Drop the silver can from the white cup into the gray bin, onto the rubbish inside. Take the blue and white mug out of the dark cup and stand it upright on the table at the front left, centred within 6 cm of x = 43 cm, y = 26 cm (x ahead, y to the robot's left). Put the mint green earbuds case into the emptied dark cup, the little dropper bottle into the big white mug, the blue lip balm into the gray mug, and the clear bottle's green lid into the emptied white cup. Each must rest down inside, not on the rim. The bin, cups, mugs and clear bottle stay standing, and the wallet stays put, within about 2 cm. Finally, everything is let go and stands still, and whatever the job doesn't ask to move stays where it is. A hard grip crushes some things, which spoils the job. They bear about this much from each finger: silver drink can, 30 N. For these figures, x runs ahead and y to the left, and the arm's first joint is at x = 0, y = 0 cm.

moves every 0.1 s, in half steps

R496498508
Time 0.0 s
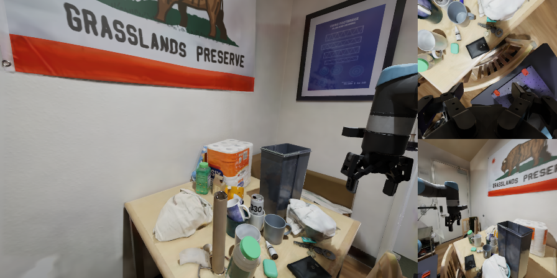C512 R605553352498600501600502496085

R486496530
R472494566
R450494608
R428500652498498498500
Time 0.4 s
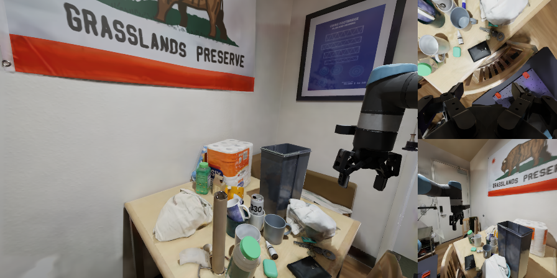C512 R602552359498600501600502496085

R404514690
R382536720
R402538676
R390560688
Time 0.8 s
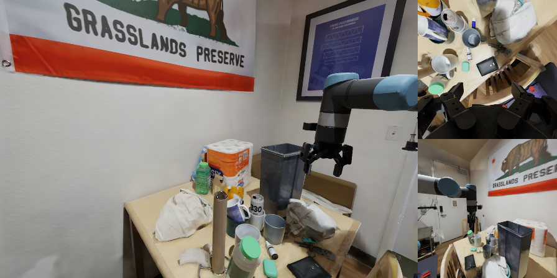C512 R592553379498600500600502497085

R376586692500498498500
R360614706
R386598662
R380618656
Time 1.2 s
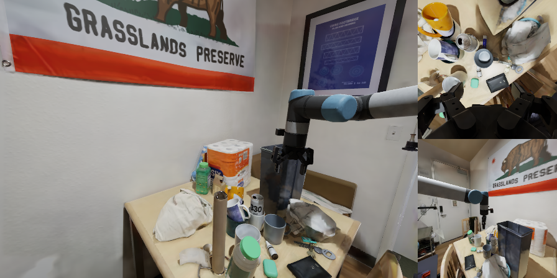C512 R576564404499600501600501497085

R382628644498498498500
R382638634
R394634616
R416610588
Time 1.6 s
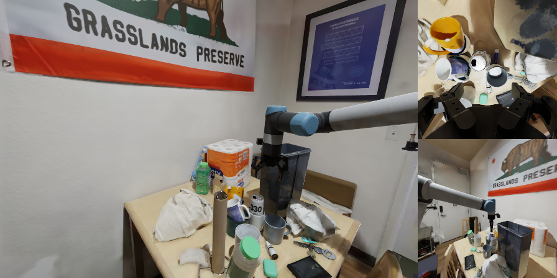C512 R563578421499600500600501498085

R444578556
R466550532
R482530514
R492518506
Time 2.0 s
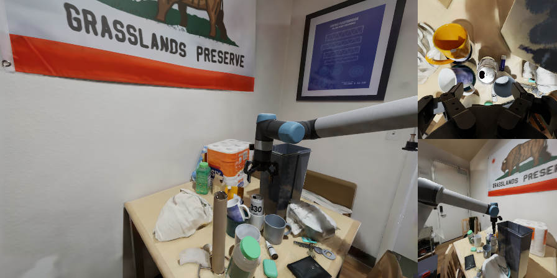C512 R558585426499600500600501498085

R496512502
R498508500
R498506498
R498504498
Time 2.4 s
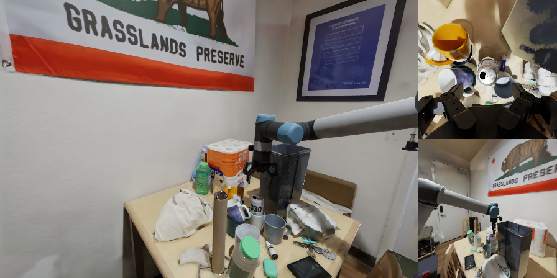C512 R557586426500600500600500498085

hold
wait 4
R500540502500510500500
R500616500500528500500
R500656496500538500500
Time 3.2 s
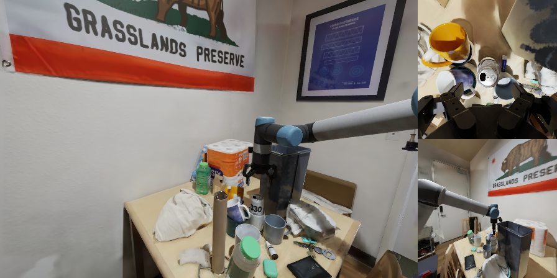C512 R557591426500600500600500494085

R500640496500534500500
R502602494500524500500
R502560494500514498500
R502532496500508498500
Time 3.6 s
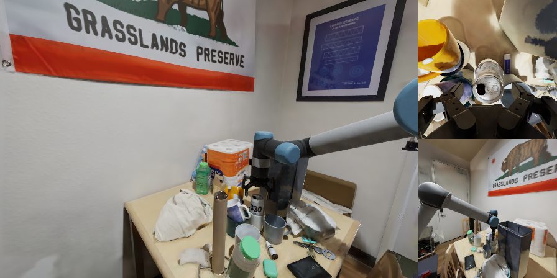C512 R557604426500600500598500482085

R502516496
R502510496
R502506498
hold
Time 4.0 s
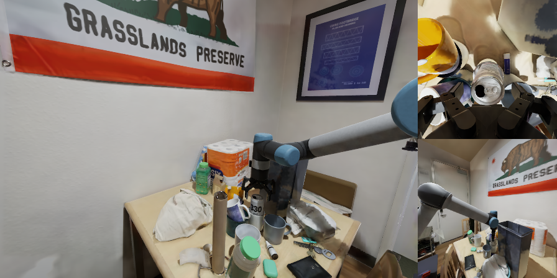C512 R557606426500600500598500481085

hold
hold
hold
hold
R500498500500498502469
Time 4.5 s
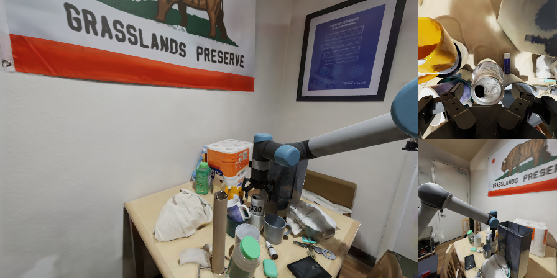C512 R557606426501600500598499481085

R500498500500498502469
R500498500500500502469
R500496500
R500496502500500500477
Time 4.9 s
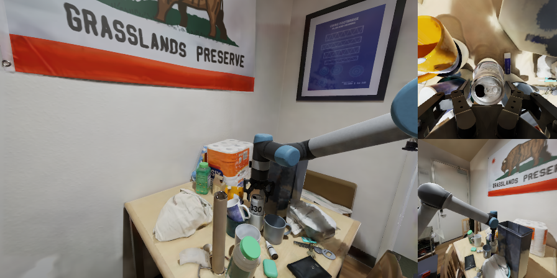C512 R557607425500600500598500481058

R500494502500500500491
R500494502
R500494502
R500496502
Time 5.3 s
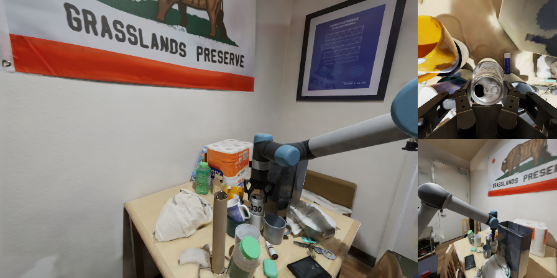C512 R557606425500600499598500481054

R500496502
R500496502
hold
R500468504
R498400506
R500332502
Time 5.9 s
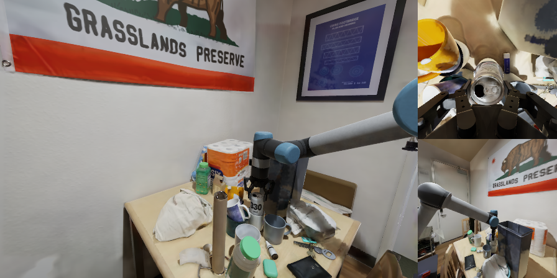C512 R557602426500600499598500481054

R500314498
R502348496
R502398496
R502442496
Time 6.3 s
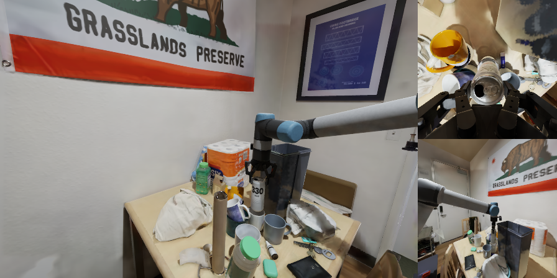C512 R557584426500600499598500481054

R500472498
R500486498
R500492500
hold
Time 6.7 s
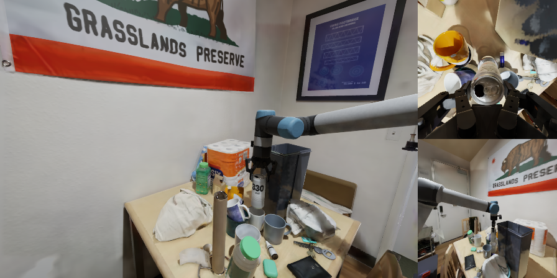C512 R557581426500600500598500481054

hold
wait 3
R500496500504500498500
R502476500514500494500
R504444498528502486500
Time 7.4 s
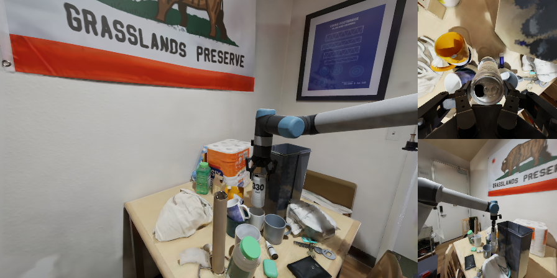C512 R557580426501600502598499481054

R504404496546504480500
R506360492564506474500
R508316484580510472500
R512278474592516474500
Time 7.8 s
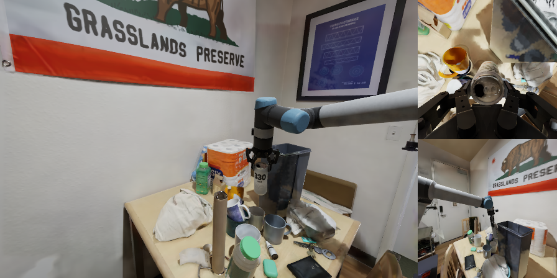C512 R558564426511596525598494479054

R518248458598520480500
R514298462576518486500
R520292450576520492500
R526294440574520496500
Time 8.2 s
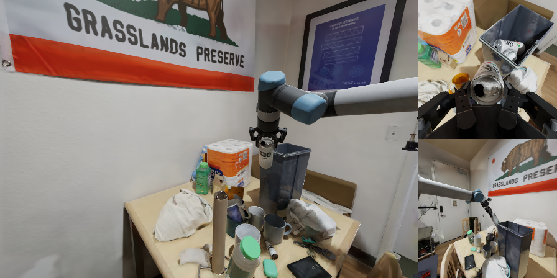C512 R560537422521580556595497469054

R532294430574522500500
R534312428568520504500
R528352438554516504500
R520402454536510504500
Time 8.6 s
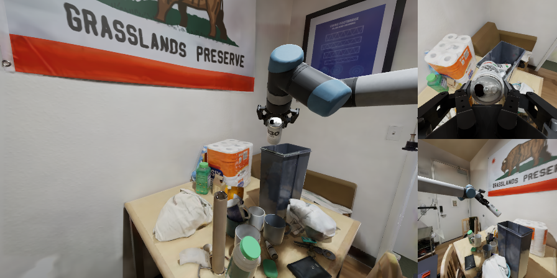C512 R564514414526561574592507462054

R510446472520506502500
R504474484510504502500
R500492492
R498500494
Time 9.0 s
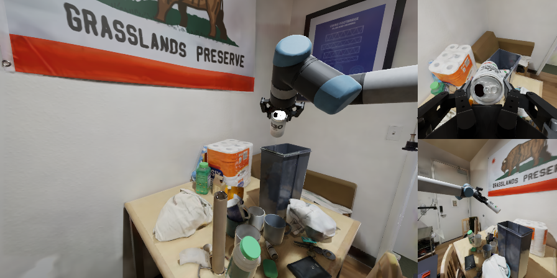C512 R565509412527557578591510461054

R498502496
R498504496
R498504498
hold
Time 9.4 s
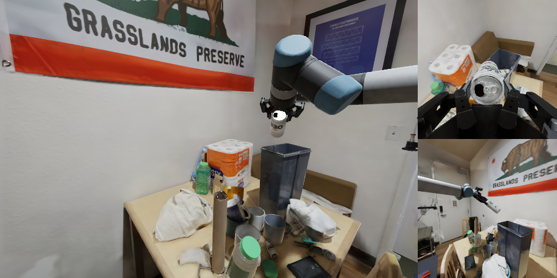C512 R565509411527557578591510461054

hold
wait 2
R526538556496506496500
R598626670488524492500
R596626666488524492500
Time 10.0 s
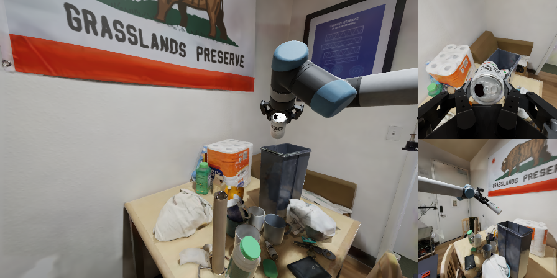C512 R568513418530557576590509458054

R586612644490520492500
R650668694484530490500
R624636654488524492500
R650656664486526492500
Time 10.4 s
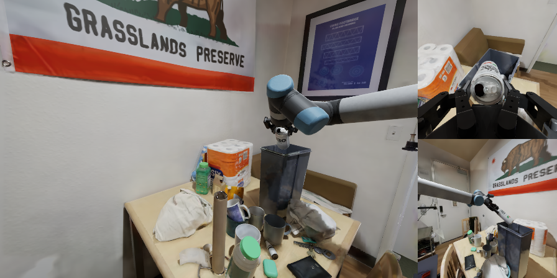C512 R582529438540560570585504448054

R616620620488520494500
R582586582492514496500
R550556548494508498500
R526534526
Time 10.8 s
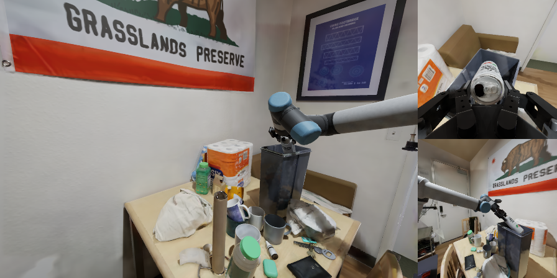C512 R593540449545561565582501442054

R514522514
R508516508
R504512506
R502508504
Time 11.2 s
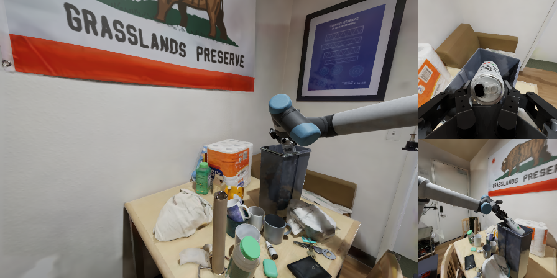C512 R595542451546562564581500442054

R500504502
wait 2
R498496498
R498496498
R498496498
R498496498
R498496498
R498496498
R498496498
R500496498
R500496500
R500496500
R500496500
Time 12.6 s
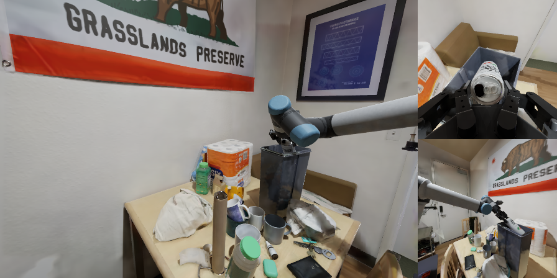C512 R594543451546562564581500442054

R500496500500500500531
R500496500500500500531
R500496500500500500531
R500496500500500500531
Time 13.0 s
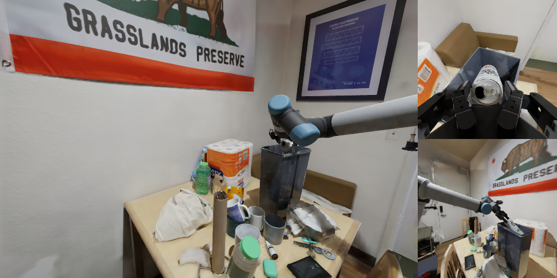C512 R594542451546562564581500442069

R500498500500500500523
R500498500500500500509
hold
hold
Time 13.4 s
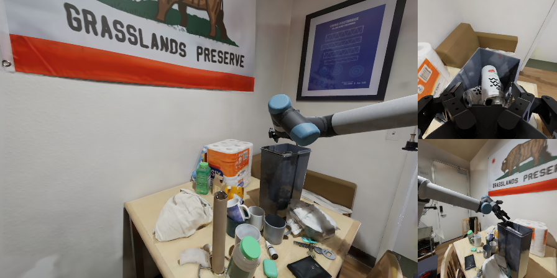C512 R594542451546562564581500442085

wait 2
R464508488496488496500
R382522458486460488500
R304536424476432480500
R286542412474426476500
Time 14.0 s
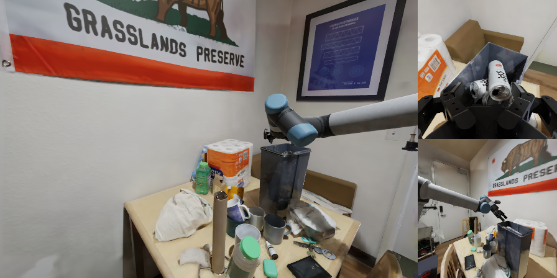C512 R583543447540563567588495453085

R326538426478440480500
R384534448486460486500
R436526470492478492500
R468522486494488496500
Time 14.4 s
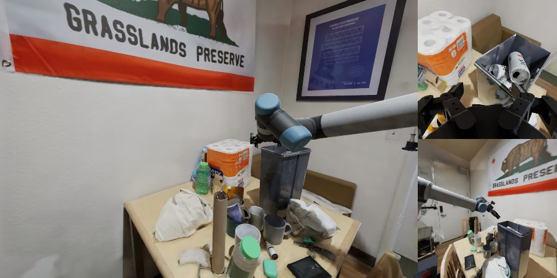C512 R567545439530565570595487472085

R484520496496494498500
R492520498
R496518500
R500514502
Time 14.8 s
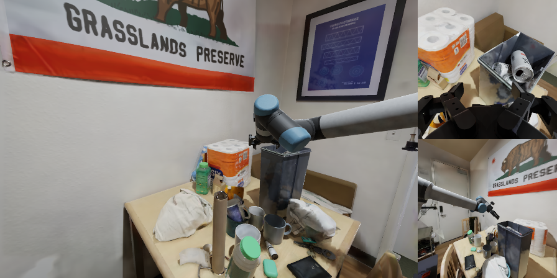C512 R565546439529566570596486474085

R502508502
R502504502
hold
hold
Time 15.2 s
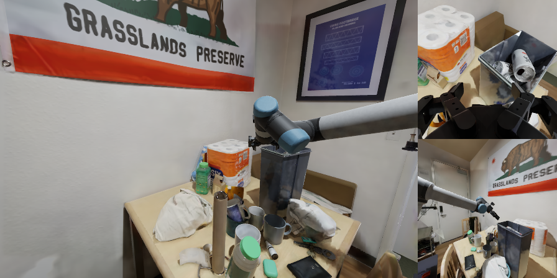C512 R565548439529566569596485474085

R502496502
R502496500
R502496500
R502496500
R502496500
R502496500
hold
R496502500498498498500
R484518502490490494500
R468544502478478488500
R446576500464462482500
R426610494448446476500
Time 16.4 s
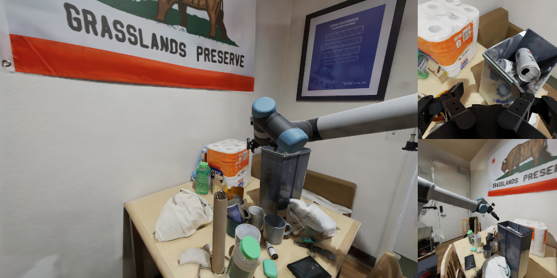C512 R562552439527570566596480483085

R408636486436432472500
R396658476426420472500
R388670462420410474500
R384676448418404478500
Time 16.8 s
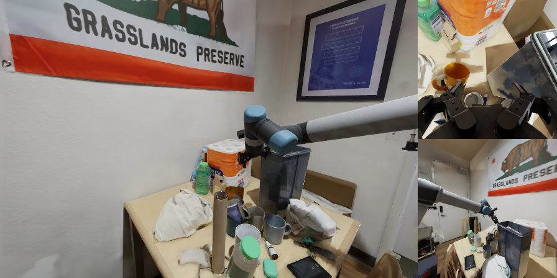C512 R551569437518585550593469520085

R386672436418400484500
R390664426420402490500
R398650420424406496500
R406632420432412500500
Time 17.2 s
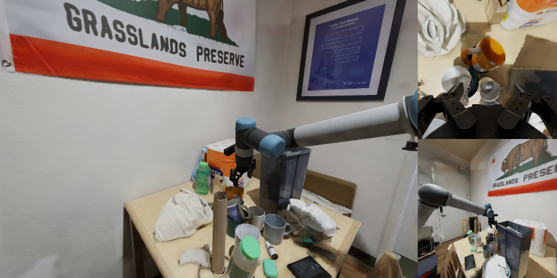C512 R539588429507597525574478564085

R418612424440424504500
R432588434452438506500
R450564450464454506500
R466542466476470506500
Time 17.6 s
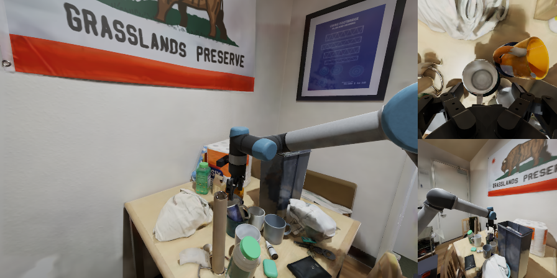C512 R531599422502600505554495584085

R478526478486482504500
R486516486492490502500
R490510492496494502500
R494508496
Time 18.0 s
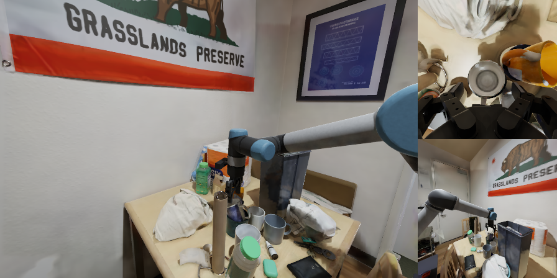C512 R529601420500600500550500587085

R494508496
R496506498
R496504498
hold
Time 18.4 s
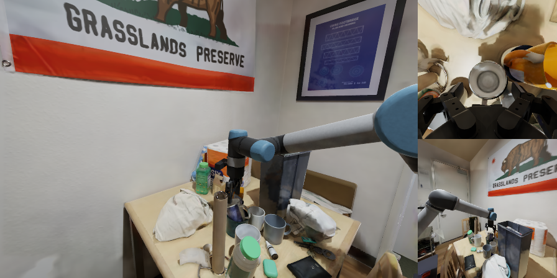C512 R529602419500600500549500587085

hold
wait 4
R500524502
R500570502
R502594502
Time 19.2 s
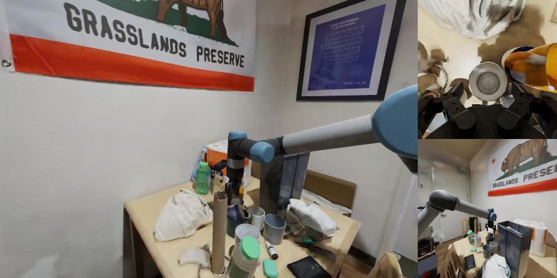C512 R528605420499600500549500587085

R502584500
R504562498
R504538498
R504522498
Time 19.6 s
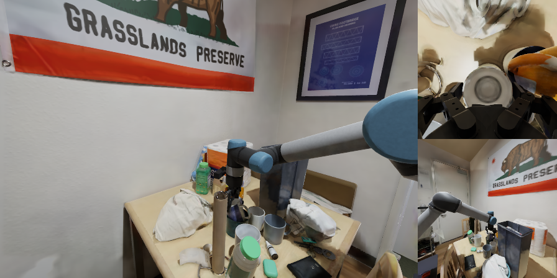C512 R528612420499600500549500587085

R504514498
R504508498
R504506498
R504504498
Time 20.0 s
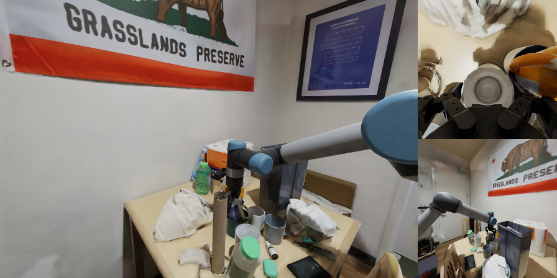C512 R528614420500600500549500587085

hold
hold
hold
hold
R500496502
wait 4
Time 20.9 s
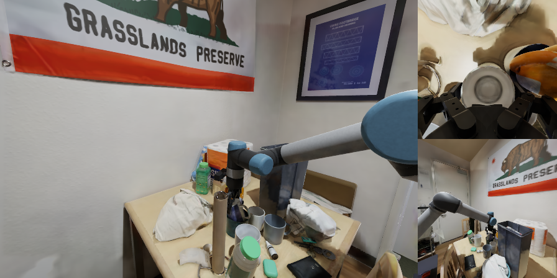C512 R529614419500600500549500587085

R498496502500500500475
R498496502500500500475
R498496502500500500475
hold
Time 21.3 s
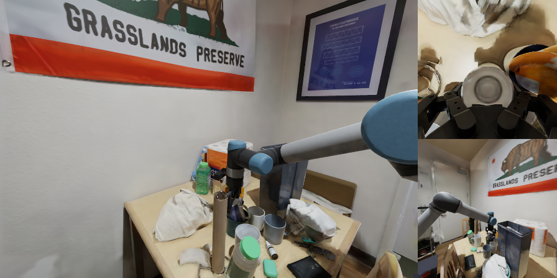C512 R528614420500600500549500587076

R500500500500500500483
R500500500500500500485
R500500500500500500485
R500500500500500500485
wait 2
R500468496
R500406490
R502372484
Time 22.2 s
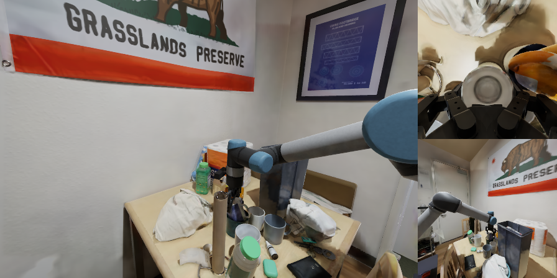C512 R529611419500600499549501587075

R500380486
R500408488
R498440492
R498464494
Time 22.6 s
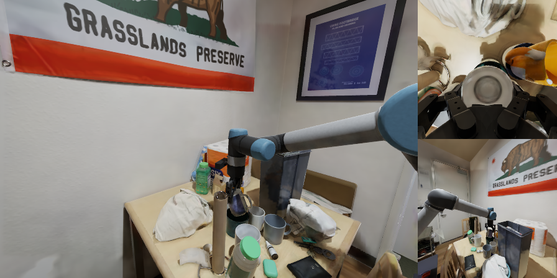C512 R529600418500600499549501587075

R496476496
R496482498
R496484498
R496490498
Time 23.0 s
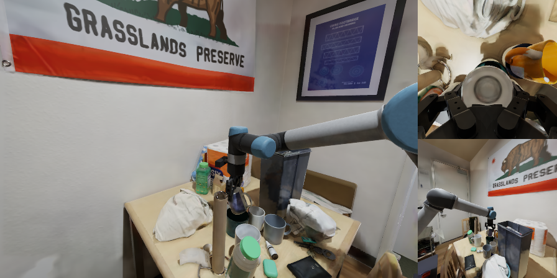C512 R529598418500600499549500587075

R498494500
hold
hold
hold
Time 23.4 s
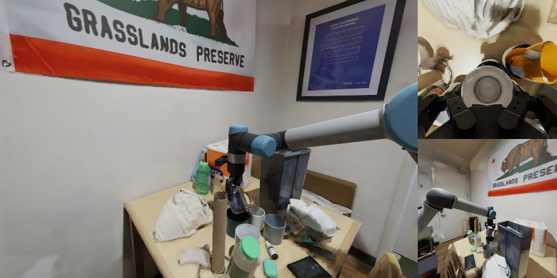C512 R528597418500600500549500587075

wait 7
R500498492
R500480470502502504490
R500456438506502508490
R502426394510502514490
R508402350514504520490
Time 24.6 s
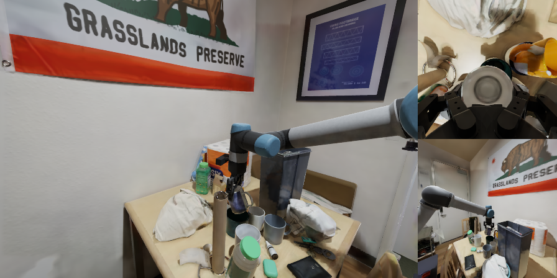C512 R529594414498600501549500587075

R518386308518504526490
R530380274518504530490
R528408316514502526490
R540416298514502528490
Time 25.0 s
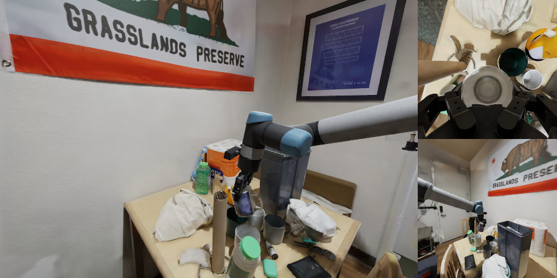C512 R531580389486599509551499586075

R552428284514500530490
R568436262514500532490
R558454308512500526490
R566468308510500528490
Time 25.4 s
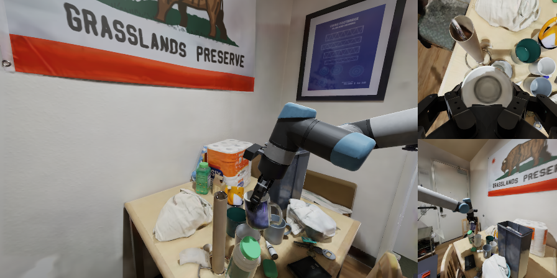C512 R538572364475596515551500586075

R568482316510500528490
R570492322508500526490
R566498338508500524490
R554504374506498518490
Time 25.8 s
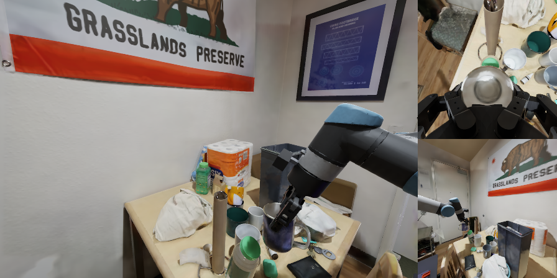C512 R546570344465592518551502586075

R536504416504498512490
R522504450502498508490
R512502472
R506502484
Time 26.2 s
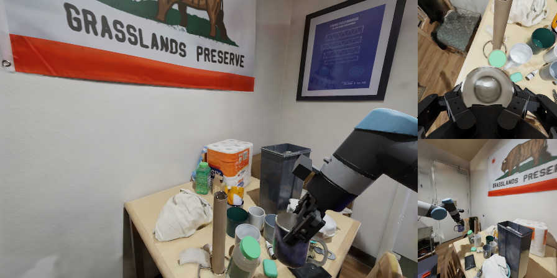C512 R549571337461590519550503586075

R504502490
R502500492
R502500494
hold
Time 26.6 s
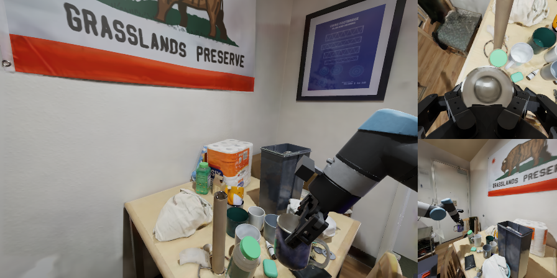C512 R549571336461590519550504586075

hold
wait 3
R494508504
R484530510
R468564516
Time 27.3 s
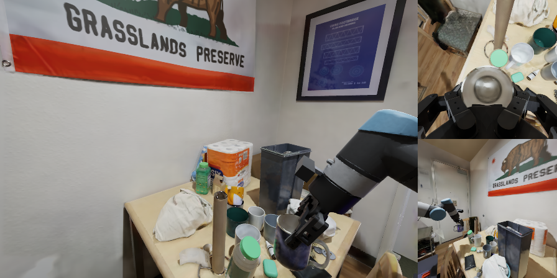C512 R549571336460590519550504586075

R452606520
R440646520
R436680516
R440702506
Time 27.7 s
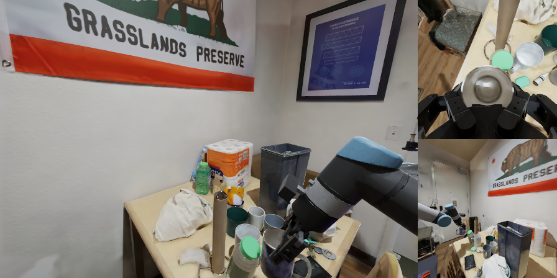C512 R543583338460590519550504586075

R450714494
R462710482
R476696474
R488666470
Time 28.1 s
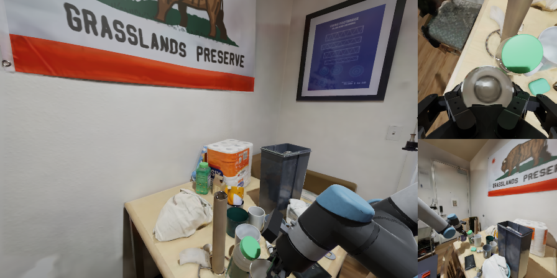C512 R537608337460590519550504586075

R496628474
R500586480
R502552488
R502530494
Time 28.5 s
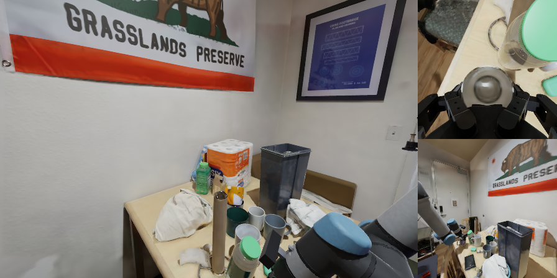C512 R536622334460590519550504587075

R502518496
R502512498
R502510498
R502508500
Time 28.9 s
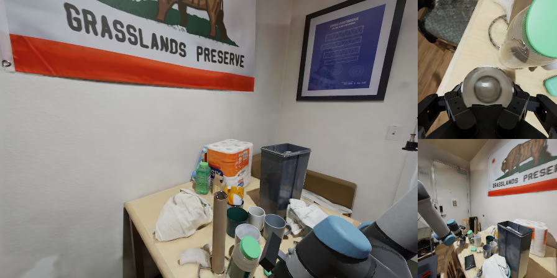C512 R536623334460590519550504586075

R502506500
hold
hold
hold
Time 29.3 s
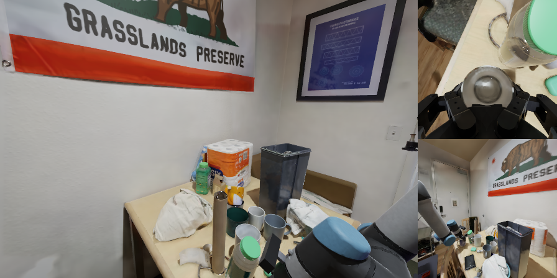C512 R536624334461590519550504586075

hold
hold
R500498500500500500514
R500498500500500500510
R500496500500500500510
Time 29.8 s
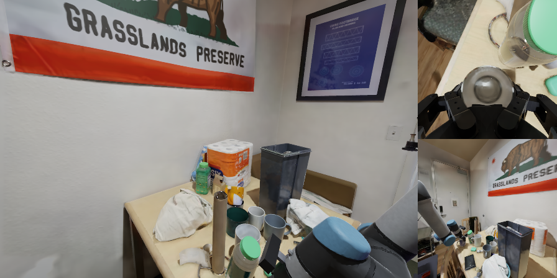C512 R536624334461590519550504586075

R500496500500500500510
R500484500500500500510
R500472502
R500460502
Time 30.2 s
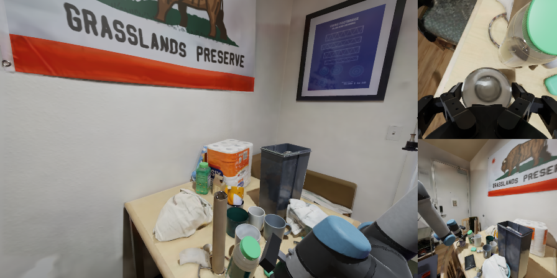C512 R536623334461590519550504586085

R498454502
R498450502
R498448502
R498450502
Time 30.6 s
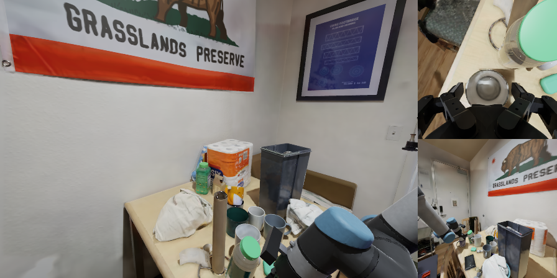C512 R537618333461590519550504586085

R498450502
R498448502
R498446504
R498446504
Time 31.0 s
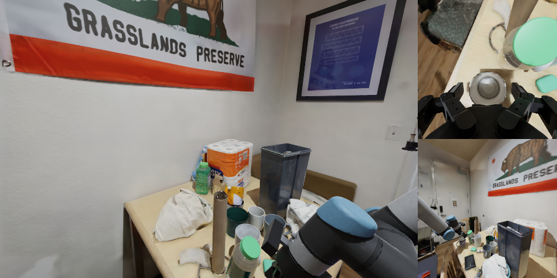C512 R537612333461590519550504586085

R496446504
R498446504
R498448502
R498448502
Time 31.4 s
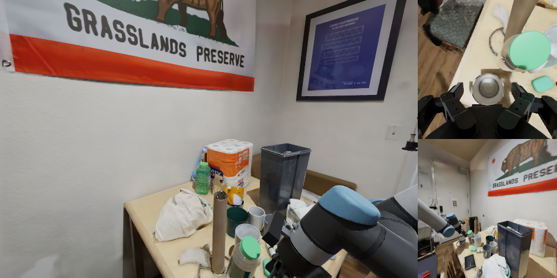C512 R537606333461590519550504586085

R498448502
R498452502
R498462502
R498474502
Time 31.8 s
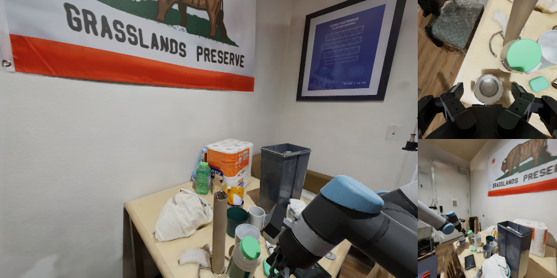C512 R537601333461590519550504586085

R498482502
R496488504
R496492504
R496494504
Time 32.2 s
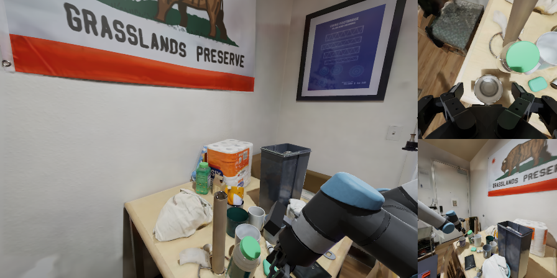C512 R536600334461590519550504586085

R498494502
R498496502
hold
hold
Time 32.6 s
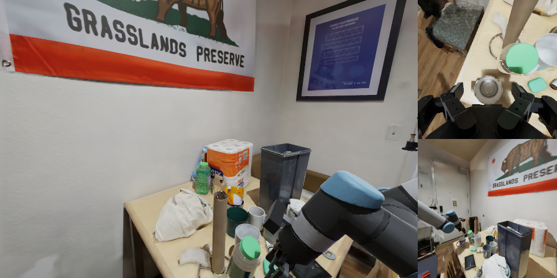C512 R536599334461590519550504586085

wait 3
R498480536508502500500
R496438606522506496500
R498416640530508494500
R498424624528506494500
R500444590520506496500
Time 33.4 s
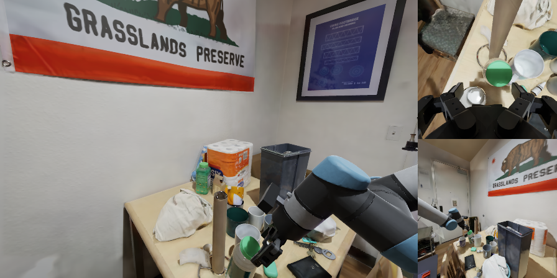C512 R536592347463588529552495585085

R502466552512502498500
R502484526506502498500
R500492512
R500496504
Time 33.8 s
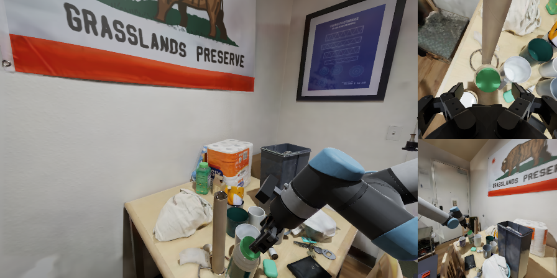C512 R536589352464587532553491584085

hold
hold
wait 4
R490522506
R474562522502500500500
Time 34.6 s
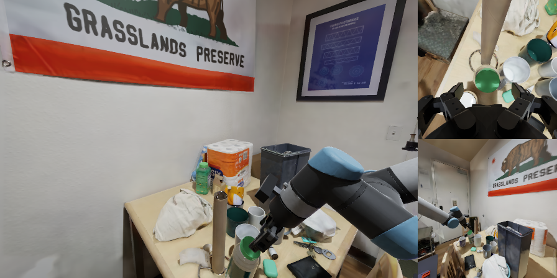C512 R535589352464587533553490584085

R466584530504500498500
R470578528
R478558520
R488538512
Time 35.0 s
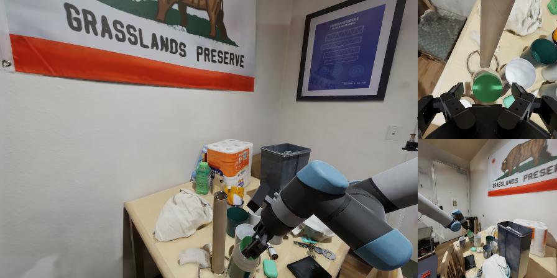C512 R532597355464587534553489584085

R494522506
R498514504
R498512502
R500508502
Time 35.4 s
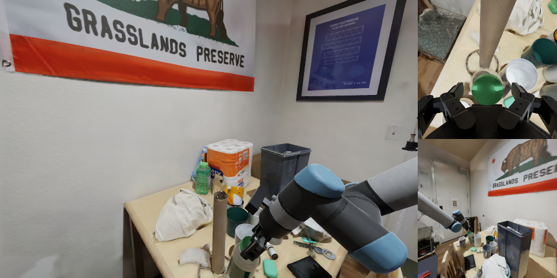C512 R531598356465587534553489584085

R500506502
hold
hold
hold
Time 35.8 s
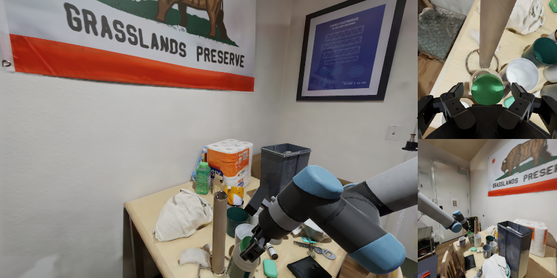C512 R531599356465587534553489584085

hold
hold
R500498500500500500460
R500498500500500500460
R500498500500500500460
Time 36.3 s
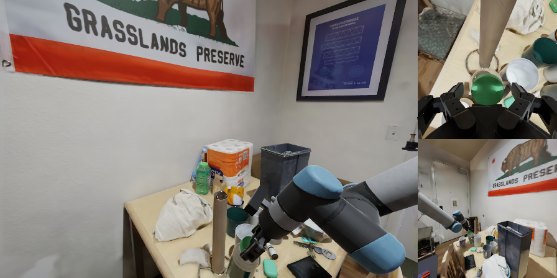C512 R531599356465587534553488584081

hold
R500496500500500500468
R500496500500500500482
R500496500500500500489
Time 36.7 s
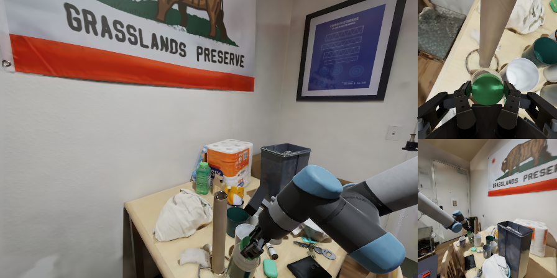C512 R531599356465587534553489584056

R500496500500500502489
R500496500500500502489
hold
hold
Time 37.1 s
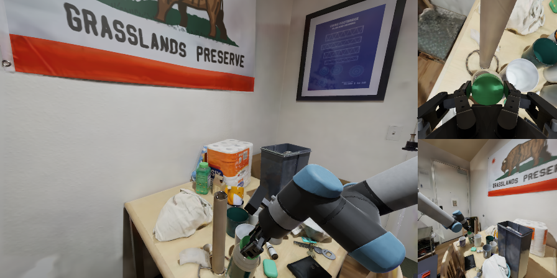C512 R531599356465587534553489584056

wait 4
R510478492
R526436476
R536416466
R532426470
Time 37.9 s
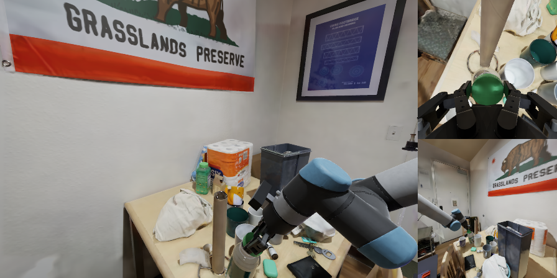C512 R533593354464587534553489584056

R524448476
R514470486
R506486492
R502494494
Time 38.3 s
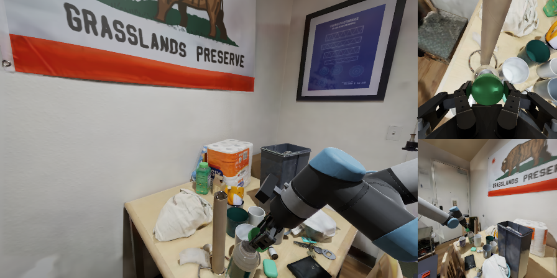C512 R536588352464587534553489584056

R500498496
hold
hold
hold
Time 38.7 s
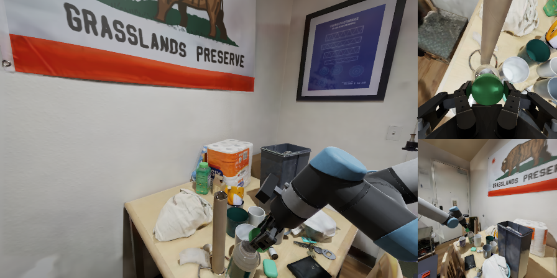C512 R536588351464587534553489584056

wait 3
R498504518
R494512564498502506490
R494526630496504514490
R502544706496504522490
R522558776498506530490
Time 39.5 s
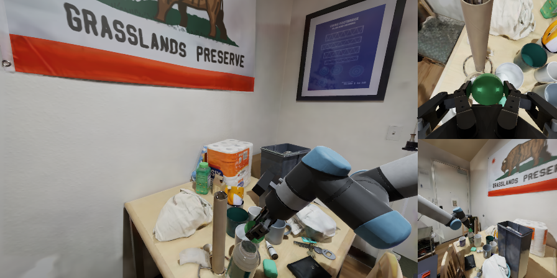C512 R535589360462586533554492584056

R526552734500504526490
R556558764504506530490
R550544694504504522490
R580552720508504524490
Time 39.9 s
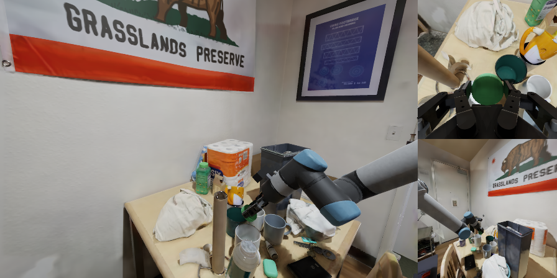C512 R538595390452581535556498582056

R604554730512504526490
R590546684510504520490
R600544676512504520490
R586538636510502514490
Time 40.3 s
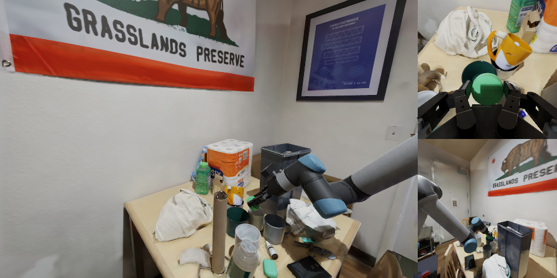C512 R549600417445574539558500581056

R564528594508502510490
R544522560504502506490
R526516532
R514512516
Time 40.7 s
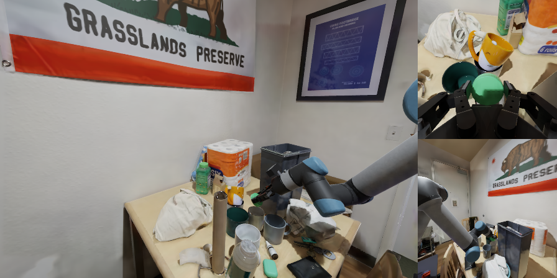C512 R555602426443571542559500581056

R508510508
R506508506
R504508504
R502506502
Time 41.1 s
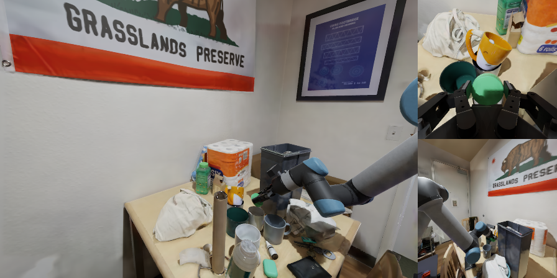C512 R556603426443571542559500581056

hold
hold
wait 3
R498524500
R498570500
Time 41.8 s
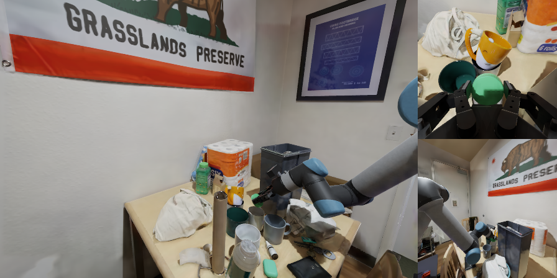C512 R556604427443571541559500581056

R498594500
R498584498
R500562496
R500538496
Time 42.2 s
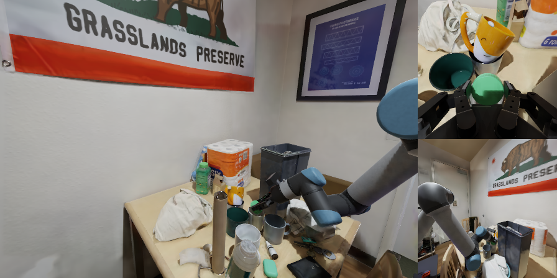C512 R556613427443571542559500581056

R500522496
R500512496
R500508496
R500504496
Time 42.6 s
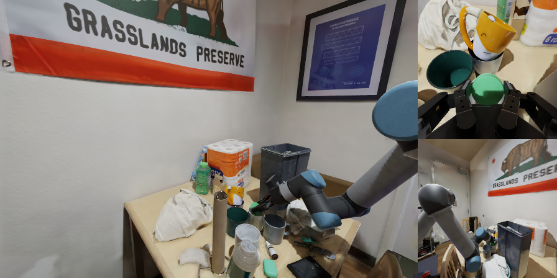C512 R556615427443571542559500581056

R500502496
hold
hold
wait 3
R498498502500500500514
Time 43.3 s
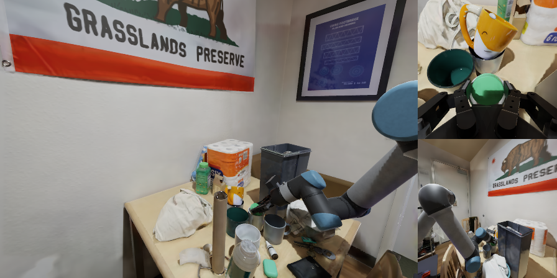C512 R556616426443571541559500581056

R500498502500500500507
R500496502500500500507
R500496502502500500507
R500484502502500500506
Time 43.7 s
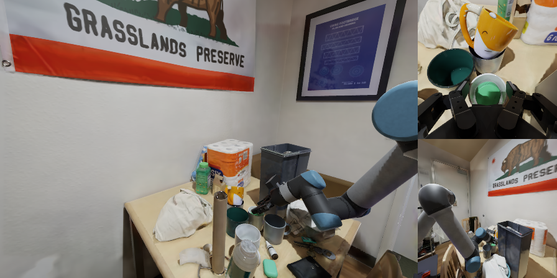C512 R556616426443571541559501581065

R500472502
R500460502
R500460502
R500456502500498500512
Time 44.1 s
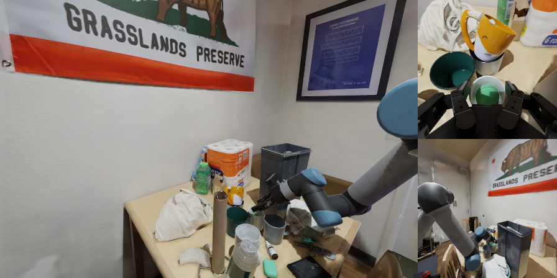C512 R556613426443571541559500581063

R500452502500498500512
R498452502500500500512
R500462502502500500512
R500472502502500500506
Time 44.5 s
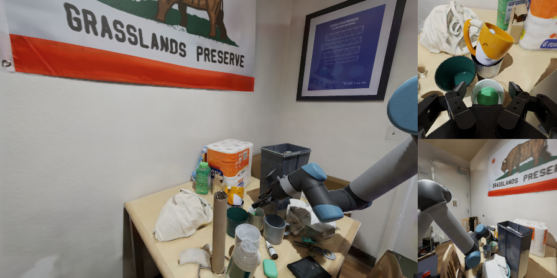C512 R556608426443571541559500581075

R500482502
R500488502
R500490502
R500492502
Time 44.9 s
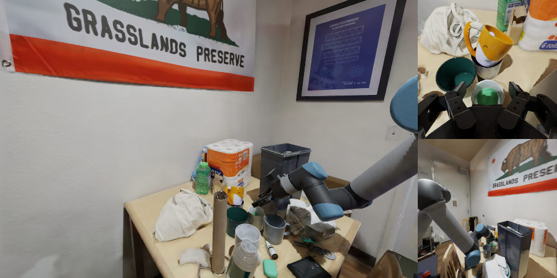C512 R556607426443571541559500581075

R500492500
R500494500
hold
hold
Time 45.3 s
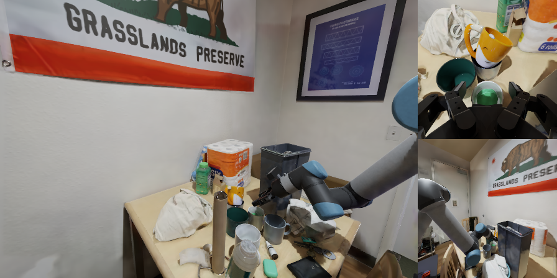C512 R556606427443571542559500581075

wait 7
R500504490498498498500
R498502460496490490500
R496502416490480478500
R498500362486468466500
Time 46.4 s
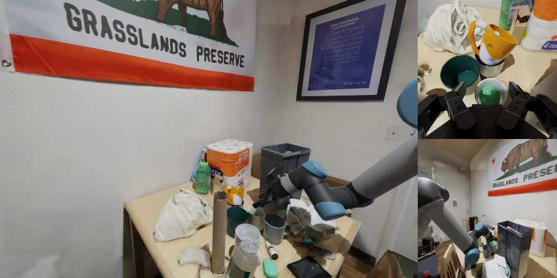C512 R556607422444574538556499583075

R506500310482454454500
R518502268480444448500
R532504244478436444500
R530504296482450458500
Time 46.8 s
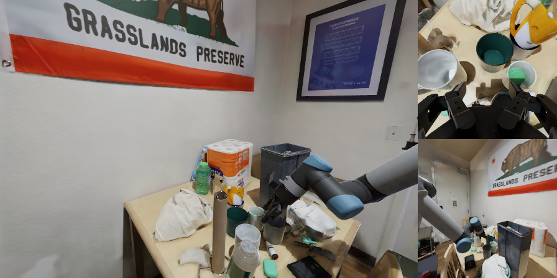C512 R557607398454586521537497593075

R540506302482450460500
R542506324484454466500
R538504356486462472500
R530502398490472480500
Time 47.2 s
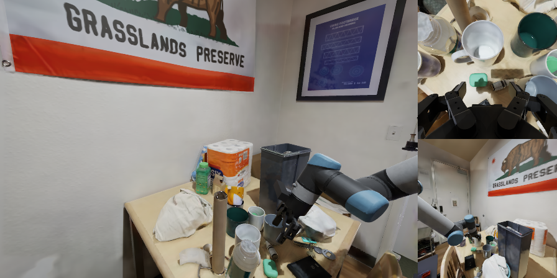C512 R562608376465593507518499598075

R520502436494484488500
R512500466498492494500
R506500484
R502500492
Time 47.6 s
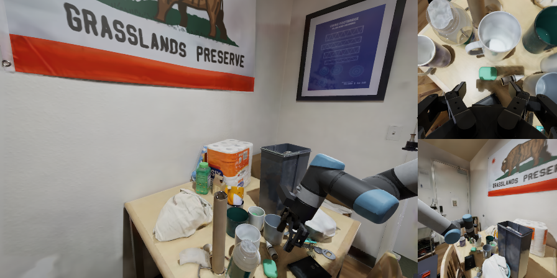C512 R563608370468595504513501599075

hold
hold
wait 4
R494516506
R478558514
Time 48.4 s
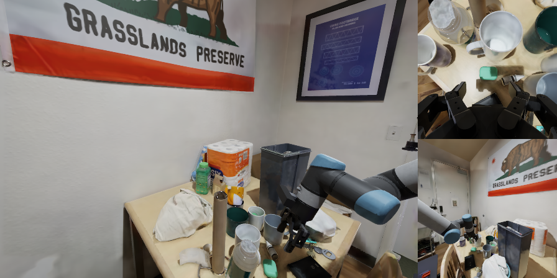C512 R563608370468595504513500599075

R460616518
R446668516
R444694508
R452676500
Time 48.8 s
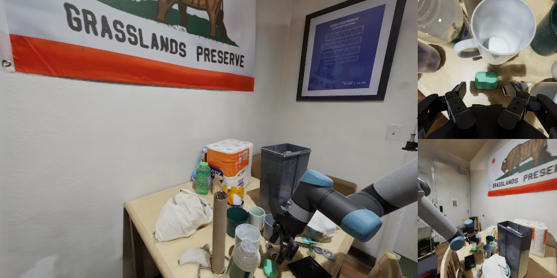C512 R558624372468595504513500599075

R468630496
R480584496
R490548498
R496526500
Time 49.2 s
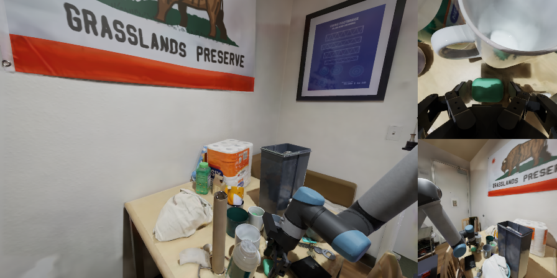C512 R555635372468595504513500599075

R498516500
R500510500
R500508500
R500504500
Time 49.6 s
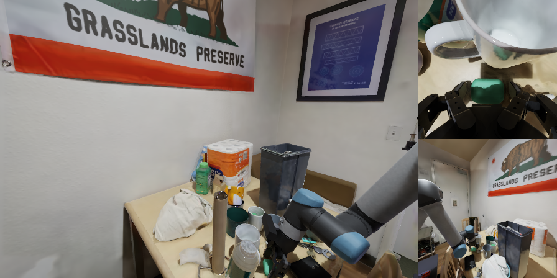C512 R555637372468595504513500599075

hold
hold
hold
hold
R500498500500498500470
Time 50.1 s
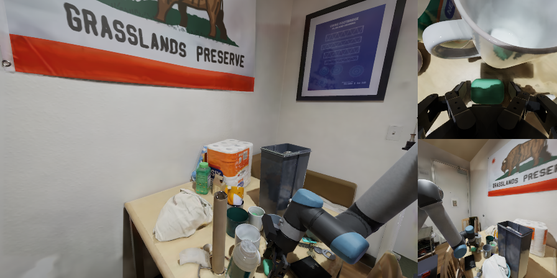C512 R555638372468595504513500599075

R500498500500498500470
R500498500500498500470
hold
R500496500500500500478
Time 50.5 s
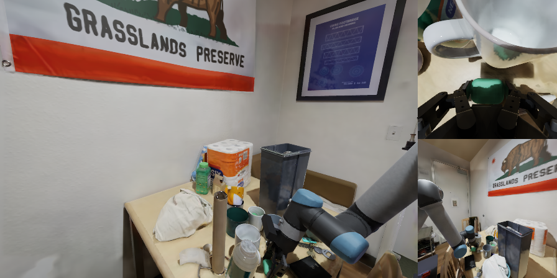C512 R555638372468595503512501599057

R500494500500500500489
R500494500500500500489
R500494502500500500489
R500494502
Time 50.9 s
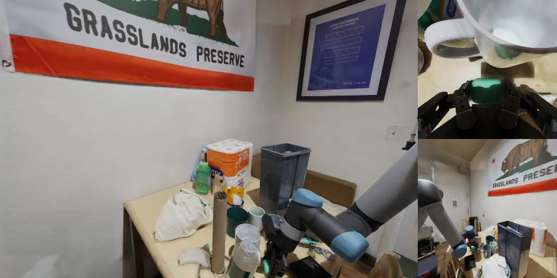C512 R555638371469595503512501599056

R498494502
R498496502
R500496502
hold
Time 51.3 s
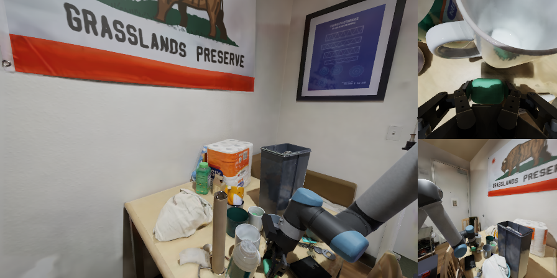C512 R555637371469595503512501599056

hold
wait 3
R504484502
R516438504
R532382504
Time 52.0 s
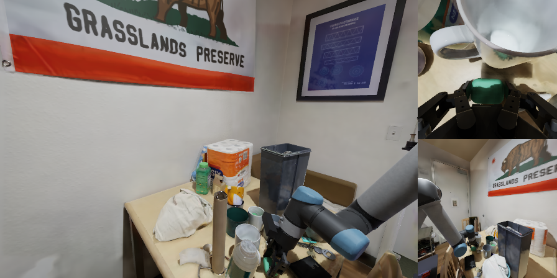C512 R555634372468595503512501599056

R548332496
R560314486
R556336480
R542384480
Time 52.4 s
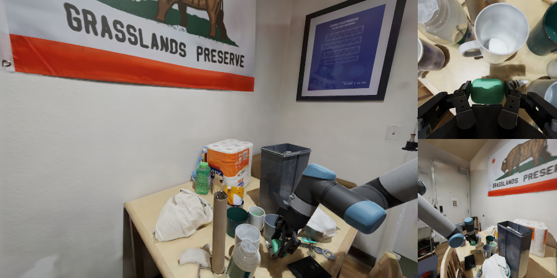C512 R561614371468595504512500599056

R528430484
R516464490
R508486494
R506496496
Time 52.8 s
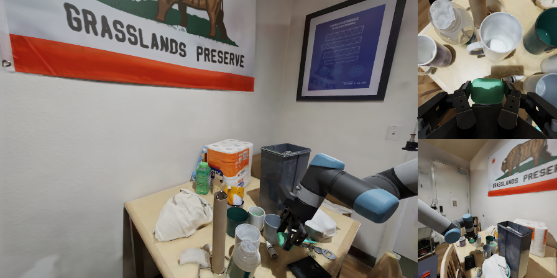C512 R563607370468595504512500599056

hold
hold
hold
hold
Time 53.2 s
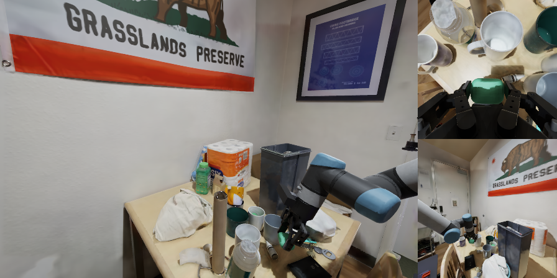C512 R564607370468595503512501599056

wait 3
R498502502502498500490
R496502508504494498490
R492504516510484496490
R490504526516474494490
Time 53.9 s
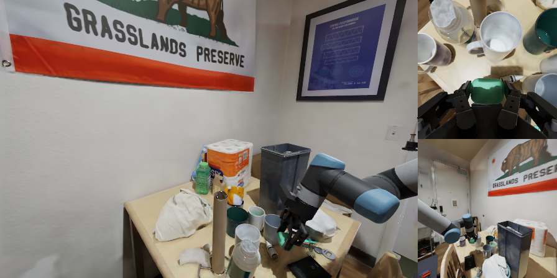C512 R564607371469595504510499600056

R484502538524462490490
R478502548530450486490
R474502558536440482490
R468502568540430480490
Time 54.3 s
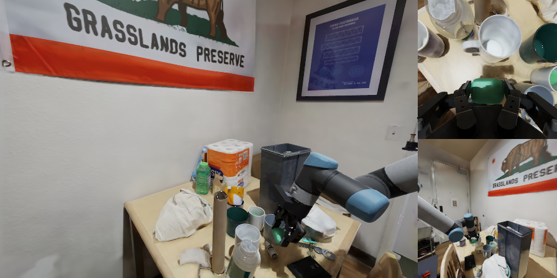C512 R562608376472596510491487599056

R462500574544422476490
R456500580548416472490
R452500584550412468490
R448498586552408464490
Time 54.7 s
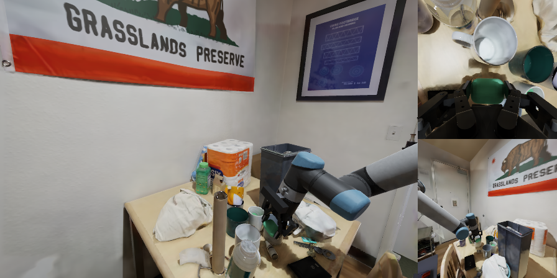C512 R557608385478595520457472586056

R444498586552406462490
R440496586550406458490
R436496582550406456490
R434496580548410454490
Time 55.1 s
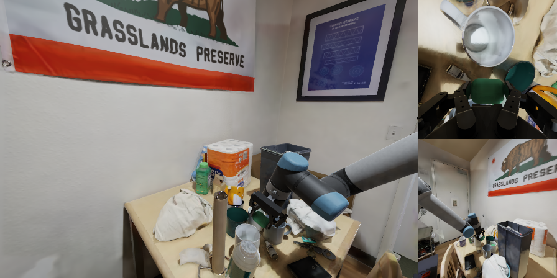C512 R550608396483593533423467555056

R434494574546412452490
R436494568544418452490
R438494562542424452490
R440494554538430454490
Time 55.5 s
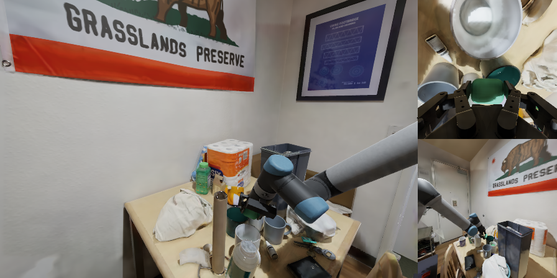C512 R544608403487589543406475523056

R444494546534438458490
R450494538530446462490
R456494532524454466490
R464496524520464472490
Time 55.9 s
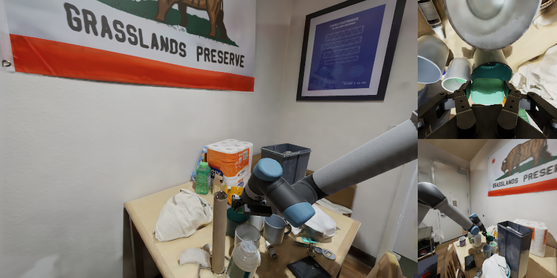C512 R537607409490584553400492494056

R472496518514474480490
R482498510508482488490
R488498506506490494490
R492498502502494496490
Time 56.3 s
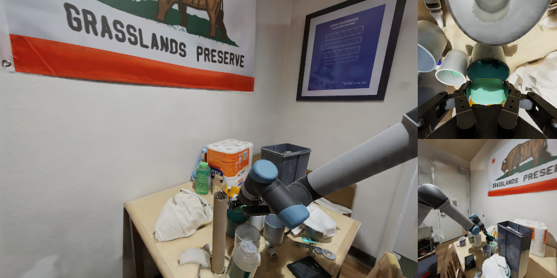C512 R535607411491582556401499485056

R494500502
R496500500
hold
hold
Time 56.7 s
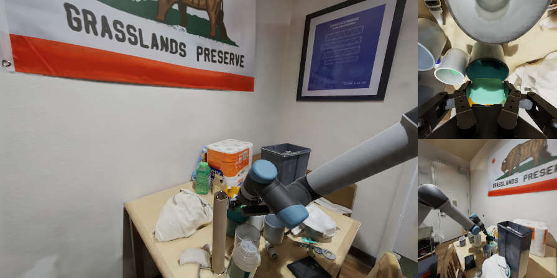C512 R534607411491582556401500484056

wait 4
R500518500
R500550500
R500566500
R502560500
R502544500
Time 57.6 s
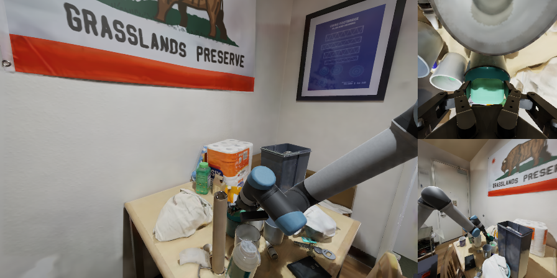C512 R534613411491582556401500484056

R502526498
R502514498
R502508498
R502504498
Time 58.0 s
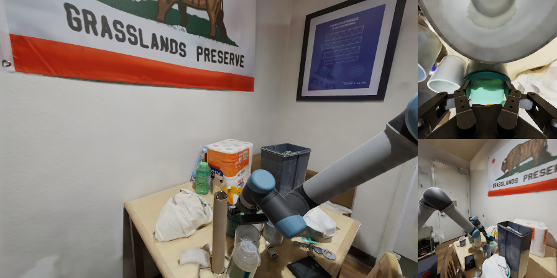C512 R534615411491582556401500484056

hold
hold
hold
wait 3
R500498502500500500514
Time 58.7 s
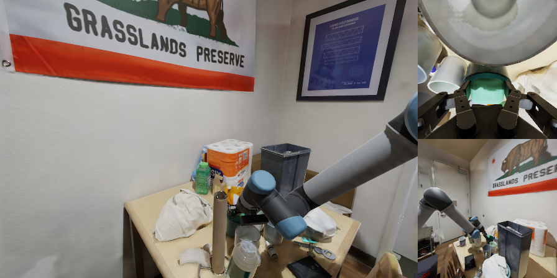C512 R535615411491582556401500484056

R500498502500500500507
R500498502500500500507
R500498502500500500507
R500490502500500500506
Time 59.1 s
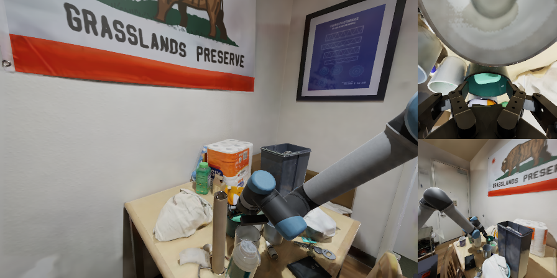C512 R535615411491582556401500484065

R500482502
R500470502502500500490
R500458502502500502490
R498452502502500502490
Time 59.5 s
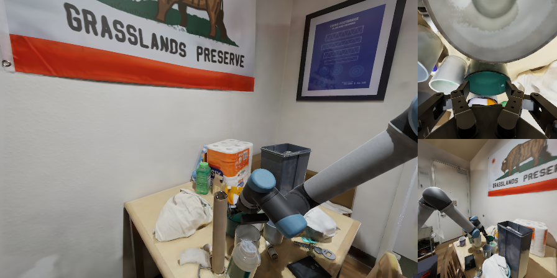C512 R535614410491583556401501484063

R498458502
R498468502502500502495
R498476504
R498482504
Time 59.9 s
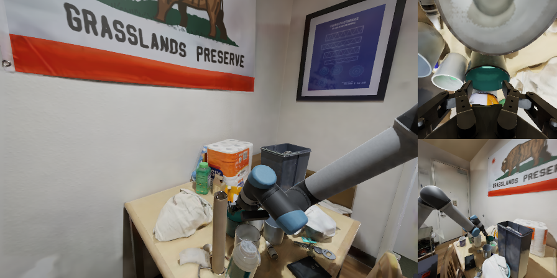C512 R535611410491582556401500484054

R498484504
R500486504
R500488502
R500490502
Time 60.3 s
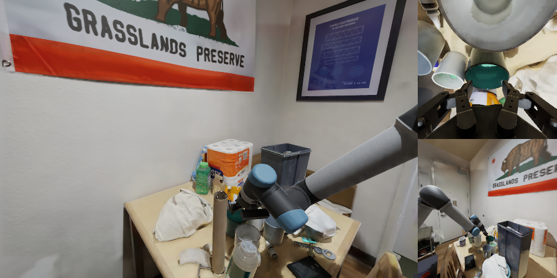C512 R534610411491582556401500484054

R500494502
hold
hold
hold
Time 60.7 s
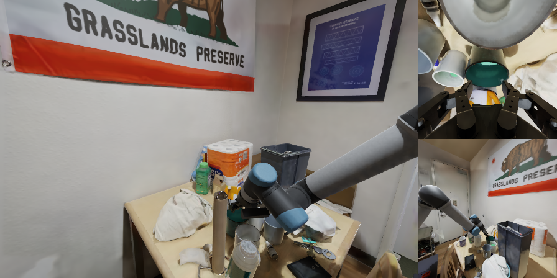C512 R534609411490582557401500484054

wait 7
R514496486496500498500
R550476450488502498500
R600456396478504496500
R648442340468504494500
R682442296462506494500
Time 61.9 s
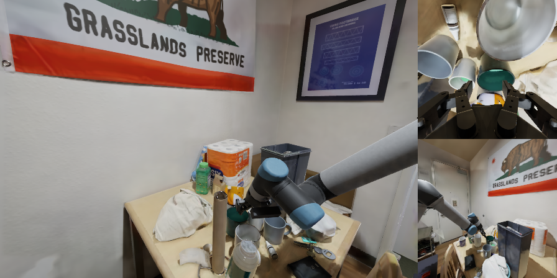C512 R544605401492586550401500485054

R650456328468506496500
R644472328470506496500
R614484360476506498500
R580492398482504498500
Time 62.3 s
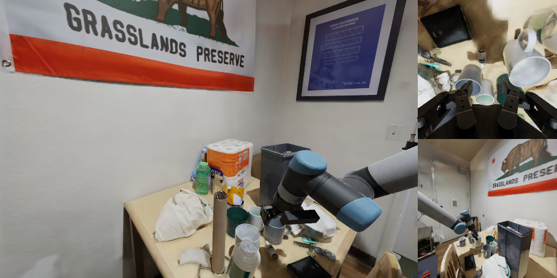C512 R560600383495592540401500487054

R552496434490502500500
R530500462494502500500
R516500480
R508500490
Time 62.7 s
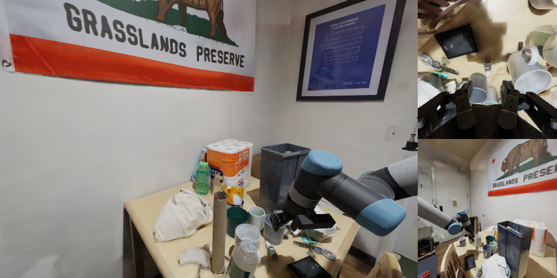C512 R566600375495593536401500487054

R504500494
R502500496
hold
hold
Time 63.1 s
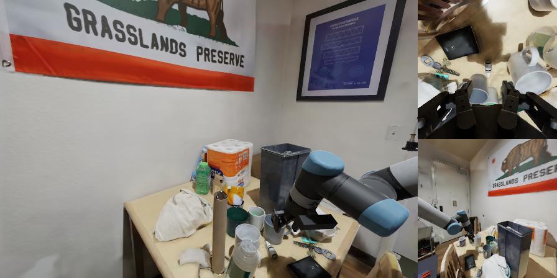C512 R567600374495593535401500488054

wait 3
R496516508
R490556522
R486612538
R486670550500498498500
R490708550
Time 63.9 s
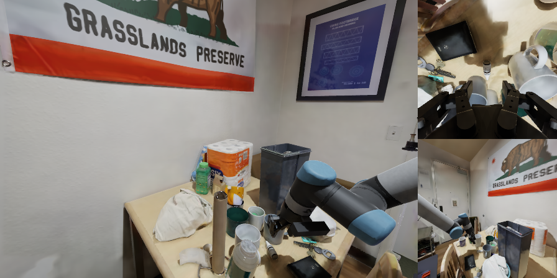C512 R565607377495593536401499488054

R498716542
R504684528498498500500
R506632516
R506584506
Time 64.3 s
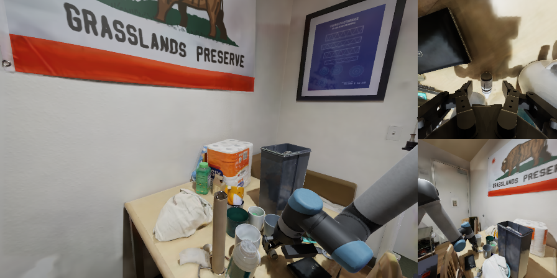C512 R565631382495593536401500487054

R506548502
R504528500
R504516498
R502510498
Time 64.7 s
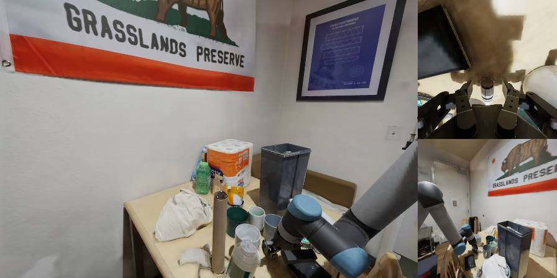C512 R565636383495593535401499487054

R502506498
hold
hold
hold
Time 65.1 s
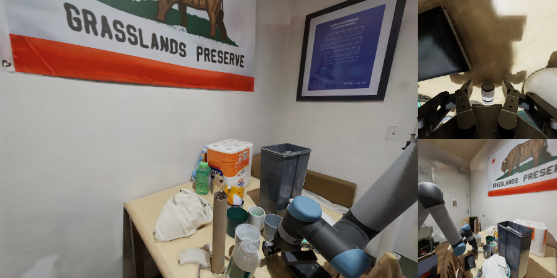C512 R565637382495594535401500487054

R500496500
R500496500
R498496500
R498496502
R498496502
R498494502
R498494502502500500460
R498494502502500500460
R498496502500500500460
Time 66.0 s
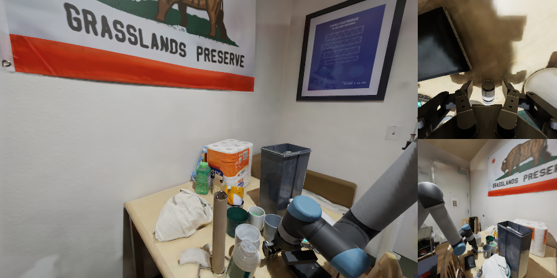C512 R565636382495594535401500487054

hold
R498498500500500500466
R498498500500500500481
R500500500500500500488
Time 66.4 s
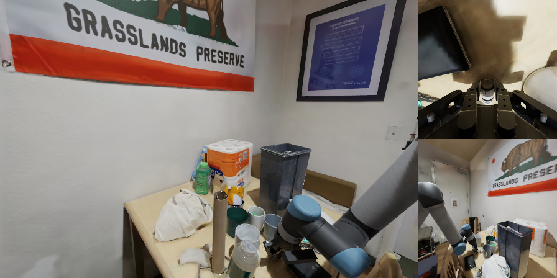C512 R565636383495594535401500487024

R500500500500500500488
R500500500500500500488
hold
R498488500
R496456496
R492410492
R492360482
R494318468
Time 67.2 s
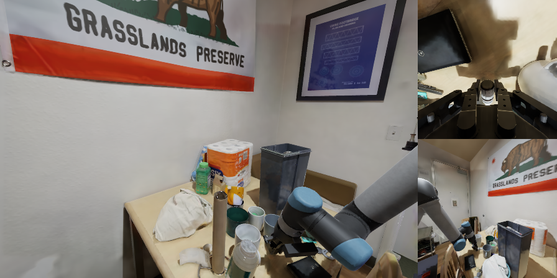C512 R564627382495594535401500487024

R502292452
R510288440
R518306436
R518348444
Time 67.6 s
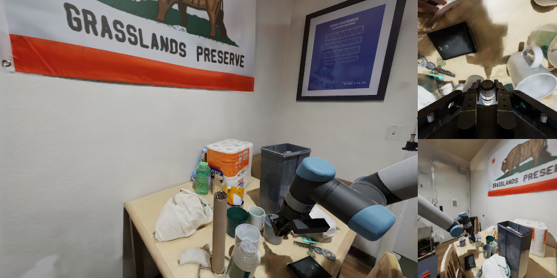C512 R565602376495594535401500487024

R514398460
R510440474
R506470486
R504486494
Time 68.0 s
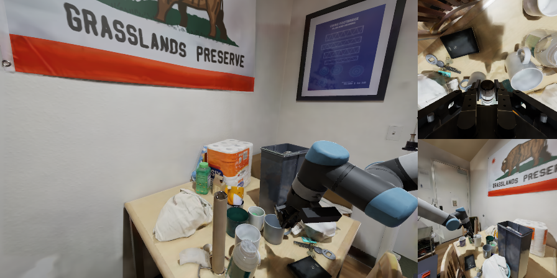C512 R566593372495594535401500487024

R502494498
hold
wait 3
R496504500498500502490
R486508500488506506490
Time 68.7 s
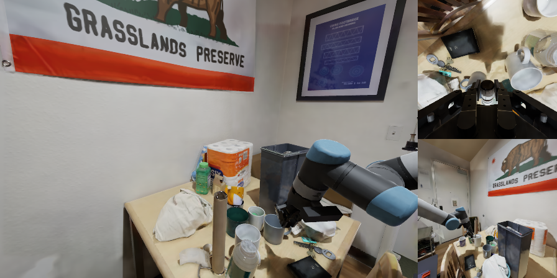C512 R566592372495594535401500487024

R470514500476514514490
R452520498458526522490
R434524498442538530490
R420520496426550534490
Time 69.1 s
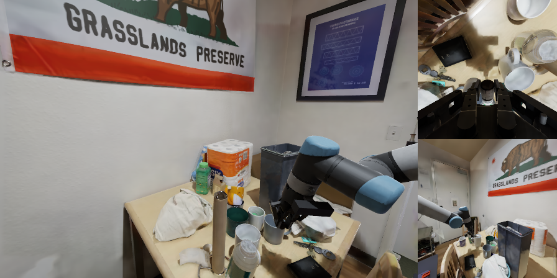C512 R562593371491596525400492494024

R410510498414562538490
R402492500404572540490
R400472506396578538490
R400454516392582536490
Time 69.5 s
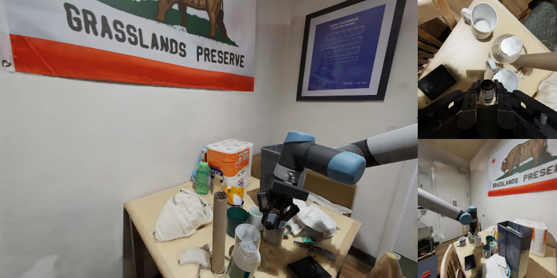C512 R551593371477597494405479524024

R406436526394584532490
R414426538398580528490
R426424544408572524490
R440432546422560520490
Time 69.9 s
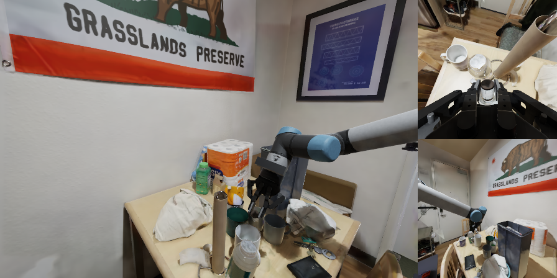C512 R539584374456582463425488565024

R456448540440546514490
R474468530460530508490
R486486520476518504490
R494498512488510502490
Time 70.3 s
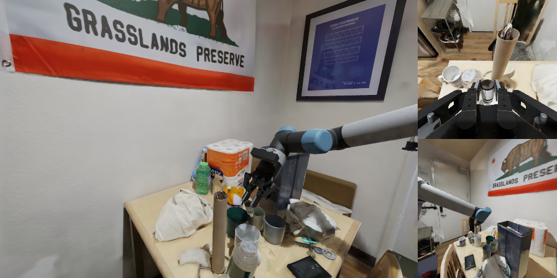C512 R535578377446572456436498576024

R498504508494504500490
R500506506
R500508504
R500508504
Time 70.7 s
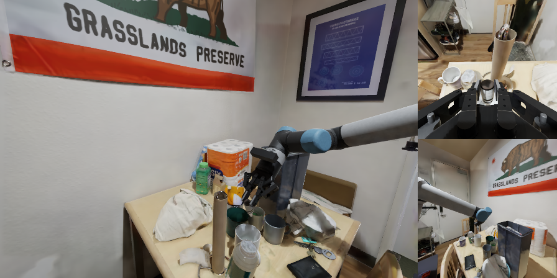C512 R534578378445571456436499577024

R500506502
R500504500
hold
hold
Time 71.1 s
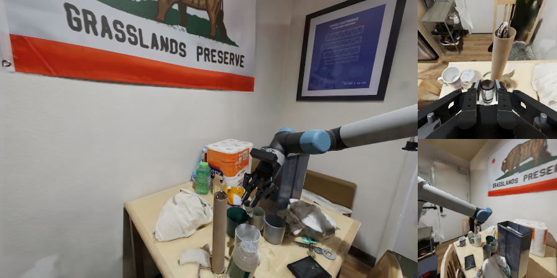C512 R534579378445571455437500577024

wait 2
R500518502
R498566506
R498626506
R498678502
R502698496
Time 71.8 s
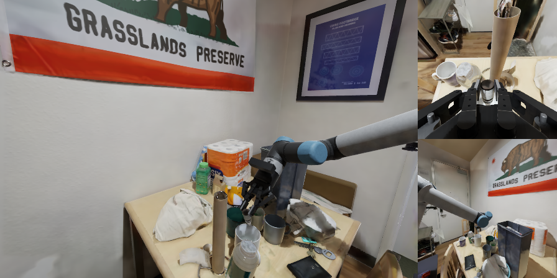C512 R534591379445571455437500577024

R504676492
R504626490
R504578492
R502542494
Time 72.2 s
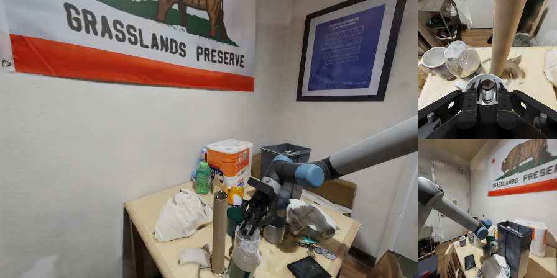C512 R534607379445571455437500577024

R502522496
R502512496
R502506498
R502504498
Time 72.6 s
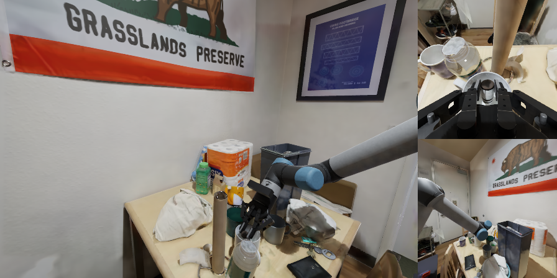C512 R534609378445571455437500577024

hold
hold
hold
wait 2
R500498500500500500514
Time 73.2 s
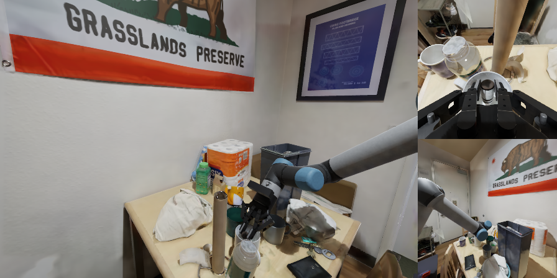C512 R535610378445571455437500577024

R500498500500500500507
R498498500500500500507
R498498500500500500507
R498486500500500500506
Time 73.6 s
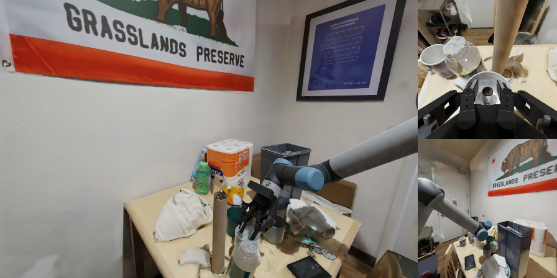C512 R535610378446571455437500577033

R498474500
R498462500
R498460502
R498454502500500502493
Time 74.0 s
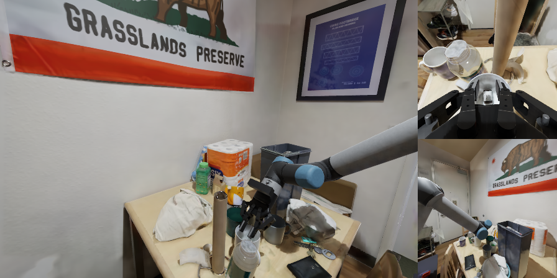C512 R535607378446571455437501577031

R498450502502500502493
R498450502502500502493
R498458502
R498468502
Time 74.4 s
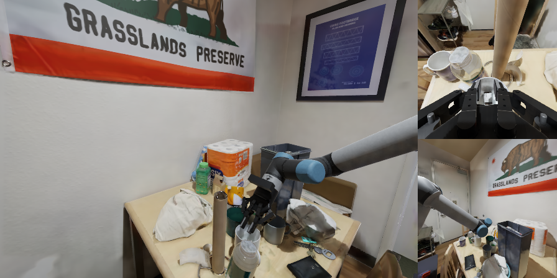C512 R535603378446571454437501577024

R498478504
R498484504
R498488504
R498492502
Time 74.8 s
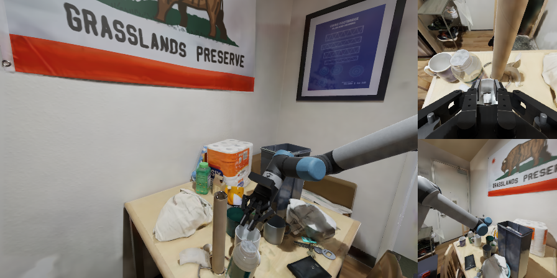C512 R534601378445571455437500577024

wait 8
R502504498
R502504498
R506504504502498498500
R516506524514488496500
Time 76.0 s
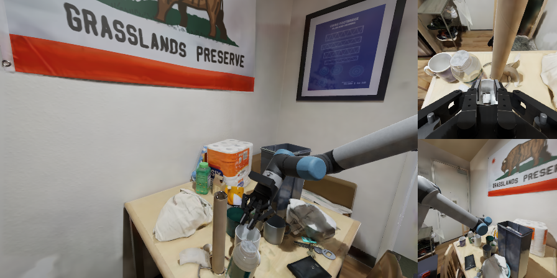C512 R534600378445571456436499577024

R534508552532474492500
R554508588552458486500
R576504622568440478500
R598494652580426472500
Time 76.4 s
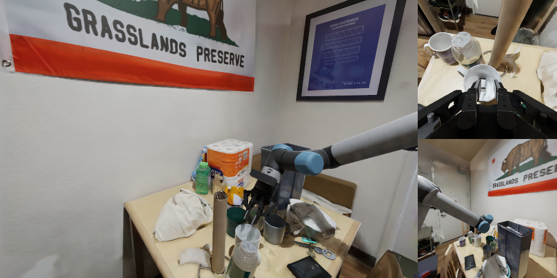C512 R540601387455581462425489565024

R614478676584416464500
R626460688582410458500
R628444690576412454500
R624434676566418452500
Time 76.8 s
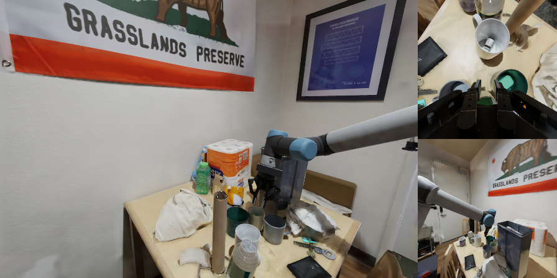C512 R554597408480596482406486530024

R608434652554430456500
R584444614538448464500
R556462576524466476500
R534478544512482486500
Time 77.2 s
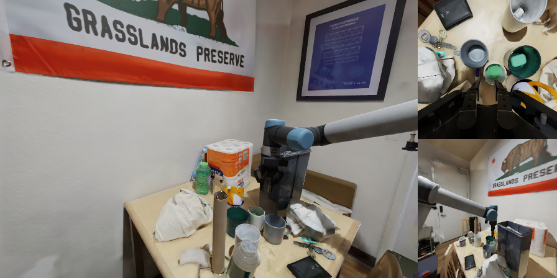C512 R565590423497600498400497504024

R518490524506490492500
R508496512502496496500
R504500506
R502502504
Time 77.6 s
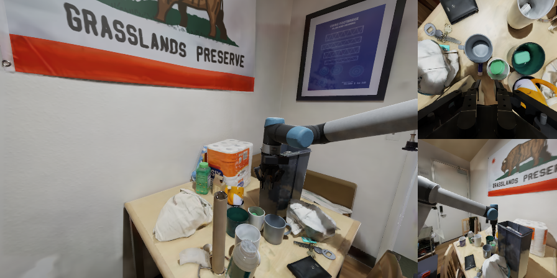C512 R566589425500600500400500501024

R502504502
R500504502
hold
hold
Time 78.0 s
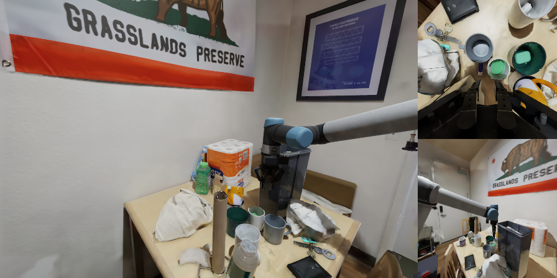C512 R566589425500600500400500501024

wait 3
R498538504
R498626506
R500708502
R502730496
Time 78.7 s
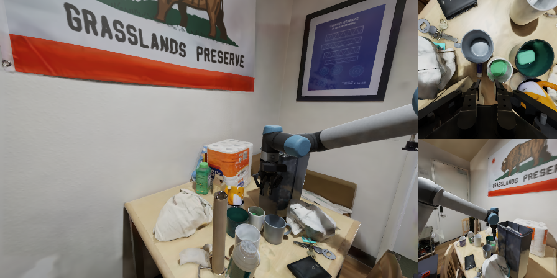C512 R566601426500600500400500501024

R504686492
R504624492
R504570492
R502536494
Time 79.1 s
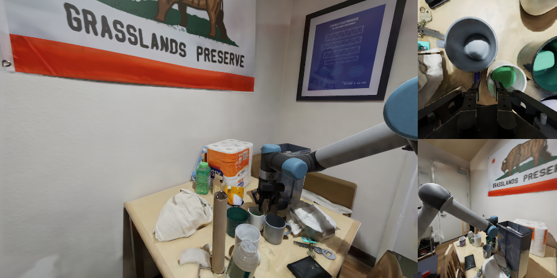C512 R566619426500600500400500501024

R502518496
R500510496
R500504498
hold
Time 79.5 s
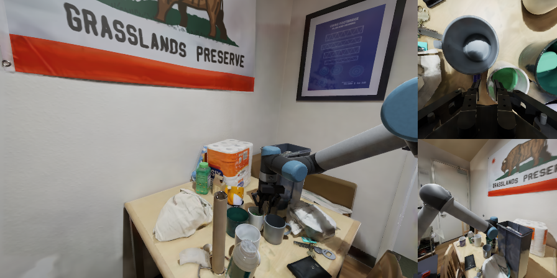C512 R566620426500600500400500501024

hold
R500498500500500500476
R500498500500500500476
R500498500500500500476
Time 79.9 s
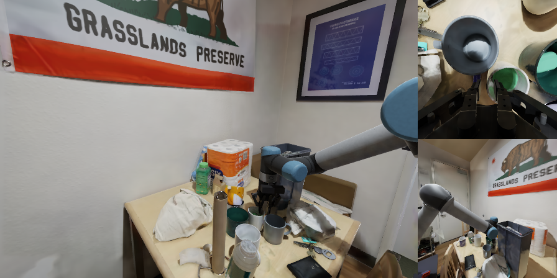C512 R566620425500600500400500501024

hold
R498496502500500500484
R494492502500500500492
R492492504500500500492
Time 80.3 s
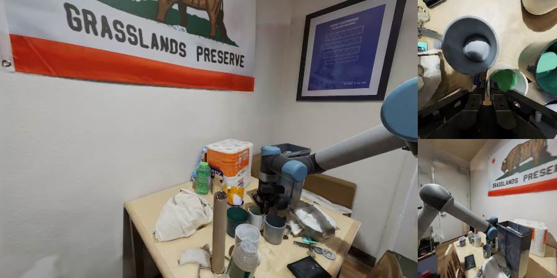C512 R566620425500600499400500502008

R490492504500500500492
R490494504
R490494504
R490496504
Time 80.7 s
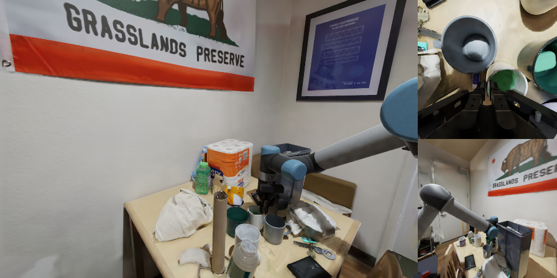C512 R566620426500600499400500502007

R490496504
R488496504
R488498506
R488498506
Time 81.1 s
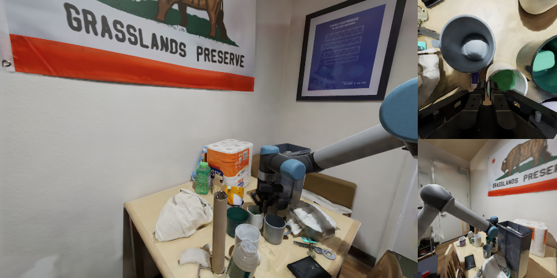C512 R565620426500600499400500502007

R488498506
R488498506
R488496506
R488496504
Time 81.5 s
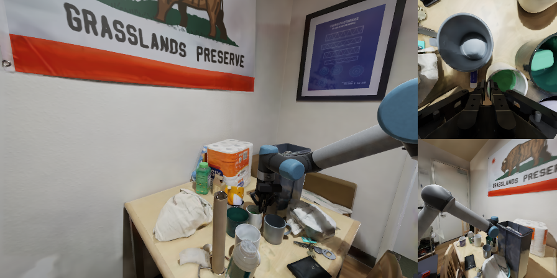C512 R564620427500600499400500502007

R490496504
R492498502
R492498502
R494498502
R494498502
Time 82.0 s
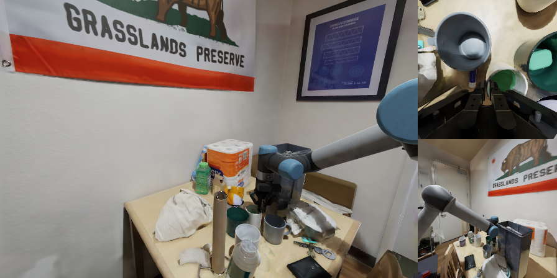C512 R563620427500600499400500502007

R496498502
hold
hold
hold
hold
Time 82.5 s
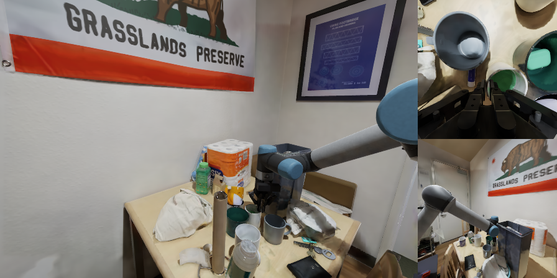C512 R563619427500600500400500501007

R502500498500500500516
R502500498500500500516
R502500498500500500516
R502500498500500500516
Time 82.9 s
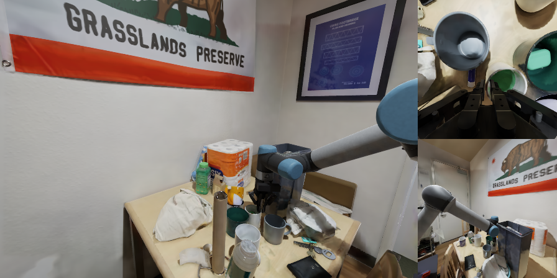C512 R563619427500600500400500501017

R502486500500500500513
R500474500
R500462500
R500450502
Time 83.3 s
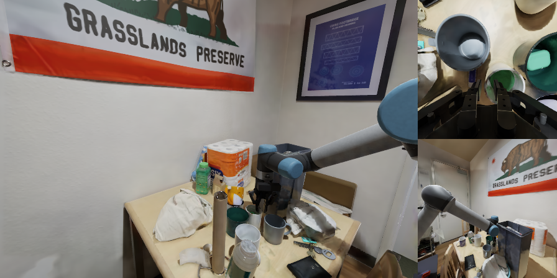C512 R563618427500600499400500501023

R500452502
R500460504
R500470504
R498478504
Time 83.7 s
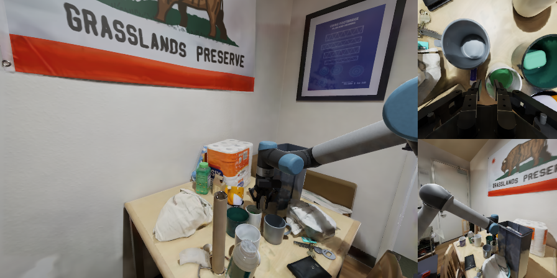C512 R563615427500600499400500501023

R498482504
R498484504
R500486504
R500490504
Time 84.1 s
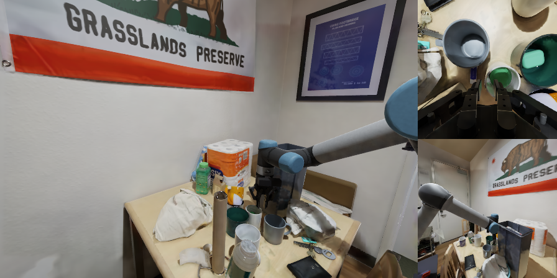C512 R563613427500600499400500501023

R500496502
hold
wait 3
R502502500502504500500
R510502502504516498500
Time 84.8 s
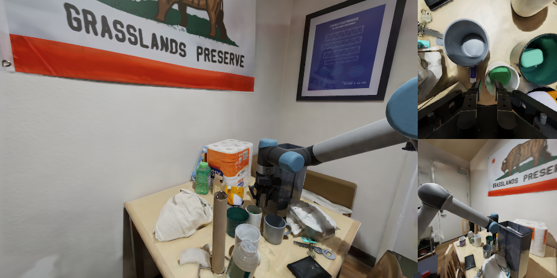C512 R563612427500600500400500502023

R518502504506532498500
R528500508510552498500
R538498510512568500500
R544498510514580500500
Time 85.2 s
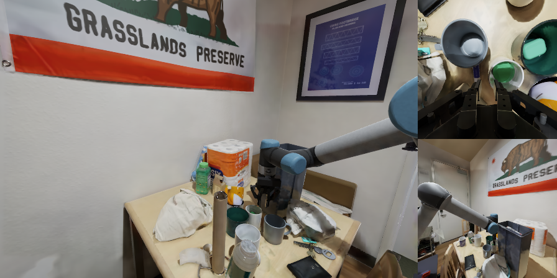C512 R566613428501600504402500520023

R548496510516586502500
R548496510516584502500
R544496508514576504500
R534496506512558504500
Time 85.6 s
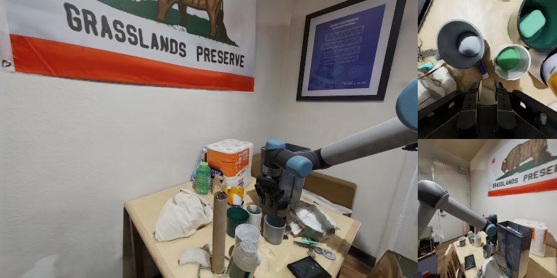C512 R571612430502600510414497552023

R524498504508540502500
R514498502504524502500
R508500500502512500500
R504500498500506500500
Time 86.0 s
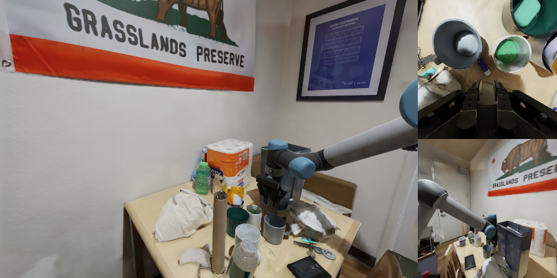C512 R573612430502599512422494562023

R504500498
hold
hold
hold
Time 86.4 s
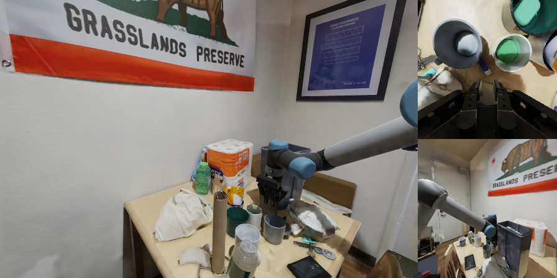C512 R573612430503599512423495563023

hold
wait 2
R498500500500500500516
R498500500500500500516
R498500500502500500516
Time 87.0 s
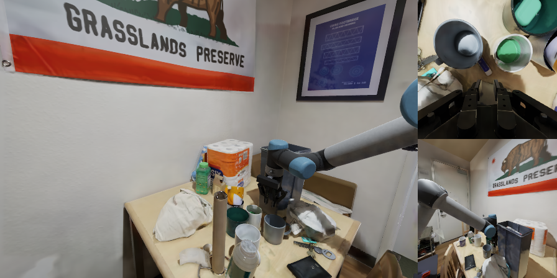C512 R573612430503599512423495563027

R498500500502500500516
R498498500502500500509
hold
hold
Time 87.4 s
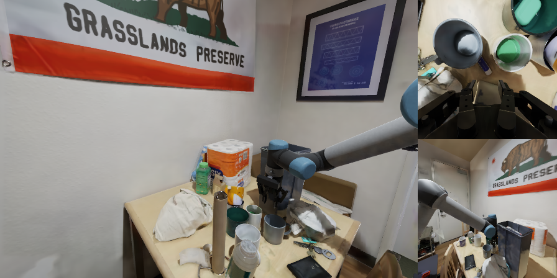C512 R573612430503599513423494563039

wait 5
R502532506
R506600514
R510668520500502502500
R514690518
R514658512
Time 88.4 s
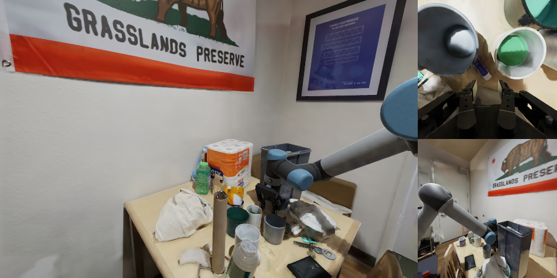C512 R573625432502599514423493563039

R512610506
R510568500
R508540498
R506526498
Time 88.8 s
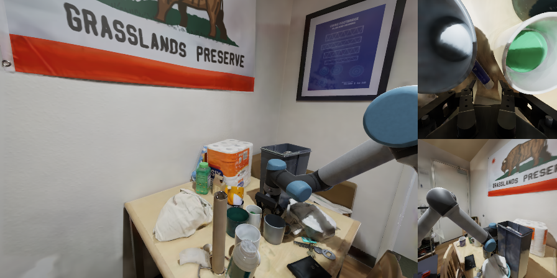C512 R574634432502599514423493563039

R506520498
R504516498
R504510500
R502506500
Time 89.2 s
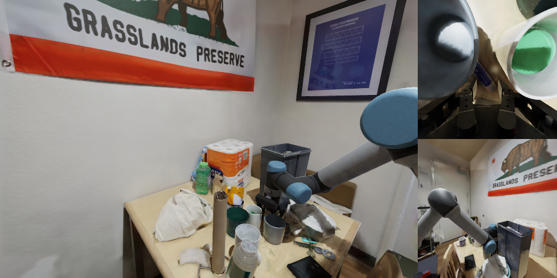C512 R575636432502599513423493564039

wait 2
R498496500
R498496500
R498496500
R498496500
R498496500
R498496502
R498496502
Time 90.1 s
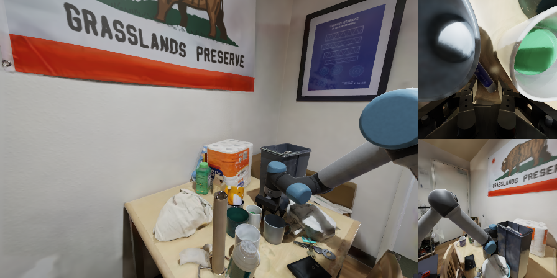C512 R575637432502599512423494564039

R498496502500500500466
R498494502500500500466
R498494500500500500466
R500496500
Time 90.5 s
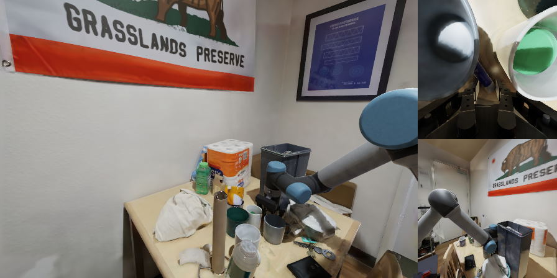C512 R575637432502599512423494564032

R500496500500500500474
R500496500500500500488
R500496500500500500488
R500498500500500500488
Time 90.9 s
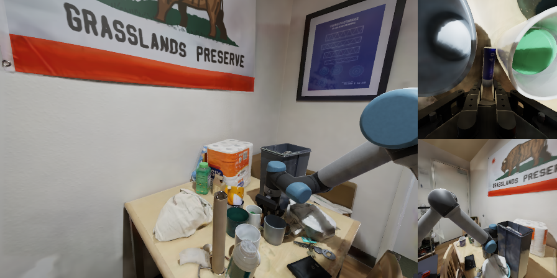C512 R575636432502599512423494564018

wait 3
R498470500
R494400496
R490334488
R490316482
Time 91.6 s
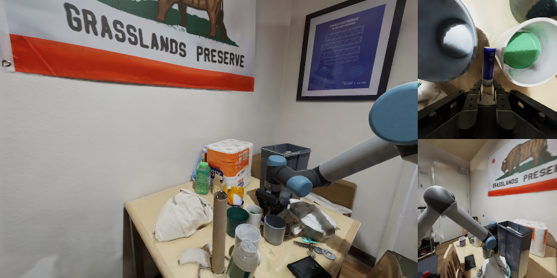C512 R574627432502599512423494564018

R494352484
R496400488
R498446492
R500474496
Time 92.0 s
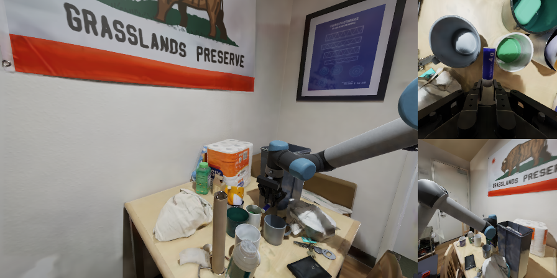C512 R574613430502599512423494564018

R500488498
R500496498
hold
hold
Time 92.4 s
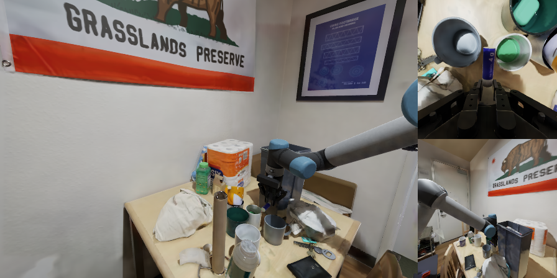C512 R574611430502599512423494564018

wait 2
R500478492
R500432474
R502410464
R502420466
R502444474
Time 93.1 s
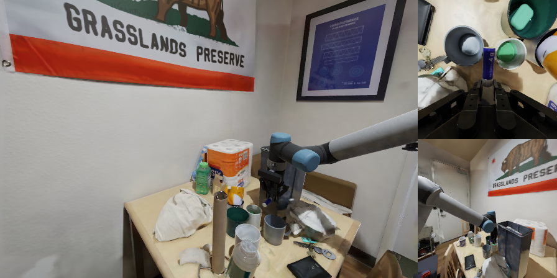C512 R573603427502599512423494564018

R502468484
R502486490
R502496494
hold
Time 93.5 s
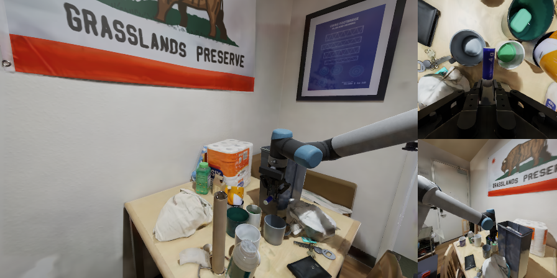C512 R574599426502599512423494564018

hold
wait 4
R498504502504498498490
R498512500510492492490
R496520498520486486490
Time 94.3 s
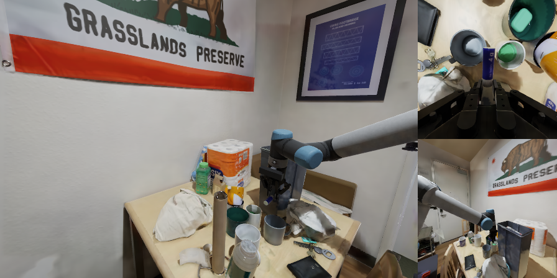C512 R574600425503599514422494563018

R494528492532478476490
R494532486542470468490
R494530476552466462490
R498520466558464458490
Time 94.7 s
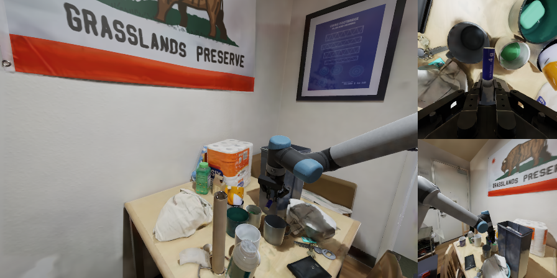C512 R573603424512594531415493553018

R502508454560466456490
R506496446560470458490
R510486440554476462490
R512482442546482468490
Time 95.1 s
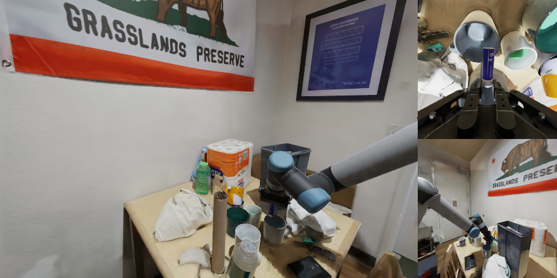C512 R573602419521580556408497540018

R510484452534488476490
R508492466522492484490
R506498480512496490490
R504504490506498494490
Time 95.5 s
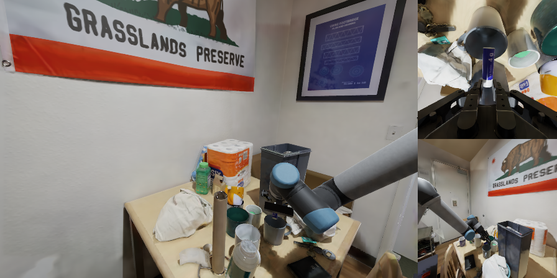C512 R574600414525571566407499536018

R502506494
R500508498
R500508498
R500508498
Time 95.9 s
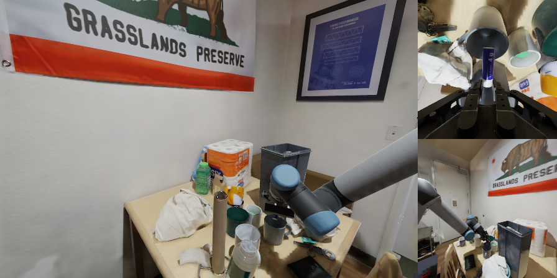C512 R575600414525570566407500536018

R500506500
hold
hold
hold
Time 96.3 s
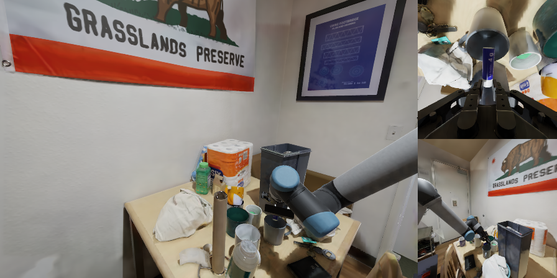C512 R575601413526571566407500536018

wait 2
R498530502
R500592502
R500624500
R502610500
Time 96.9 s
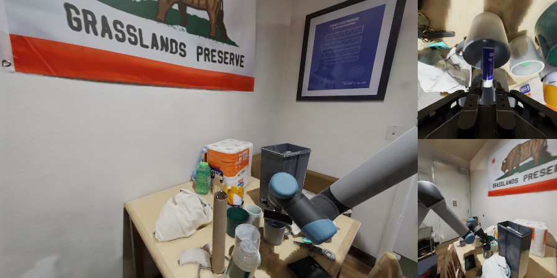C512 R574609414526571566407500536018

R502580498
R502546498
R502524498
R502512498
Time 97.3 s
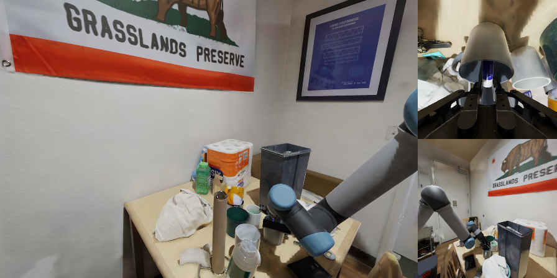C512 R574616414525571566407500536018

R502506498
hold
hold
hold
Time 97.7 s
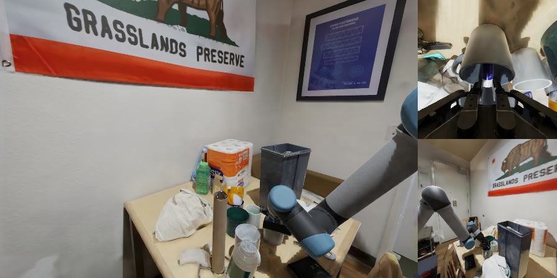C512 R575617413525571566407500536018

hold
hold
R500498502500500500514
R500498502500500500507
R500498502500500500507
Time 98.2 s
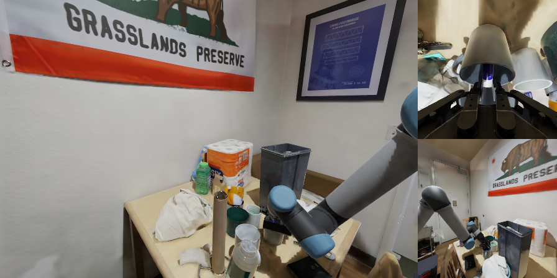C512 R575617413526571566407500536018

R500498502500500500507
R500484502500500500506
R500472502
R500460502
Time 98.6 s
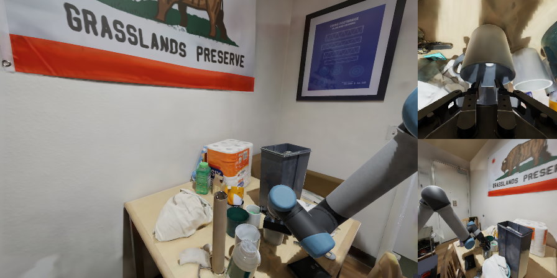C512 R575616413526571566407501536025

R500460502
R498454502500500502540
R498450502502500502540
R498450502502500502540
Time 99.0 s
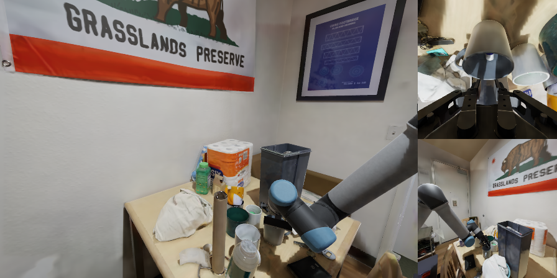C512 R575612413526571565407501536029

R498460502502500502540
R498470502502500502540
R498478504502500502538
R498484504502500502524
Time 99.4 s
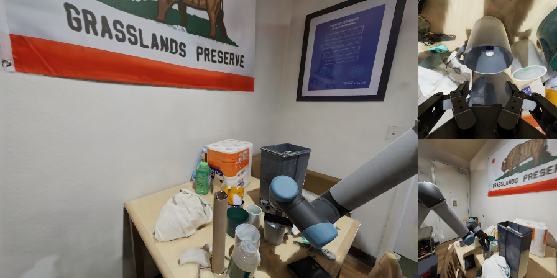C512 R575609413525571566407501536067

R498488504502500500520
R500490502502500500516
R500492502500500500507
R500496500
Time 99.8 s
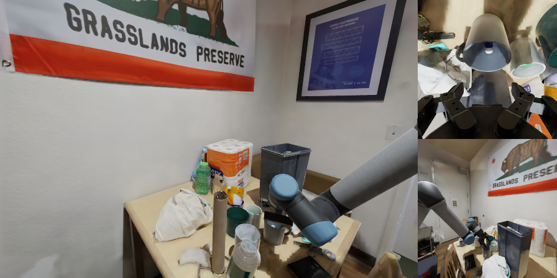C512 R575607413525571566407500536085

hold
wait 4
R498502502
R492502506496498502500
R482500512490498504500
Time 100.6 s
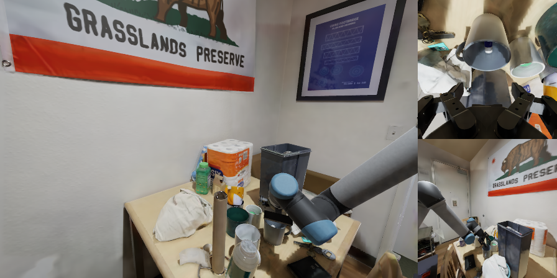C512 R574607414525571566407500535085

R472498520482496504500
R460492526474496508500
R452484528466494510500
R446474528460496512500
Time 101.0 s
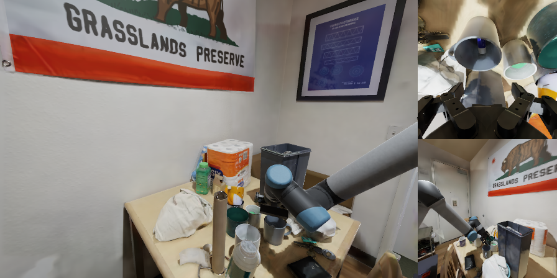C512 R570607416522578559406501534085

R442464524456496514500
R442450516452498516500
R444436506448498518500
R448422496446500520500
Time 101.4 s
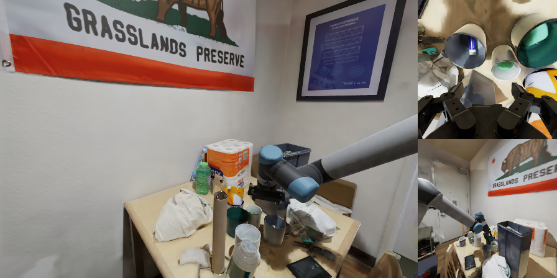C512 R563602419516589542405502532085

R454410484446502520500
R460400474446504520500
R466392466450506520500
R472390460452506520500
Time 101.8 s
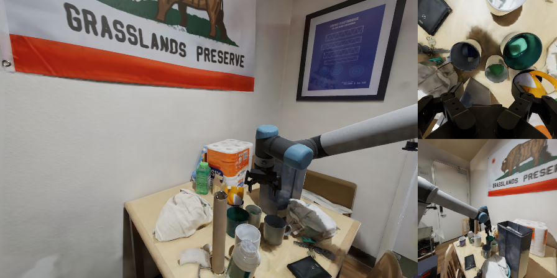C512 R558591416508597521405501532085

R478392456458506518500
R482402458462506516500
R486416462470506512500
R490436472478506510500
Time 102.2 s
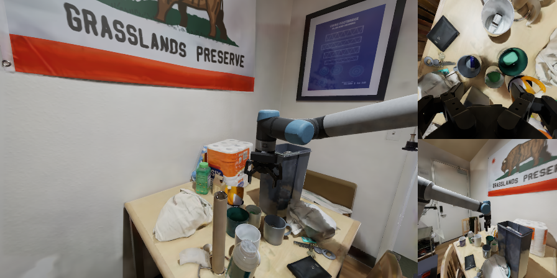C512 R555579411502600504406500534085

R494458480486504506500
R498474490492502504500
R500486494
R500492498
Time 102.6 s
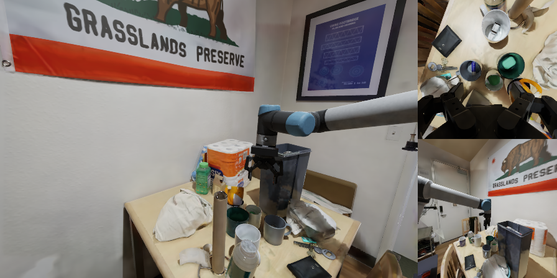C512 R555576409500600500406500535085

R500496500
hold
hold
hold
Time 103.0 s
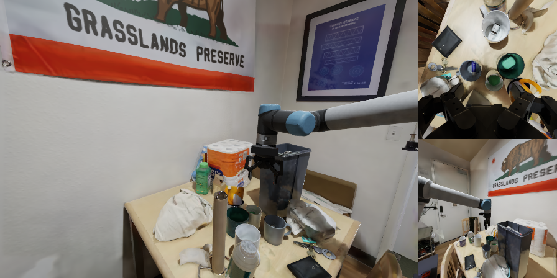C512 R555575409500600499406500535085

hold
hold
hold
hold
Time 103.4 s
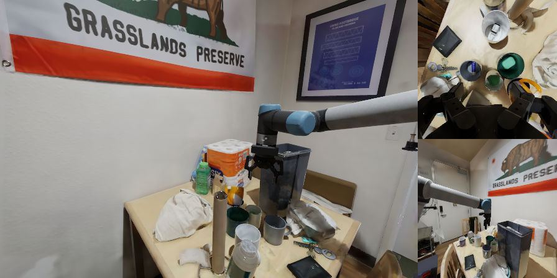C512 R555575409500600500406500535085

hold
hold
hold
hold
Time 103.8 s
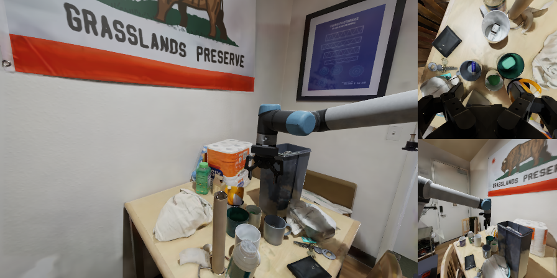C512 R555575410500600500406500535085

done
